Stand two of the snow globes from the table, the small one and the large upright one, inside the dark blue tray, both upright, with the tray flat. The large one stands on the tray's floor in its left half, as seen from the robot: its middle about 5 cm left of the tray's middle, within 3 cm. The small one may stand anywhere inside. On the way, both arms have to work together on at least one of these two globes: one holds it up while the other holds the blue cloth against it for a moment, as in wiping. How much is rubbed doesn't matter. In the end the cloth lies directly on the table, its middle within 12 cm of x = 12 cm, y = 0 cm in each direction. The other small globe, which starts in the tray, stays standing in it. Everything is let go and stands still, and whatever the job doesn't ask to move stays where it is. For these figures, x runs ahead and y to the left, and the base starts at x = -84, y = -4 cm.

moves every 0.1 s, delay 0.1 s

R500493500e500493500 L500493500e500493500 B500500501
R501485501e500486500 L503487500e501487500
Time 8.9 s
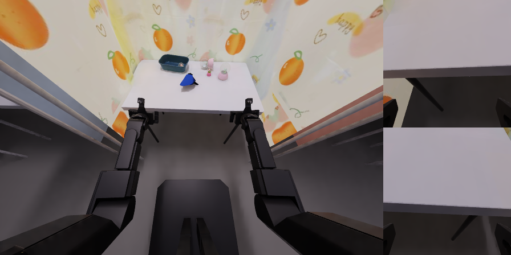C559 R573625351509552585599489496099e577605233 L435625350491552585599515501099e430604232

R501478501e500480500 L503480500e501480500
R501473500e500474500 L502474500e501474500
R502469500e501469500 L502470500e501470500
R501465500e501466500 L502466500e500466500
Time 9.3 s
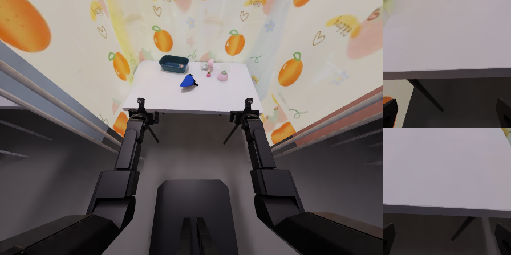C559 R573625351509552585599489496099e577605233 L435624350491552585599515501099e430604232

R501462501e500462500 L502462500e501462500
R499459501e499458500 L501458501e501458499
R500459500e499454499 L501458501e501454499
R501458501e499450499 L500458501e501450499
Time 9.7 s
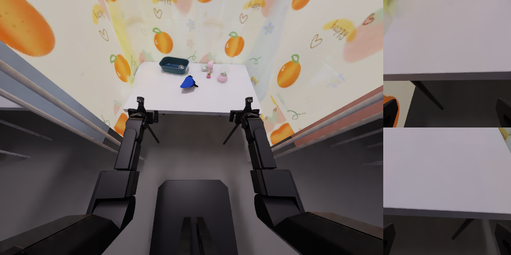C559 R572625350508553584599489497099e578607233 L436624350490553584599515502099e430606232

R503458501e498447499 L501458501e503447499
R503459501e497443498 L502457502e504443499
R502458501e496439498 L502456502e505440499
R502457502e495435498 L501455503e506436498
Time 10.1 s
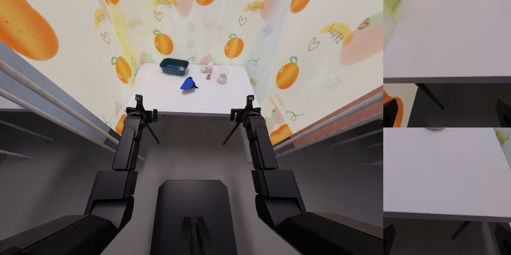C559 R575619352509554584599489497099e581605235 L438619351491553584599515502099e431604234

R502463502e494439498 L501462504e508439498
R502470503e493442497 L501469504e508443498
R502476502e492445497 L501475502e509446497
R502478502e493448497 L501478501e509449497
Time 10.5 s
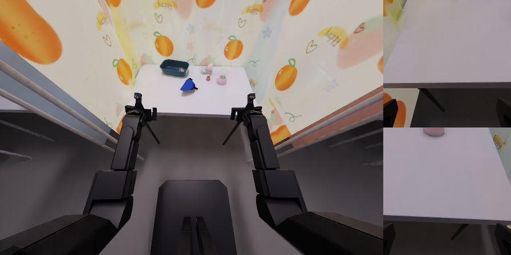C559 R572623348508553584599489497099e579610231 L436622348491552585599515502099e428609231

R503481501e493451497 L501482501e509452497
R503482500e493454497 L501485500e508455497
R502483500e493457497 L501484500e508458497
R502483500e494460497 L501483500e507460497
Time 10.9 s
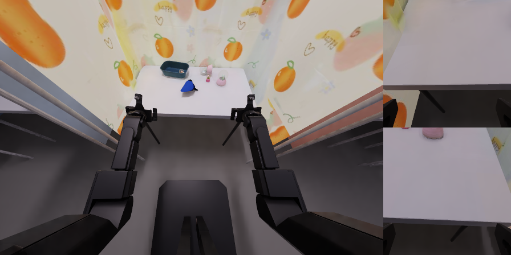C559 R572620354508552585599489497099e578605237 L434619353491552585599515502099e428604236

R501483500e494463498 L502484500e507463497
R501483500e495466498 L502485499e507466498
R499484500e495469498 L502484499e506469498
R497484500e495472499 L500483500e504471499
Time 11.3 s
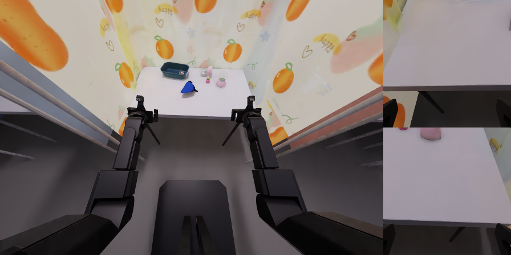C560 R574623351509552585599488497099e580606234 L436623350491551585599514502099e430606232

R498484500e496474499 L499484500e503474499
R500483500e497477499 L499484500e502477499
R501484500e499479499 L499484499e501479499
R500484500e499482500 L500484500e501482499
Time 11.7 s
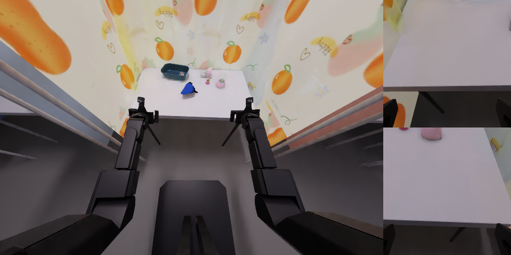C559 R571622351508552585599489497099e577603233 L434622349491552585599514502099e429602231

R499487500e499485499 L500487500e501485499
R499490500e499488500 L499490500e501488499
R499492500e499491500 L500493500e501491499
R499495500 L500496500
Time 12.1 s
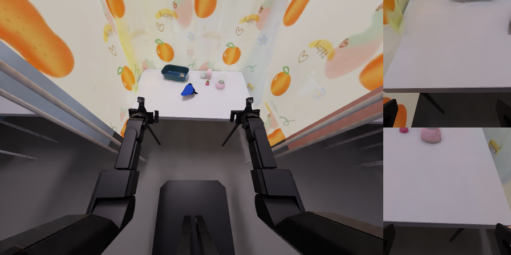C559 R574625352509552585599489497099e579606234 L436624351491552585599514502099e431605232

R499498501 L500498500
hold
hold
R502500490499502501500 L512501491499503500500
R506500481498503502500 L524502482497507500500
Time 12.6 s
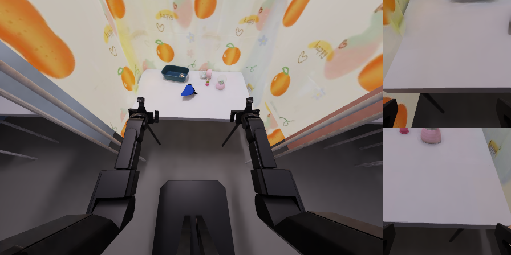C559 R574625352509553585599489497099e579606233 L436625350491552585599514501099e431606232

R508500473498504502500 L532503476497509500500
R509501472498505502500 L536501476498509500500
R507498475498504502500 L534498478498509500500
R506497476498504503500 L534498478498509500500
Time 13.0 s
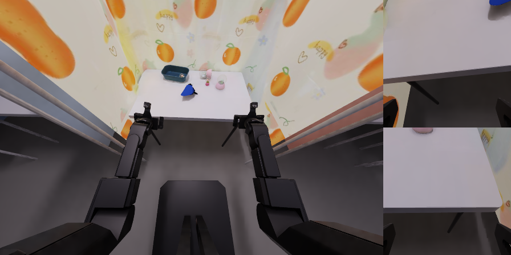C559 R577626342513556582599490491099e578607226 L446628342499558582599514491099e431606226

R508497474499505503500 L533498478498509500500
R508499472498505503500 L535499477497509500500
R507500471497505503500 L535499476497509500500
R508498473498505503500 L535499477498509500500
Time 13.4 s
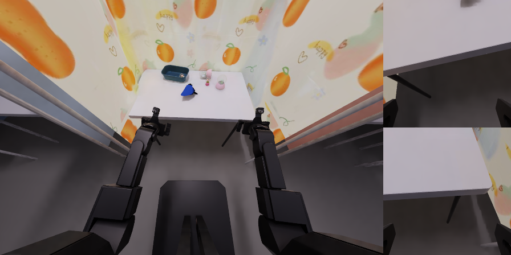C559 R581627332517560578599492485099e577607217 L458629333508563577597514479099e432607221

R508497474499504503500 L534499477498509500500
R509498473498504502500 L534500476497509500500
R509499471497505502500 L534499476497508500500
R508498473498505503500 L534499476497508499500
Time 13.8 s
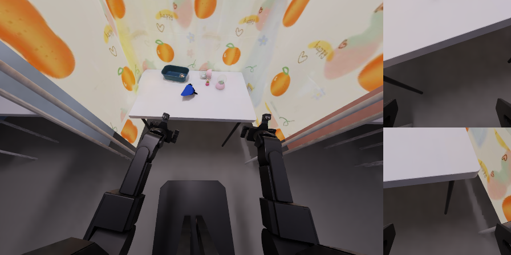C559 R585627322520563575598494479099e577606208 L470631324515567572594514467099e434607217

R507498473498505503500 L535499476498509499500
R509499472498505503500 L534499476498509499500
R509499472498505503500 L534499476497509499500
R510499471497505502500 L534499476497509499500
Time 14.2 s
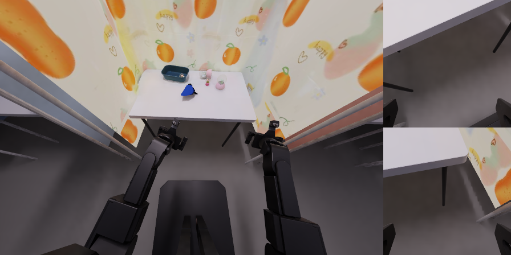C559 R589627311523567571596496472099e575604200 L482632315523571566589511456099e437607214

R508498473498505503500 L534499477497509499500
R508498473498505503500 L533500476497509500500
R508499472497505502500 L534499476497509500500
R509499472497505502500 L535499475497508499500
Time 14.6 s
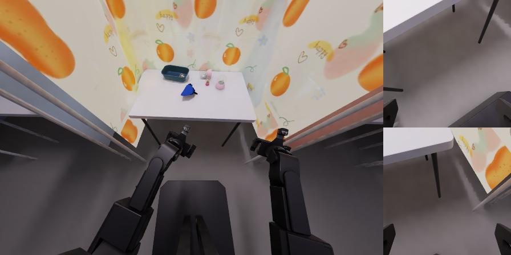C559 R593627301526570566594498465099e574602192 L494633307530576558583509446099e439608212

R508499473498505503500 L534499476497508498500
R509499472498505502500 L534500474496509498500
R509499472497505502500 L533500475497509499500
R508499474498504503500 L532499477497508499500
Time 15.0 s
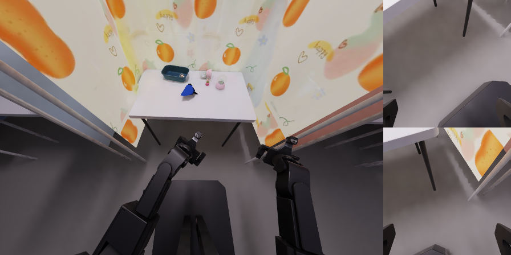C559 R597627291529573562591499460099e573599185 L504635299535579551578506437099e443608211

R505498484499502502500 L522499484498505499500
R504498486499502501500 L517500487498504499500
R503498488499503501500 L516502487498504500500e499500503
R504499486499503501500 L518501486498505499500e500500504
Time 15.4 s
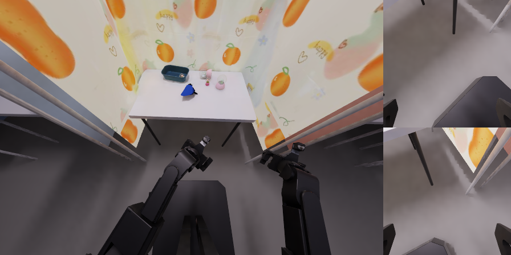C559 R600627283530575559589500455099e573596179 L514635292539580545573503431099e446608210

R503500488 L515501488499505499500
R503499490499501501500 L509502493499503500500
R502498492 L510502493499503500500
R501497494500501501500 L511502493499503499500
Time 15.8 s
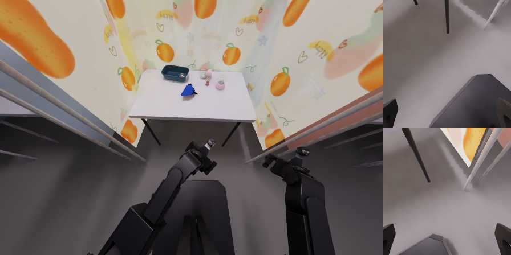C559 R601628279530577556588500453099e572595176 L518635289541581542570502428099e446608211

R501499493 L511501493498503499500e499500505
R502500493499501501500 L510502493e497500506
R501500493 L509502493
R501499496 L504501498
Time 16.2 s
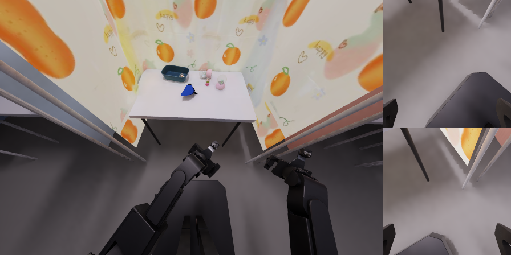C559 R602627278531577556588500452099e572594175 L521635286542582540568501427099e447608211

R500499497
R499498499
R499498499
hold
hold
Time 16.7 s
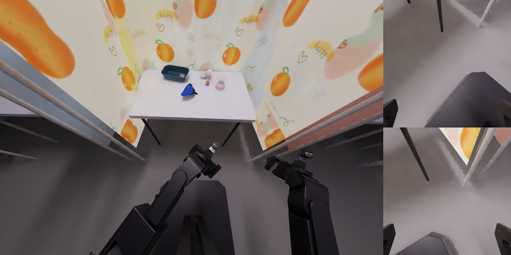C559 R602627277531577555588500452099e572594174 L522635286542582539568501426099e447609211

hold
B505499503
B510497505
B514496507
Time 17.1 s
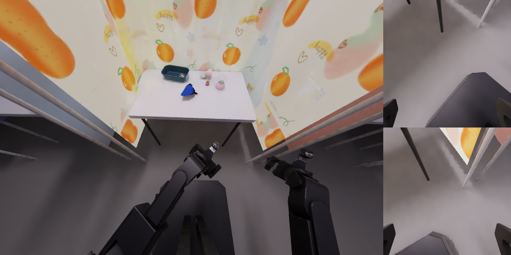C559 R602627277530578555588500452099e572593174 L522635286542582539567501426099e447609212

B518494508
B519493509
B519493509
B519493509
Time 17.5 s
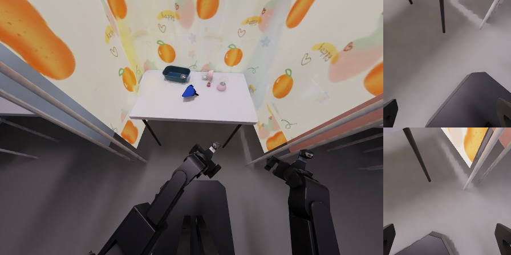C559 R604628278530578555588500452099e574594175 L524636288542582539567501426099e449609213

B519493508
B519493509
B520493509
B520493509
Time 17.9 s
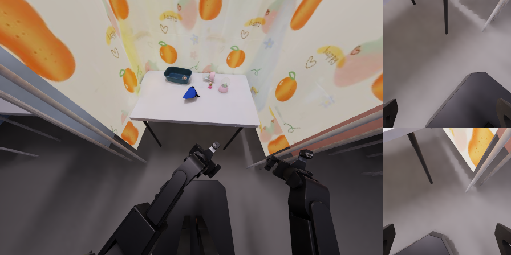C560 R603629279530578555588500452099e573595176 L523638288542582539568501426099e448611213

B520493509
B520493509
B519493509
B519493509
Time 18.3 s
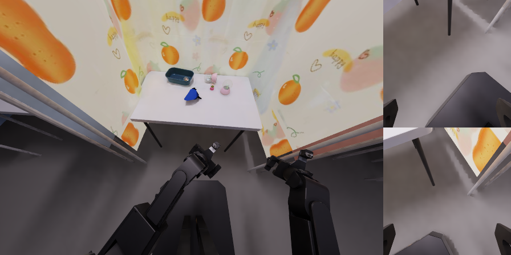C559 R603626276530578555588500452099e573592174 L523634286542582539567501426099e448608212

B519493508
B519493508
B519493508
B519493509
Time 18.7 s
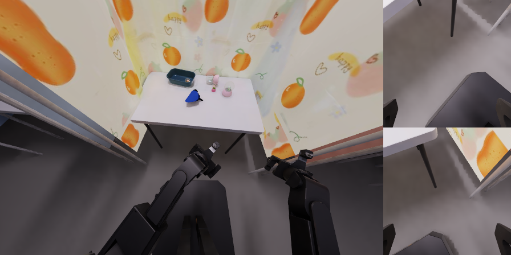C560 R599624279530578555588500452099e568590176 L519632288542582539567501426099e443605215

B519493509
B519493509
B519493509
B519493509
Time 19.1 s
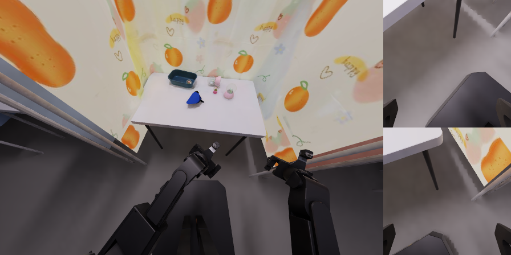C560 R603627273530578555588500452099e572593170 L523635282542582539567501426099e447608208

B519493509
B520493509
B520493509
B520493509
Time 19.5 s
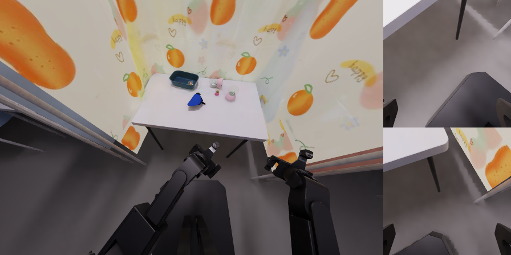C559 R602625279531578555587500451099e571591177 L522634289543582539567501425099e447607216

B519493509
B519493509
B519493509
B519493509
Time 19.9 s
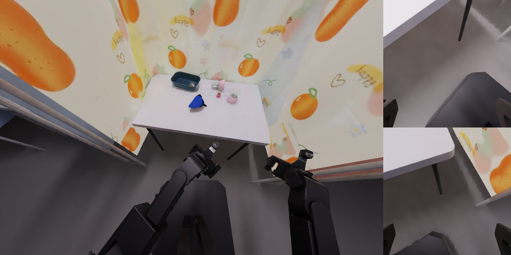C560 R602626276531578555587500451099e571592174 L522634286543582539567501425099e446607212

B519493509
B519493509
B519493509
B519493509
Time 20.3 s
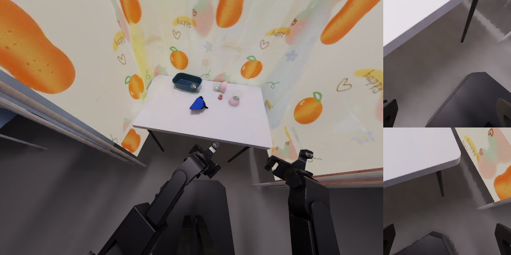C560 R603628276530578555588500452099e572594173 L523637285542582539567501426099e447610211

B519493508
B519493508
B519493509
B519493509
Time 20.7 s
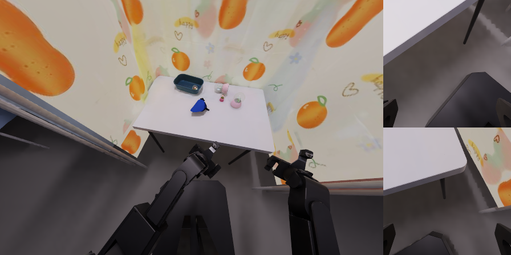C559 R602628278530578555588500452099e572594175 L522636288542582539567501426099e447609213

B519493509
B519493509
B519493509
B519493509
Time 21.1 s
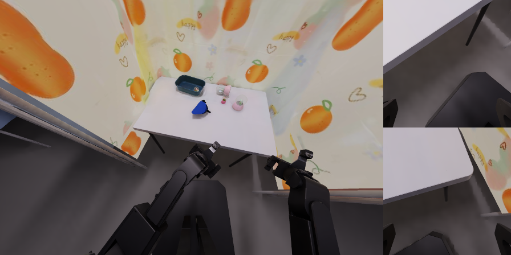C559 R603629277530578555588500452099e573595175 L523637287542582539567501426099e448610213

B519493509
B520493509
B520493509
B520493508
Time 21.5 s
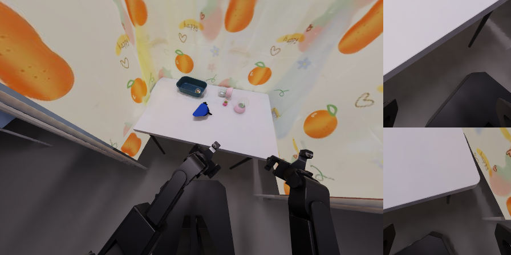C560 R603628276531578555587500451100e572594173 L523636285542582539567501426099e447609212

B519493509
B519493509
B519493509
B519493509
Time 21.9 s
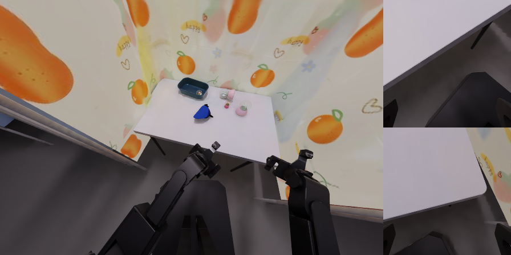C560 R602628278530578555588500452100e572594175 L522636287542582539567501426099e447609213

B519493509
B519493509
B519493509
B519493508
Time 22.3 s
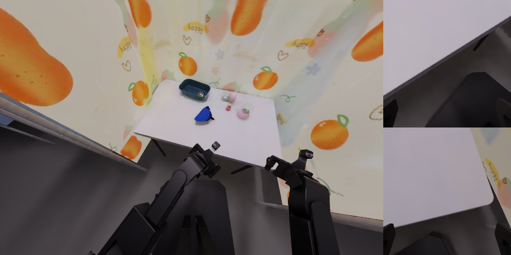C559 R604629276530578555588500452100e574595173 L524637286542582539567501426099e449611212

B519493508
B519493509
B519493509
B519493509
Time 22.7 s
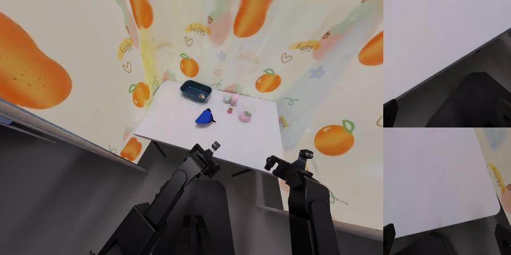C559 R597624276531578555587500451100e566590174 L517633286543582539567501425099e441606213

B519493509
B519493509
B519493509
B519493509
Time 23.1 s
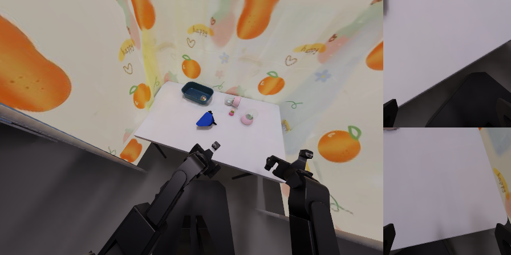C559 R601629280530578555588500452100e571595177 L521637290542582539567501426099e446610215

B519493508
B519493509
B519493509
B519493509
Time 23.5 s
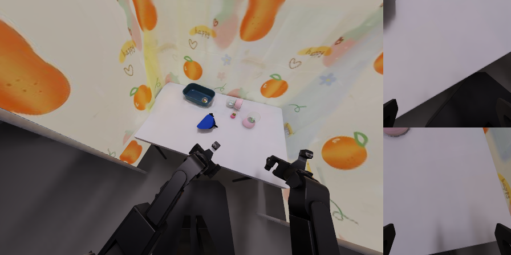C560 R601627278530578555588500452100e571593176 L521635288542582539567501426099e446608214

B519492509
B519492509
B519492509
B519493509
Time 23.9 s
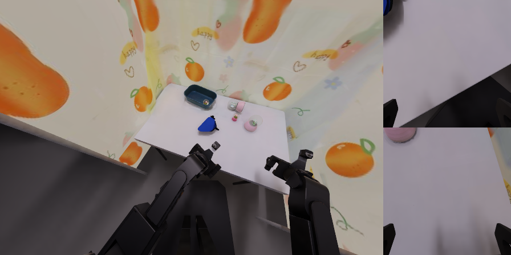C560 R604628277531578555587500451100e572594174 L524636287543582539566501425099e448609214

B519493508
B519493508
B519493509
B519493509
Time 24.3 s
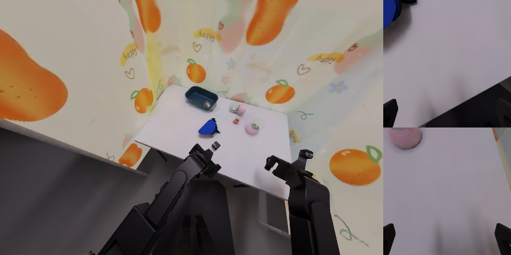C560 R599628279531578555587500451100e567594177 L519636289543582539566501425099e443609216

B519493509
B519493509
B519494509
B519494509
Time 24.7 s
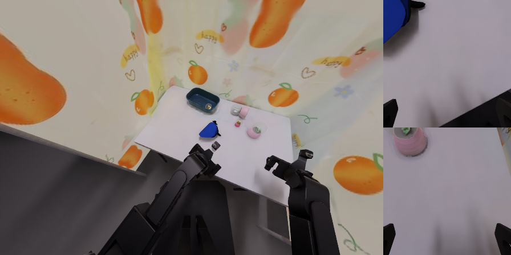C558 R603621277531578555587500451100e572587175 L523629287543582539567501426099e447603214

B519494509
B519494509
B519494509
B519494508
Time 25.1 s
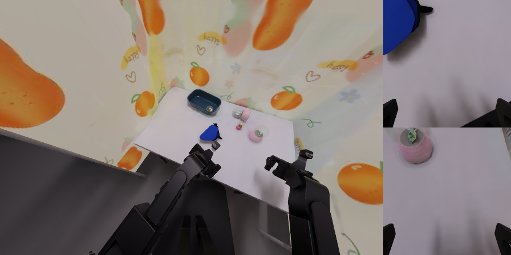C559 R601628276531578555587500451100e570594174 L521636287543582539566501425099e445609213

B519495508
B519495509
B520495509
B520495509
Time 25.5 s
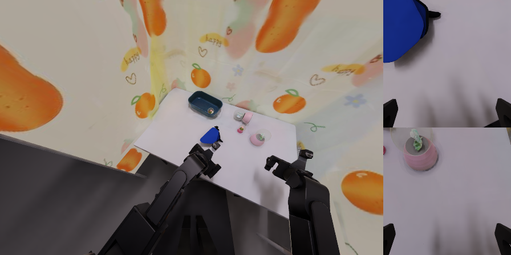C560 R605634277530578556588500453100e575600174 L525642286542582540568501427099e450615211

B520495509
B520495509
B520495509
B520495508
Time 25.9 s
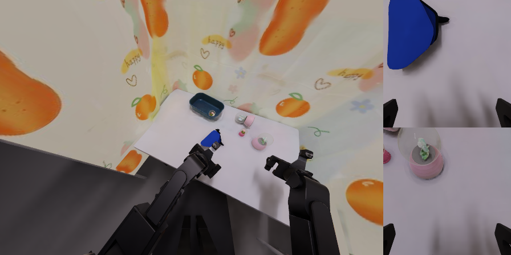C559 R603628278530578555588500452100e572594175 L523636288542582539567501426099e447609214

B520495508
B520495509
B520495509
B519496509
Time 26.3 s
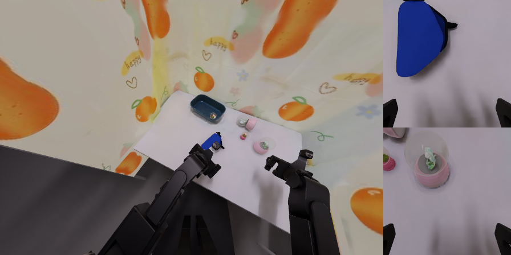C560 R603631276531578555587500450100e570597174 L523640287543582538566501424099e446613214

B519496509
B519496509
B520495509
B520495509
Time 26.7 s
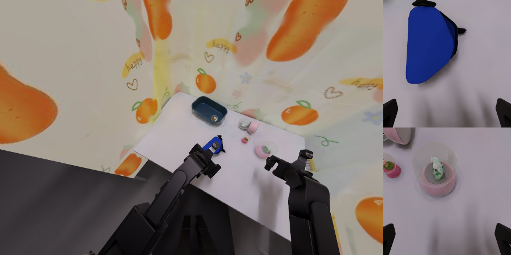C559 R599626281531578555587500451100e569592178 L519634291542582539567501426099e444607217

B520495508
B520495508
B520495509
B520495509
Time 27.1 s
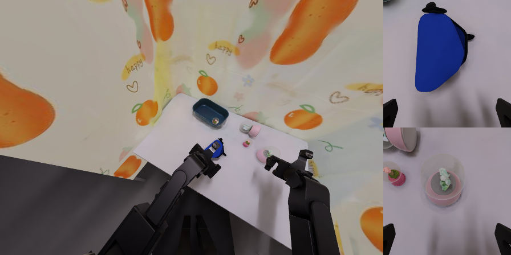C560 R598628278530578555588500452100e568594175 L518636287542582539567501426099e443609213

B520495509
B520495509
B520495509
B515497506
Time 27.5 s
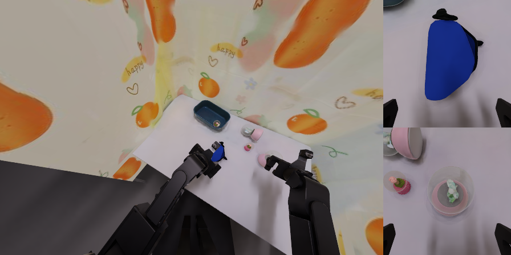C560 R601628277530578555588500452100e570594174 L521637286542582539567501426099e446610212

B510498503
B506500502
hold
hold
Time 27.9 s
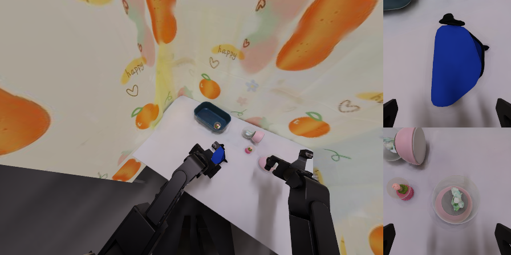C559 R601628275530578555587500452100e570594172 L521637284542582539567501426099e446610210

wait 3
R506510501500501500500 L507509501
R512519501 L512518502499499500500
R517530503 L518528503
R519531507 L522525506499499500500
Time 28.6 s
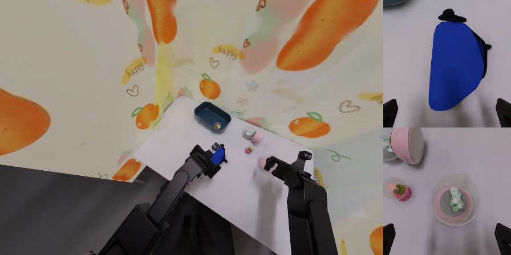C559 R602631274531577555587501451100e570594172 L522640284542582539567500426099e446610211

R517525510 L519521506
R516519510 L514518505e506501516
R512515509 L511514506e502501518
R510512509 L510510506
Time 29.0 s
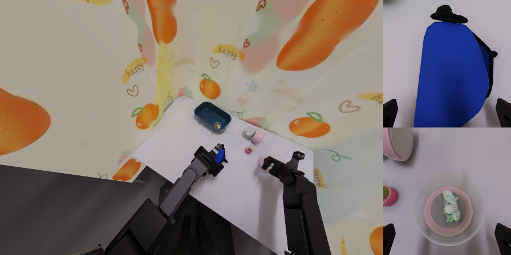C559 R606641277530578554587501450100e572596176 L528649287542582539569499428099e450610214

R509509509 L508510504
R508507507 L507509501
R507506507 L508505502
R506505507 L510502504e501500513
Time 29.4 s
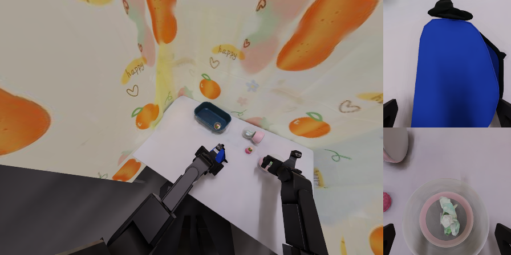C559 R609646279531579554586501449100e574598179 L529654289541583539568501427099e450611218

R506506507 L510502504e501500515
R506505507 L508503504
R505504506 L503505502
R504502505 L503503500
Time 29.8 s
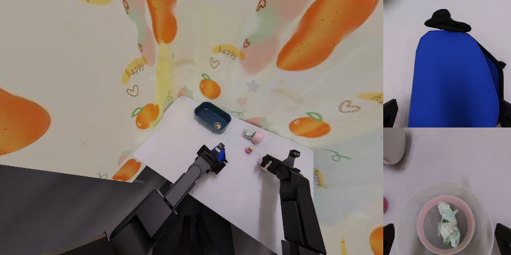C559 R610648281531579554586501449100e574599181 L532655290542582539568500427099e451611222

R503500504 L503500501
R503499503 L504498501
R503499503 L504498501
R503499503 L504498501
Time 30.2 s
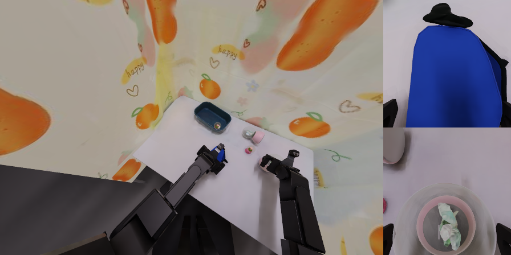C559 R610649281531579554586501449100e575599181 L531656290541582539568500427099e451611222

R503499503 L503498501
R501499502 L502498500
L502499500
hold
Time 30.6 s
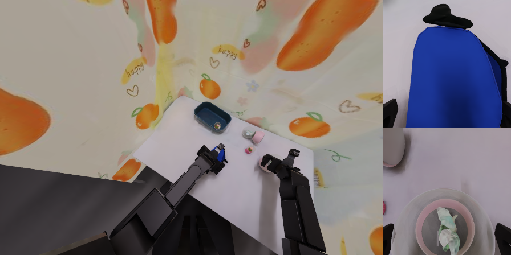C559 R611648282531578554587500450100e576599182 L532656290541582539568500427099e451611222

hold
L501498500
L501498500
hold
L501498500
hold
L501498500
L501498500
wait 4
R500500500500501500491 L500500500500499500491
R500499500500501500491 L500500500500499500491
R500499500500500500482 L500500499500500500482
R500499500500500500482 L499500499500500500482
R500499500500501500482 L499501499500500500482
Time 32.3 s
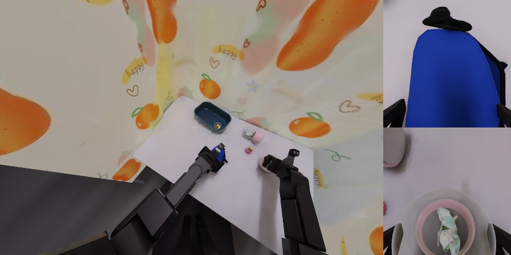C559 R611648282531578554587500450080e576599182 L532656290541582539569500427078e451611222

R500500500500501500482 L499501500500500501482
R499500500500500500491 L499501500500499501482
R500499500500500500491 L500500499500500500482
R500499500500500500491 L500499499500500500482
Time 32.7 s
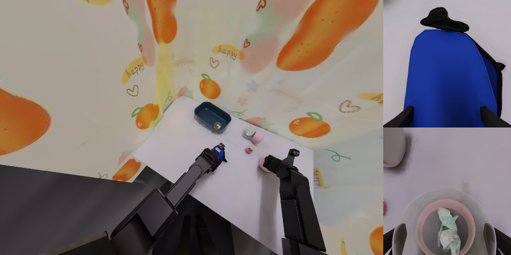C559 R610648282531578554587500450076e576599182 L532656291541582540569500428052e451611222

L499499501500500500482
L500500500500500500491
L499500500500500501491
L500500500500500500491
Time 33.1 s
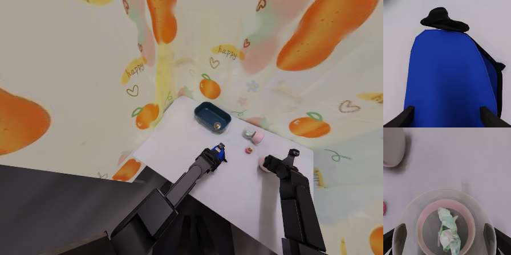C559 R610648282531578554587500450076e576599182 L532656291541582539569500428052e451611222

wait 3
R500486500 L500492500
R500472500 L500485500
R500458502 L501479501
R503449503503500497490 L502476502
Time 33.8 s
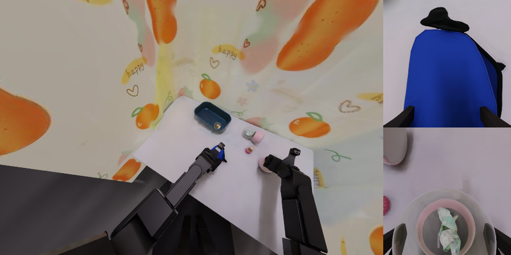C559 R609645281529580552586501450076e576599182 L532654291540583539569500428052e451611222

R504450503503499497490 L502477501e494499506
R500444507503496497490 L504472503502503496490e491499511
R494438509503493497490 L505467507504506494490
R485446516504489496490 L500470517507505495490
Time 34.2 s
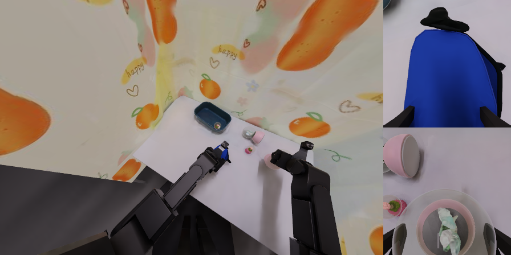C559 R608629283528581552587501452076e578598182 L535646289544582537567497425052e451611224

R478459520504486497490 L501477516506505494490
R476474520503487499490 L499486511504505495490
R474480522503486499490 L498489512504505496490
R471486522502484499490 L499488514505505495490
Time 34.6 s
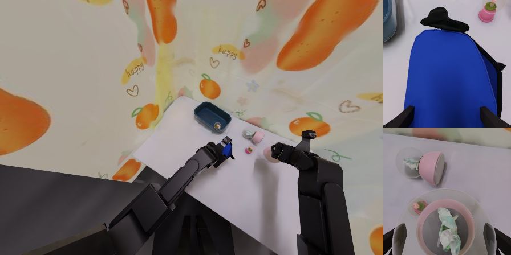C559 R600618288521580557594500466076e584598185 L537638292554576537560496420052e448610228

R476489518502487499490 L498490514505503497490e488496518
R477490518502488499490 L497493512504504497490e487496518
R473492520502485499490 L500494511504506496490
R476493518502487500490 L499496509503504497490
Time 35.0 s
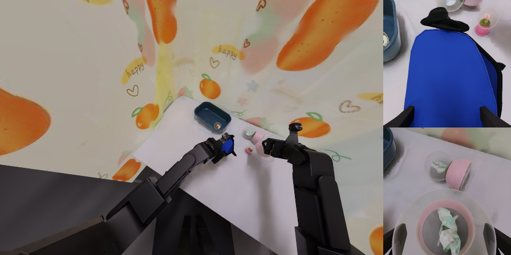C559 R590616295509579560599500484076e588599190 L538634296562569538554497416052e445609234

R479495517501488499490 L499498510503504497490
R475497519501485499490 L499500510503506496490
R477496518501487500490 L497502511503504498490
R480495517501489499490 L496502512503504499490
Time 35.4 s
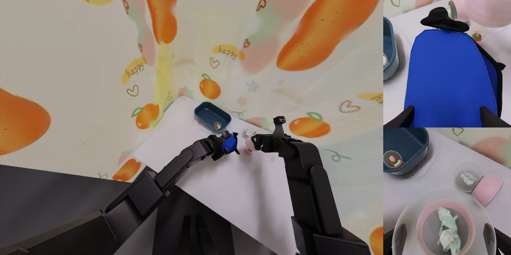C559 R579616302497579562600501504076e591599197 L541631299570562536548497412052e443608238

R479497516500488499490 L498502509502505498490
R478497516500488500490e516497523 L497502511502504498490
R489496510501493500490e513496514 L496503508
R492497507501494499490 L496504506501501500490
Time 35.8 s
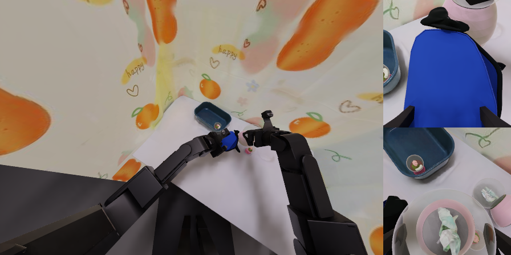C559 R571615308488579561598501518076e594600205 L542630301575557534542498409052e441607242

R490497508501494500490 L497502505502502499490
R488495510501494500490 L496502506502502499490
R492494509501495499490 L496502506
R494495506501496499490 L496503505500502500490
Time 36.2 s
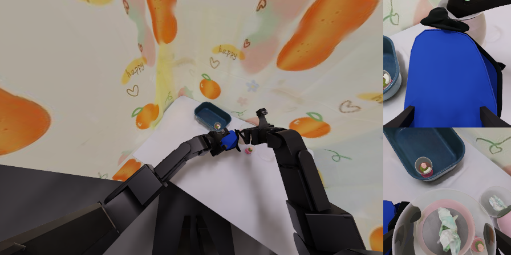C559 R567616310484579560597501525076e596600209 L542630303577555533540499408052e441607243

R494497505501496500490 L497502504
R494497505501496500490e510495508 L495502507501501501490
R495496505500496499490e511495509 L496503505501501500490
R495495505501496499490 L496502505
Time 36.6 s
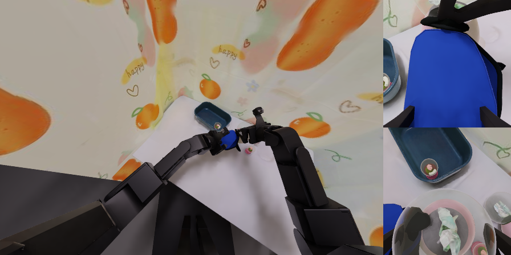C559 R564616312481579558595501530076e598599212 L543630303579553531538499407052e440606245

R496495504 L496501504
R498497501 L496501503
R498496501 L496501503
R498496501 L497501503
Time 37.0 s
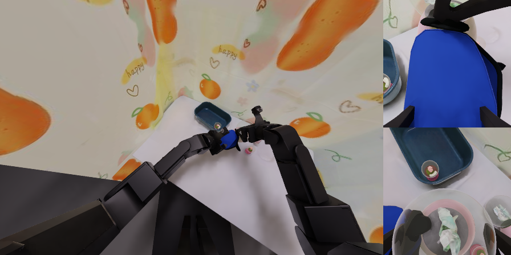C559 R564616313481579558595500532076e599599214 L543630304579553531537499407052e440606246

R498496501 L497501503
R498496501 L498501501
R499496501
R499496501
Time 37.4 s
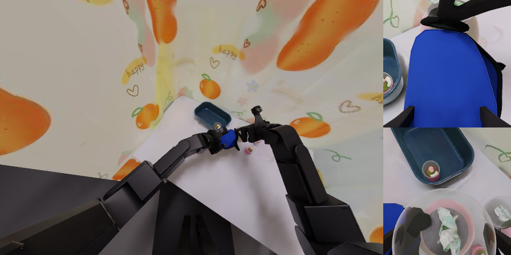C559 R564615313480579558595500532076e599599214 L542630304579553531538499407052e440606246

R500497500
R500497500
R500498500
R500498500
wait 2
L505500502
L511500504
L514499505
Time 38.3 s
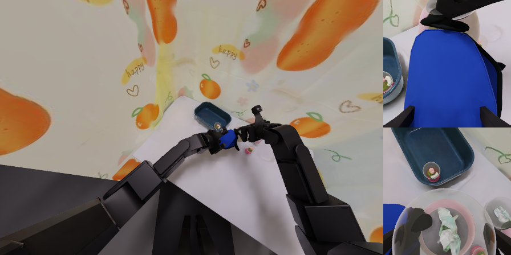C559 R563615313480579558595500532076e599599214 L542631305578554531537499407052e440606247

L518495504
L517491503
L514488502
L513483502
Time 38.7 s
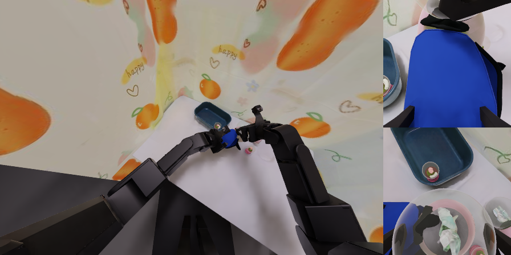C559 R564615313480579558595500532076e600599214 L544632306578555530537499407052e442606249

R498500499 L513479502502501497490
L511484501502501497490
L510488501502500496490
L510489501502500496490
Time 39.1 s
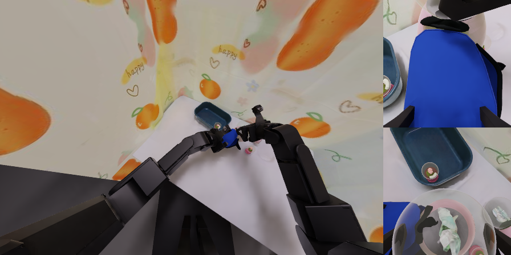C559 R564614314480579559595500532076e600599214 L545632307577556530537499407052e443606249

R499501499 L509492500502500497490
R499502499 L508495499
R499502499 L507497499
R498502499 L506496498e502499503
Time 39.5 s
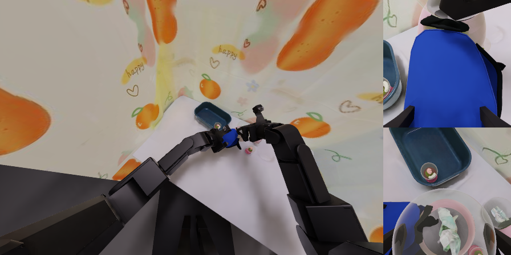C559 R564614314481578559595499532076e600598214 L545632307578555530537499407052e443606249

R498502499 L505495498
R498502499 L505494499
R498502499 L505493501
R498502499 L505493501
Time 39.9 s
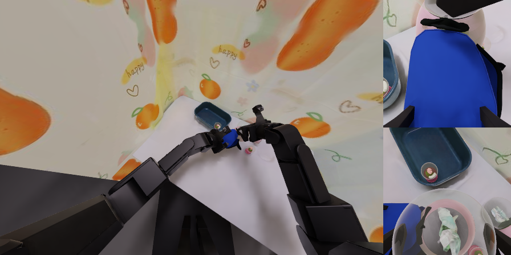C559 R564614314481579559595499532076e600598214 L546633306578555531538499407052e442605250

R499501499 L505493501
R499501499 L500500500500500500490
hold
hold
L501498501
L501498501
L501498501
L501498501
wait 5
L489502495498501506490
L476505490496502513490
R502499500 L469506486496503514490
R506498501 L465511485496503515490
R506498501 L478509488497501510490
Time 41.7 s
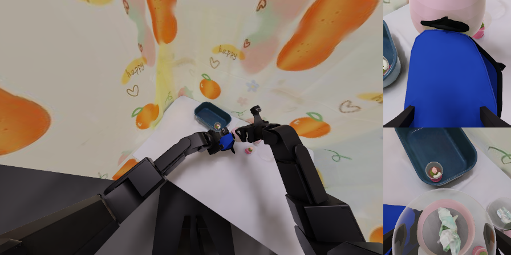C559 R562615313479579558594501533076e599599214 L539635304570567526536500407052e439605250

R500500510 L484514488497501507490
R493502517 L482524485496502509490
R489502522501501500490 L478530486496502511490
R481503526501502501490 L482533490497501508490
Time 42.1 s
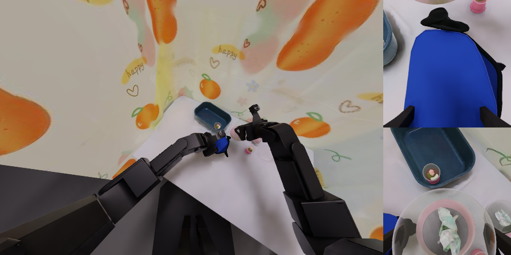C559 R562616316480579558594500533076e598600217 L531640300560577522533501406052e436604250

R479506529e485507532 L488535492497500505490
R477505530500501501490e486505533 L488535492497500505490
R480504531 L490531491497500505490
R479505533501502500490 L492526492497500504490
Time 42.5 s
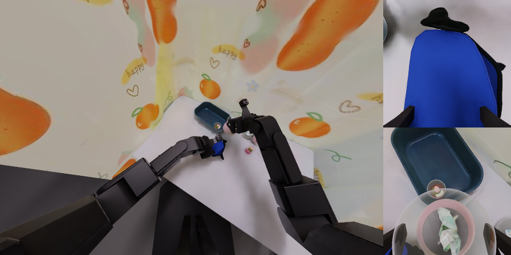C559 R554618326481579558595500531076e592602228 L529649300557579521532502405052e435604250

R477505533 L494523492498500502490
R475505532501501501490 L495517493498500502490
R478505533500502500490 L495512492497500503490
R478505532 L496508493
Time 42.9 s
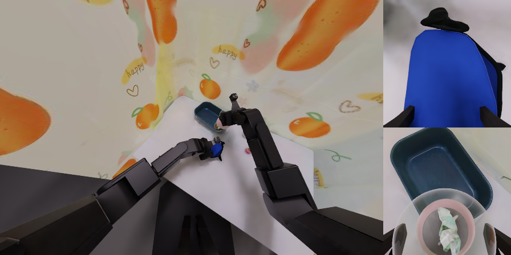C559 R547621338483579559596500528076e584604239 L528654300556580520533501405052e435604250

R476504533501501500490 L496507493
R477505533501502500490 L496507493
R476505531 L496507493
R476504532501501500490 L497505494
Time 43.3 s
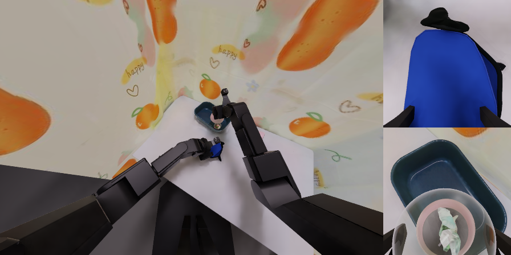C559 R539624349484579559597501525076e576604250 L527654299556581520532501405052e435604250

R479503532 L498504494
R480503528500501500490 L499502497
R487500519
R488499515
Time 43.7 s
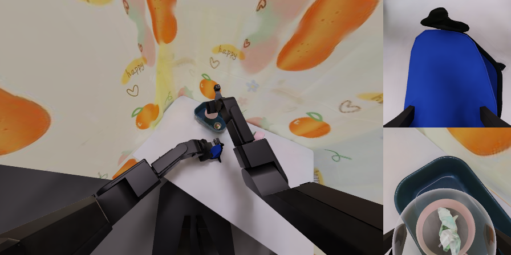C559 R532626358485579560597501523076e570602258 L527655298555581519532500405052e435604249

R490499516502501499490
R489498516
R487495514
R490494512
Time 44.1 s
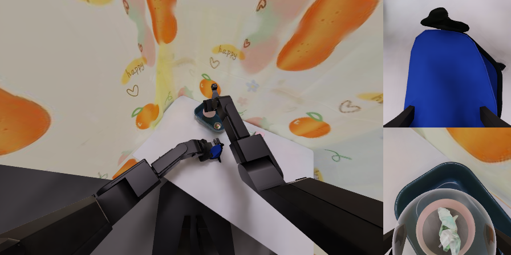C559 R529628363486579559598501522076e567600263 L527655298555581519532500405052e435604249

R493495511
R493495511
R492495511
R490493512e498492514
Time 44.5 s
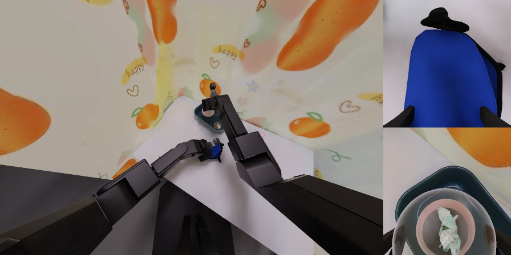C559 R528629365486579559598501521076e565599265 L527655298555581519532500405052e435604249

R492492511e500492513
R495492508
R499493506
R500494505
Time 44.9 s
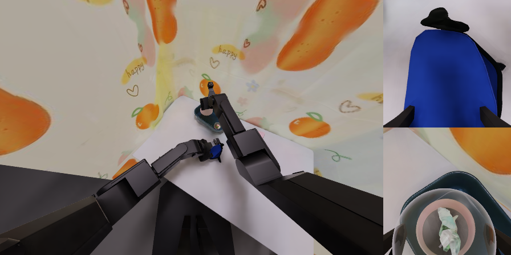C559 R525629367486579560598500522076e565598267 L527655298555581519532500405052e435604249

R500494505
R500494505
R499494504
R499496503
R499498502
R500499501
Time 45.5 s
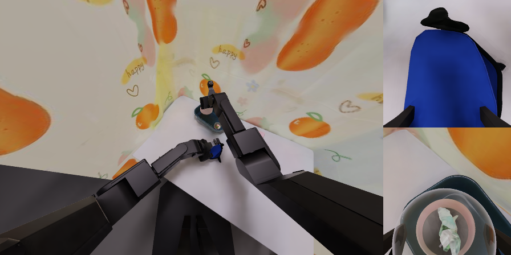C559 R525628368486578561598500522076e565597268 L527655298555581519532500405052e435604249

hold
hold
R501504502500501500490 L500500500500500500540
R503509504 L500500500500500500540
R505515505 L500500500500500500538
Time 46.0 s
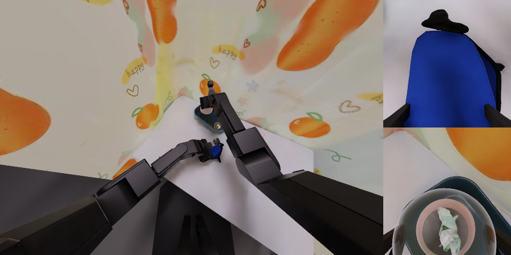C559 R525628369486578561598500522076e565597268 L527655298555581519532500405072e435604249

R506518505 L500500500500500500517
R506521504 L491489497500500500506
R506524503 L483478494
R504522501 L478467493502498497500
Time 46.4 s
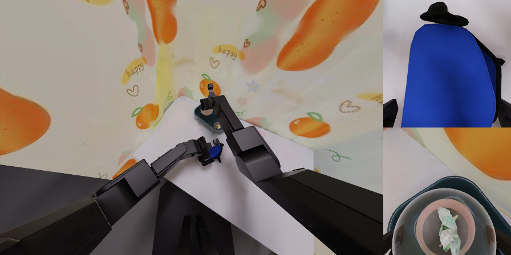C559 R527635371487577562598500521076e565596270 L525655297553583518532500405099e433604248

R503519499 L479463496503496496500
R502514500 L481463495503495496500
R500512500 L481466498504491494500
R499511500 L483469499504488493500
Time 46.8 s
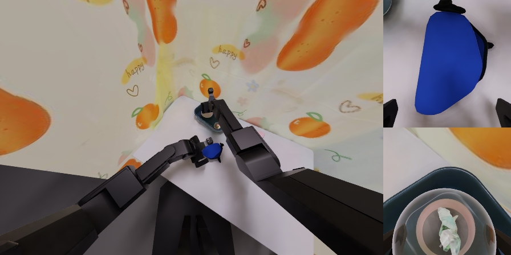C559 R528642371488578561598499521076e565596270 L515645295553581523538501407099e424603241

R498509499 L486478497503490495500
R497508499 L490481499503490495500
R496506500e501496505 L490482502504489494500
R495505500e501496505 L489484501504490495500
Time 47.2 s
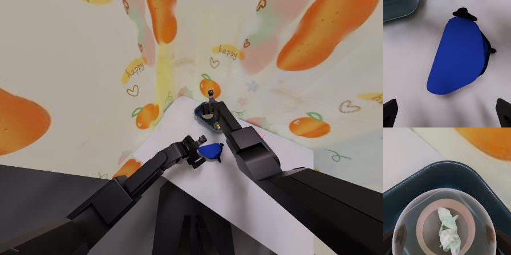C559 R529646371487578561598500520076e565596271 L510638294555577533552500415099e420603232

R499503500 L492489500502494497500
R501503500 L493489502503494498500
R501503500 L493489504503493498500
R501503500 L494489500502494497500
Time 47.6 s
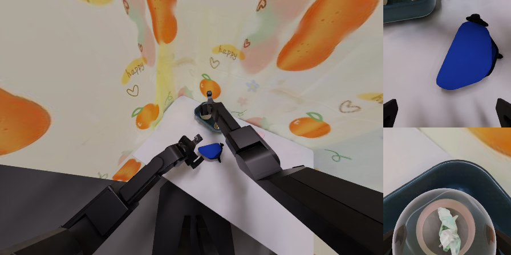C559 R527647371486578561598500522076e564595272 L507636294553574541561500421099e419603226

R501503500 L494489500503494497500
R501503500 L494488502503493497500
R501502500 L496490501502495497500
R502502499 L499491502502497498500
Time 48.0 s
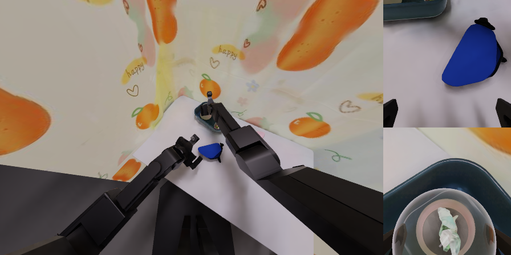C559 R527648371487578561598500521076e564595272 L504634294552572546567499426099e419604222

R502502499 L500492502
R501502499 L501493501
R501502499 L501494501
R501502499 L500494502
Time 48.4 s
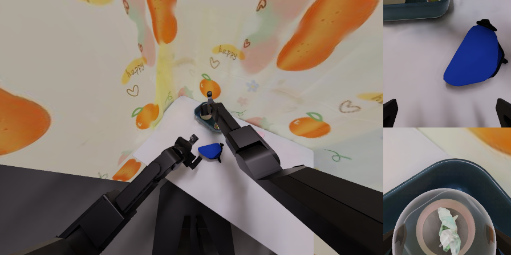C559 R527648371487578561598500521076e564595272 L504634294551572547568499427099e419604221

R501502499 L500495501
R501502499 L501497501
L501498500
hold
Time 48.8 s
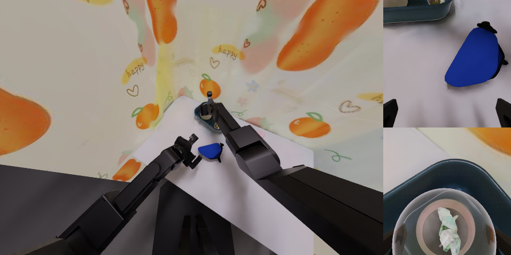C559 R527648371487578561598500521076e564595272 L503633294551571548568500427099e419604220

hold
R500500499499501500524
R500500499499501500524
R500501499499500500518
R500502498
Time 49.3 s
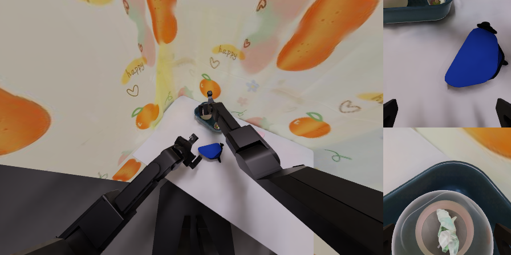C559 R527647372487578562598500521098e564595272 L503632295551571548569500427099e419604220

R501503497
R501502498
R500502498
R500502498
R500502498
R502490491
R503478484
R503460478504500501500
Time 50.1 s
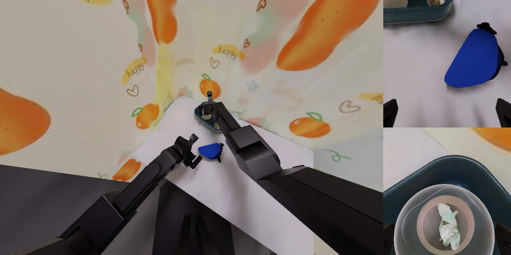C559 R527646369487580559598501521099e565596271 L504632295551571548569500427099e419604220

R511456472503501500500
R516464471503502500500
R518472474504503501500
R519480473502504500500
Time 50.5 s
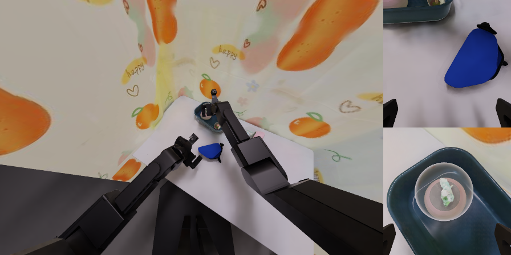C559 R531634358488580559598501518099e570601260 L504632295551571548569500427099e419604220

R523490471500505500500
R524494473500505500500
R526497472499506500500
R527498471499506499500
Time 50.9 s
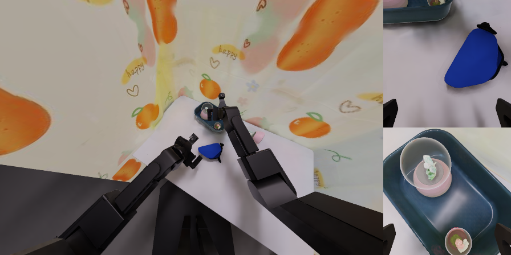C559 R538632349491581559599502512099e574604250 L504632295551571548569500427099e419604220

R526497471499506499500
R526498472499505500500
R526497473499505500500
R527498471498506499500
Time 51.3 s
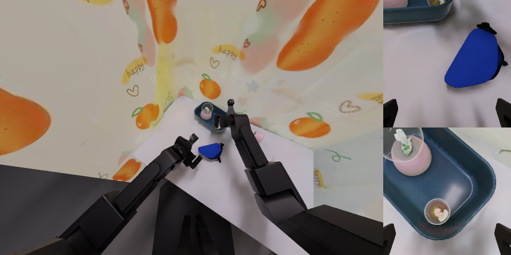C559 R548633338496583556600502503099e579606239 L504632295551571548569500427099e419604220

R525498471499506500500
R524499471499506500500
R526499471498506500500
R525499472499505500500
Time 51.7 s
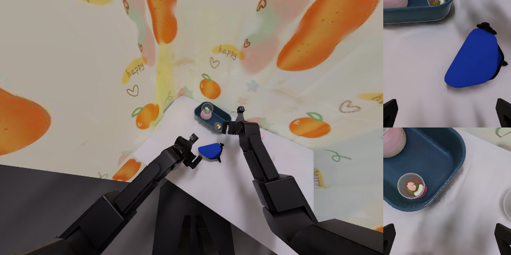C559 R558634326502585553600502494099e583606228 L504632295551571548569500427099e419604220

R525499472499505500500
R525502470498506499500
R524502471498506500500
R523503472498505500500
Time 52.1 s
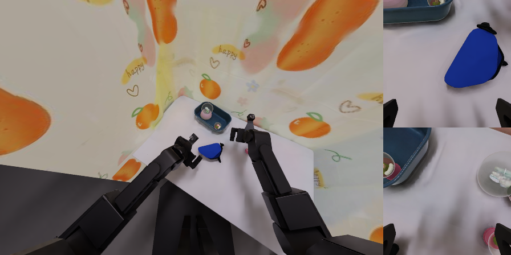C559 R569636314507587549599501484099e587605216 L504632295551571548569500427099e419604220

R525504472498505499500
R523504474499505500500
R515501483500503500500
R512500487500502499500
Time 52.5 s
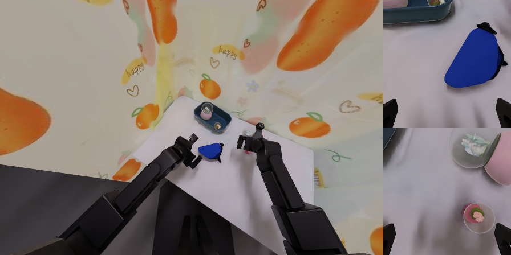C559 R578640303510589544597501477099e590602206 L504632295551571548569500427099e419604220

R511499490501502499500
R512500488501503500500
R510501489
R508499492500501499500
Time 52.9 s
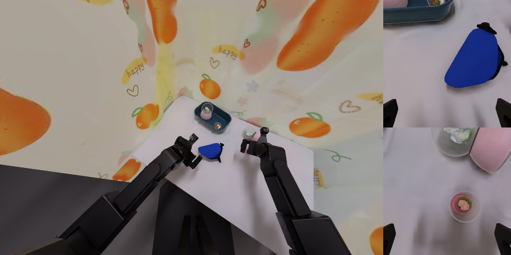C559 R582642298511590543596501473099e591601202 L504632295551571548569500427099e419604220

R508498494
R507498495501501499500
R507499494
R505499494501501500500
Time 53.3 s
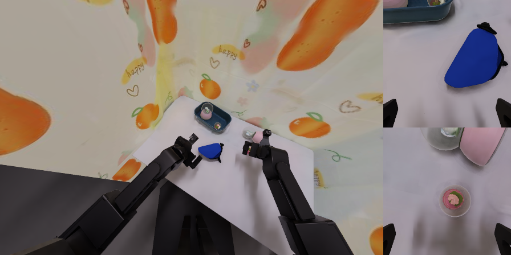C559 R584642296513590542596500472099e591600199 L504632295551571548569500427099e419604220

R505498495
R504497498
R502496500
R501496500
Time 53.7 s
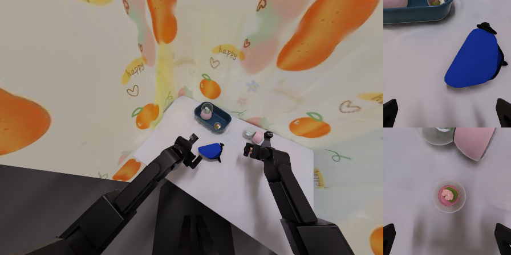C559 R585643294513590542596500470099e592599198 L504632295551571548569500427099e419604220

R501496500
R501496500
R501496501
R501497500
R500498500
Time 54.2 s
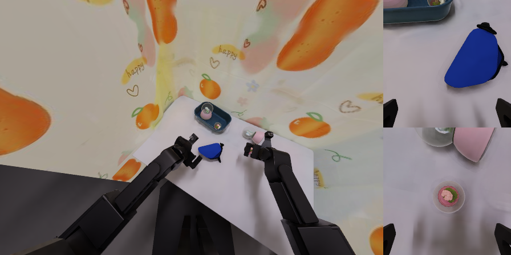C559 R586643294513590542596500471099e592599197 L504632295551571548569500427099e419604220

hold
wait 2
R503508507500500500491
R506517513500500500491
R506517509498500500482
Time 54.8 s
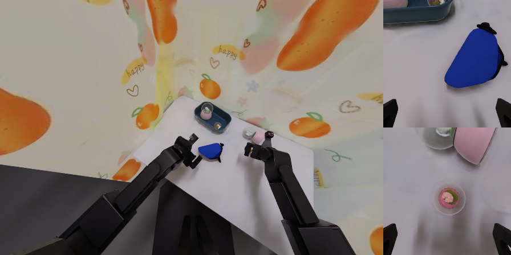C559 R586644295513589544596501471092e592599198 L503632295551571548569500427099e419604220

R505515510498500500482
R504515510499500500487
R504517510
R501515507
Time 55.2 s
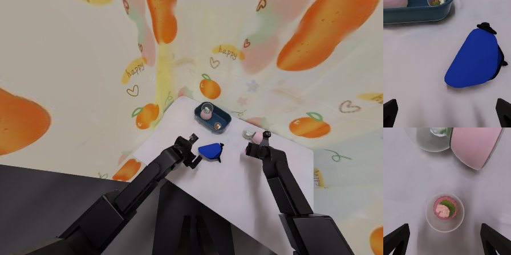C559 R588649298513589543596500471071e592600201 L503632295551571548569500427099e419604220

R499512506
R498510505
R497509506
R497509505
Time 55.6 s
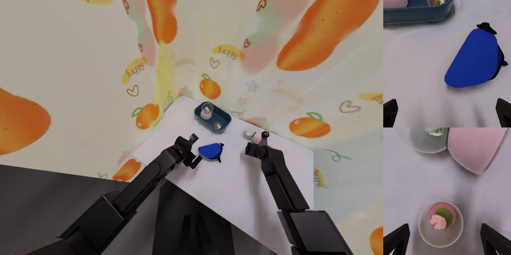C559 R590653300514590542596499471071e592601203 L503632295551571548569500427099e419604220

R497510506
R497509505
R496506504
R496504503
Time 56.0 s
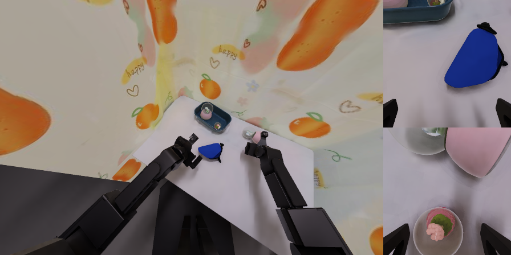C559 R590655301514590542596499471071e592601204 L503632295551571548569500427099e419604220

R496503503
R496502503
R495501503
R495501503
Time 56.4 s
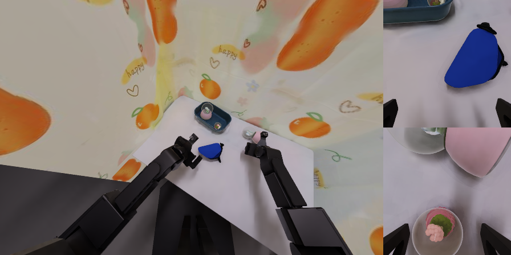C559 R590656301514590542596499471071e592601205 L503632295551571548569500427099e419604220

R497501502
R498502500
R498501500
R498500500
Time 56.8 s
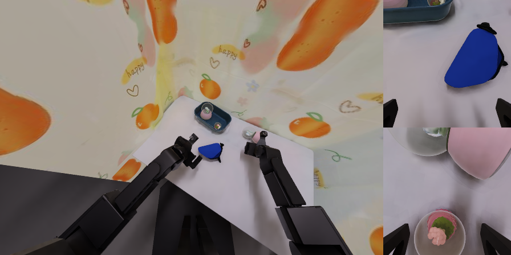C559 R590656302514590542596499471071e592601205 L503632295551571548569500427099e419604220

R498500500
hold
hold
hold
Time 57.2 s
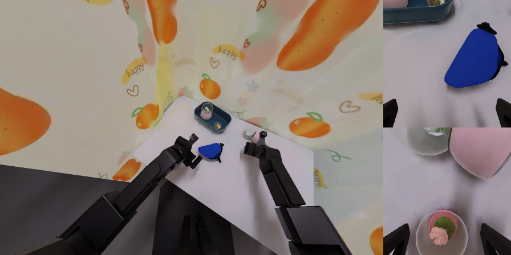C559 R590656302513590542596499471071e592601205 L503632295551571548569500427099e419604220

hold
R500499500500500500495
R500499500500500500495
R500499500500500500491
R500499500500500500491
R500499500500500500491
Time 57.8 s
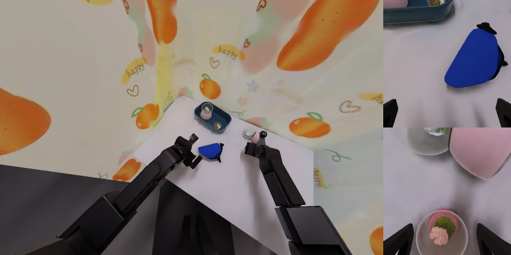C559 R590656302513590542596499471060e592601205 L503632295551571548569500427099e419604220

R500499500500500500491
R500500500500500500491
R500499500501500500491
R500500500500500500491
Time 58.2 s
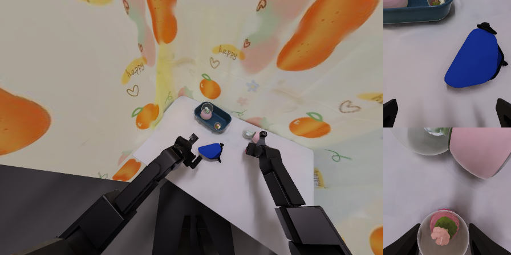C559 R590656302513590542596499471045e592601205 L503632295551571548569500427099e419604220

R500500500500500500491
R500499500500500500495
R500500500500500500495
R500500500500500500495
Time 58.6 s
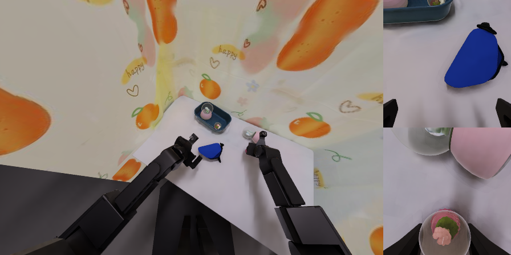C559 R590656302513590542596500471044e592601205 L503632295551571548569500427099e419604220

R500500500500500500506
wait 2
R500485498
R499470496
R495450502502498499500
R493440506503496498500
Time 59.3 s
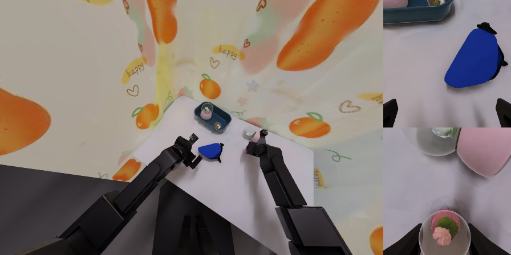C559 R587650301511591541596501471044e592601206 L503632295551571548569500427099e419604220

R490454518504492498500
R486472528504490498500
R481484533501490498500
R491490521500494498500
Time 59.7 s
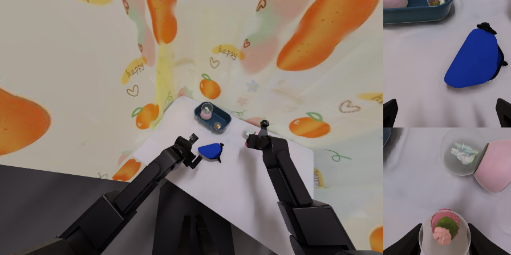C559 R580637307507590544598502481044e594601210 L503632295551571548569500427099e419604220

R492496520500494498500
R488500523499492499500
R484502529499491499500
R491497523500494499500
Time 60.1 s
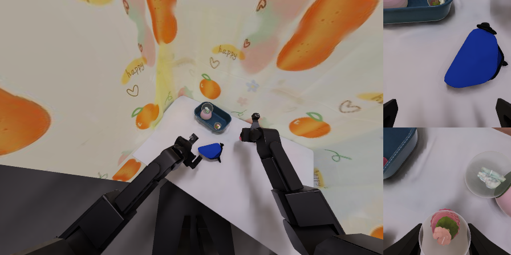C559 R574636317503589545600501492044e594602220 L503632295551571548569500427099e419604220

R490499521500494499500
R485502524499492499500
R482501530499491499500
R488497524500494500500e503494527
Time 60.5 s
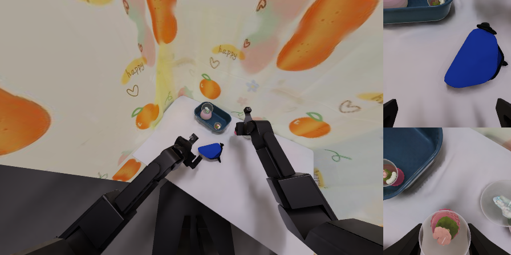C559 R568636326499590544600500503044e594601230 L503632295551571548569500427099e419604220

R487500521500494500500e502494525
R485502525500491498500
R483501531500491499500
R491496525501495500500
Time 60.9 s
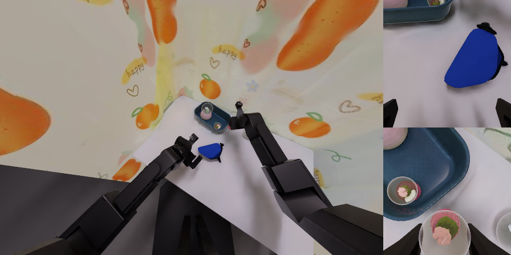C559 R561636336494590544599500515044e593600241 L503632295551571548569500427099e419604220

R487499522500495500500
R483502525500492500500
R480503529499491500500
R487497524500495500500
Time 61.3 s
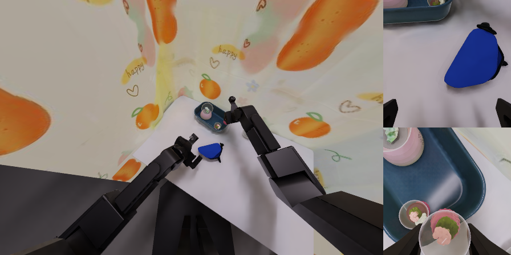C559 R556637344489590543597500524044e592598250 L503632295551571548569500427099e419604220

R491499519500496500500
R491502515500495499500
R491503514499496499500
R491498515500497500500
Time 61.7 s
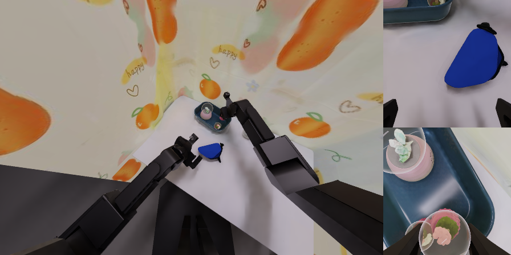C559 R550637352486590542595500532044e589595260 L503632295551571548569500427099e419604220

R494498512501497500500
R496499508
R497500507500498500500
R495498508
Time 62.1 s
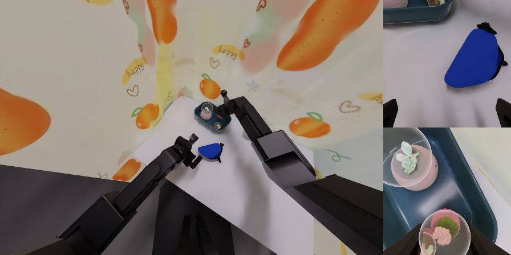C559 R548637356485590542593499536044e587593264 L504632295551571548569500427099e419604220

R495497509500498500500
R495498508
R497498506
R499498503
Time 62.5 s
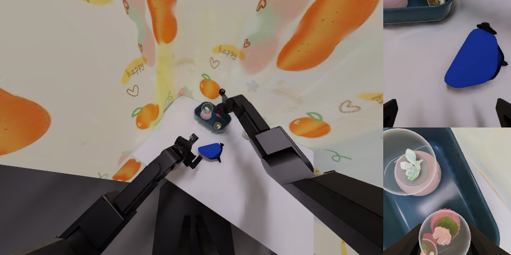C559 R546637359483590541592500538044e586592267 L504632295551571548569500427099e419604220

R500498502
R500498502
R500497502
R499497502
R499498501
R500499500
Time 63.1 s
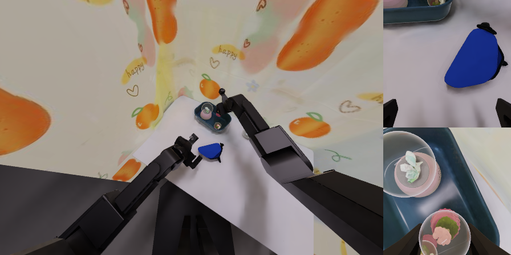C559 R546637359483590541592500538044e586592268 L504632295551571548569500427099e419604220

R500499500
hold
R499514501
R498527501
R499527497498500499500
R502524496
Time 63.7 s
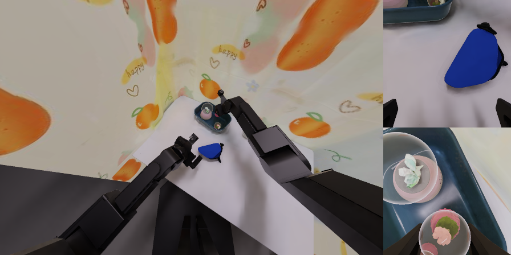C559 R544641360482589542592500539044e585592268 L504632295551571548569500427099e419604220

R503521498
R502523497
R501520497
R501514498
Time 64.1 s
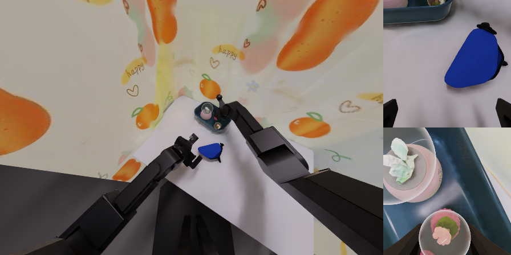C559 R544649360482589542592500539044e583592269 L504632295551571548569500427099e419604220

R502510499
R502508500
R502507500
R501508500
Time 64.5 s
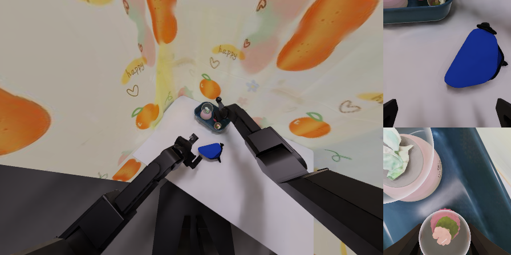C559 R544653360482589542592500538044e582592269 L504632295551571548569500427099e419604220

R501508500
R501506500
R502503500
R502501500
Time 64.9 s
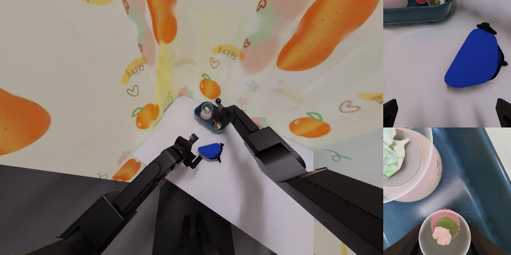C559 R544655360482589542592500538044e582592270 L504632295551571548569500427099e419604220

R502501500
hold
R502501499
hold
hold
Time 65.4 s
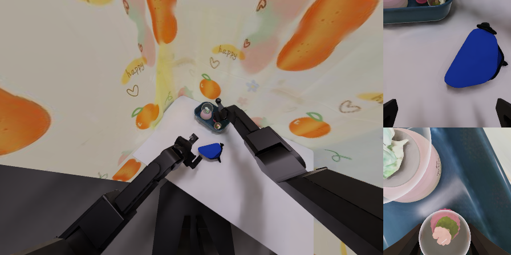C559 R545655360483589542592500539044e582592270 L504632295551571548569500427099e419604220

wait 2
R501501499500500500520
R501501499500500500520
R501501499499500500514
hold
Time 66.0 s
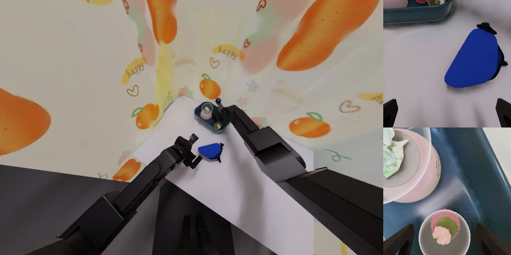C559 R545655360483589542592500539062e582592270 L504632295551571548569500427099e419604220

hold
hold
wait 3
R501486498
R503473495
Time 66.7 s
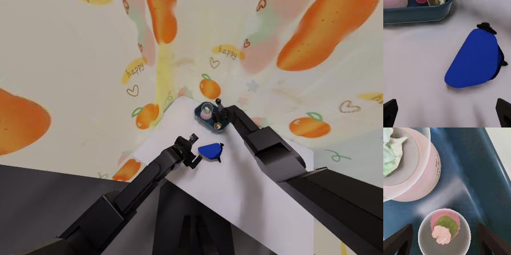C559 R545656359483590540592500539063e582592269 L504632295551571548569500427099e419604220

R501454492504500502500
R510449486505501502500
R515452475507503502500
R515453470509504503500
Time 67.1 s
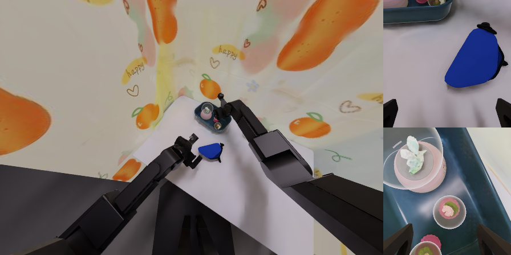C559 R545641358482589541592500539063e585592266 L503630296552571548568500427099e419602223

R513455464509504504500
R516456462510505503500
R510470477507502502500
R503485491503500501500
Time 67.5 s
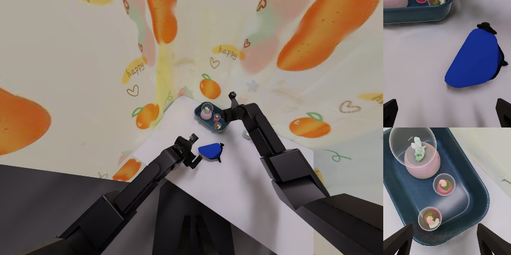C559 R551624344482583553595500531063e593596249 L503630296552571548568500427099e419602223

R502496499
R501496500
R501497500
R501497500
R501497500
R500497500
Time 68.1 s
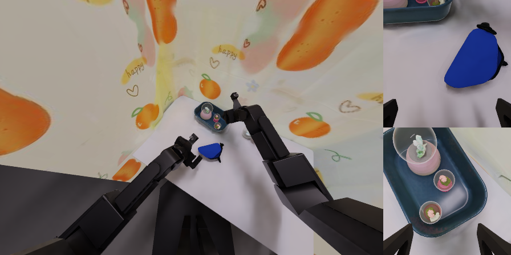C559 R552625341482583553595501531063e595598245 L503632295551571548569500427099e419604220

R500498500
hold
hold
hold
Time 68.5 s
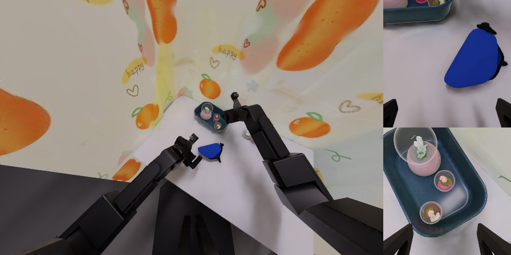C559 R552625341482583553595501531063e595598245 L503632295551571548569500427099e419604220

hold
hold
hold
hold
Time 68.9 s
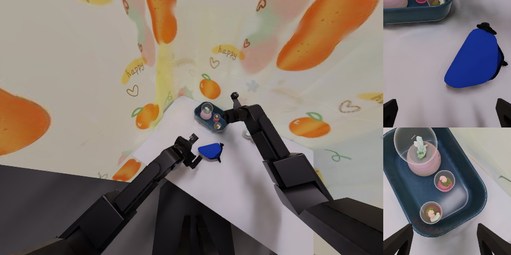C559 R552625341482583553595501531063e595598245 L503632295551571548569500427099e419604220

hold
hold
hold
hold
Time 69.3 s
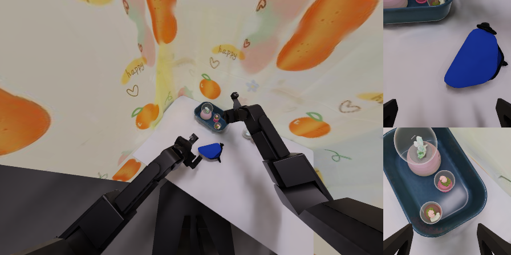C559 R552625341482583553595501531063e595598245 L503632295551571548569500427099e419604220

hold
hold
hold
hold
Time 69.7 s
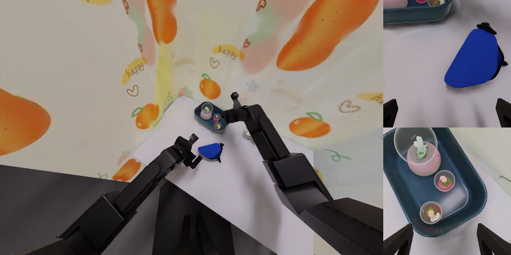C559 R552625341482583553595501531063e595598245 L503632295551571548569500427099e419604220

done
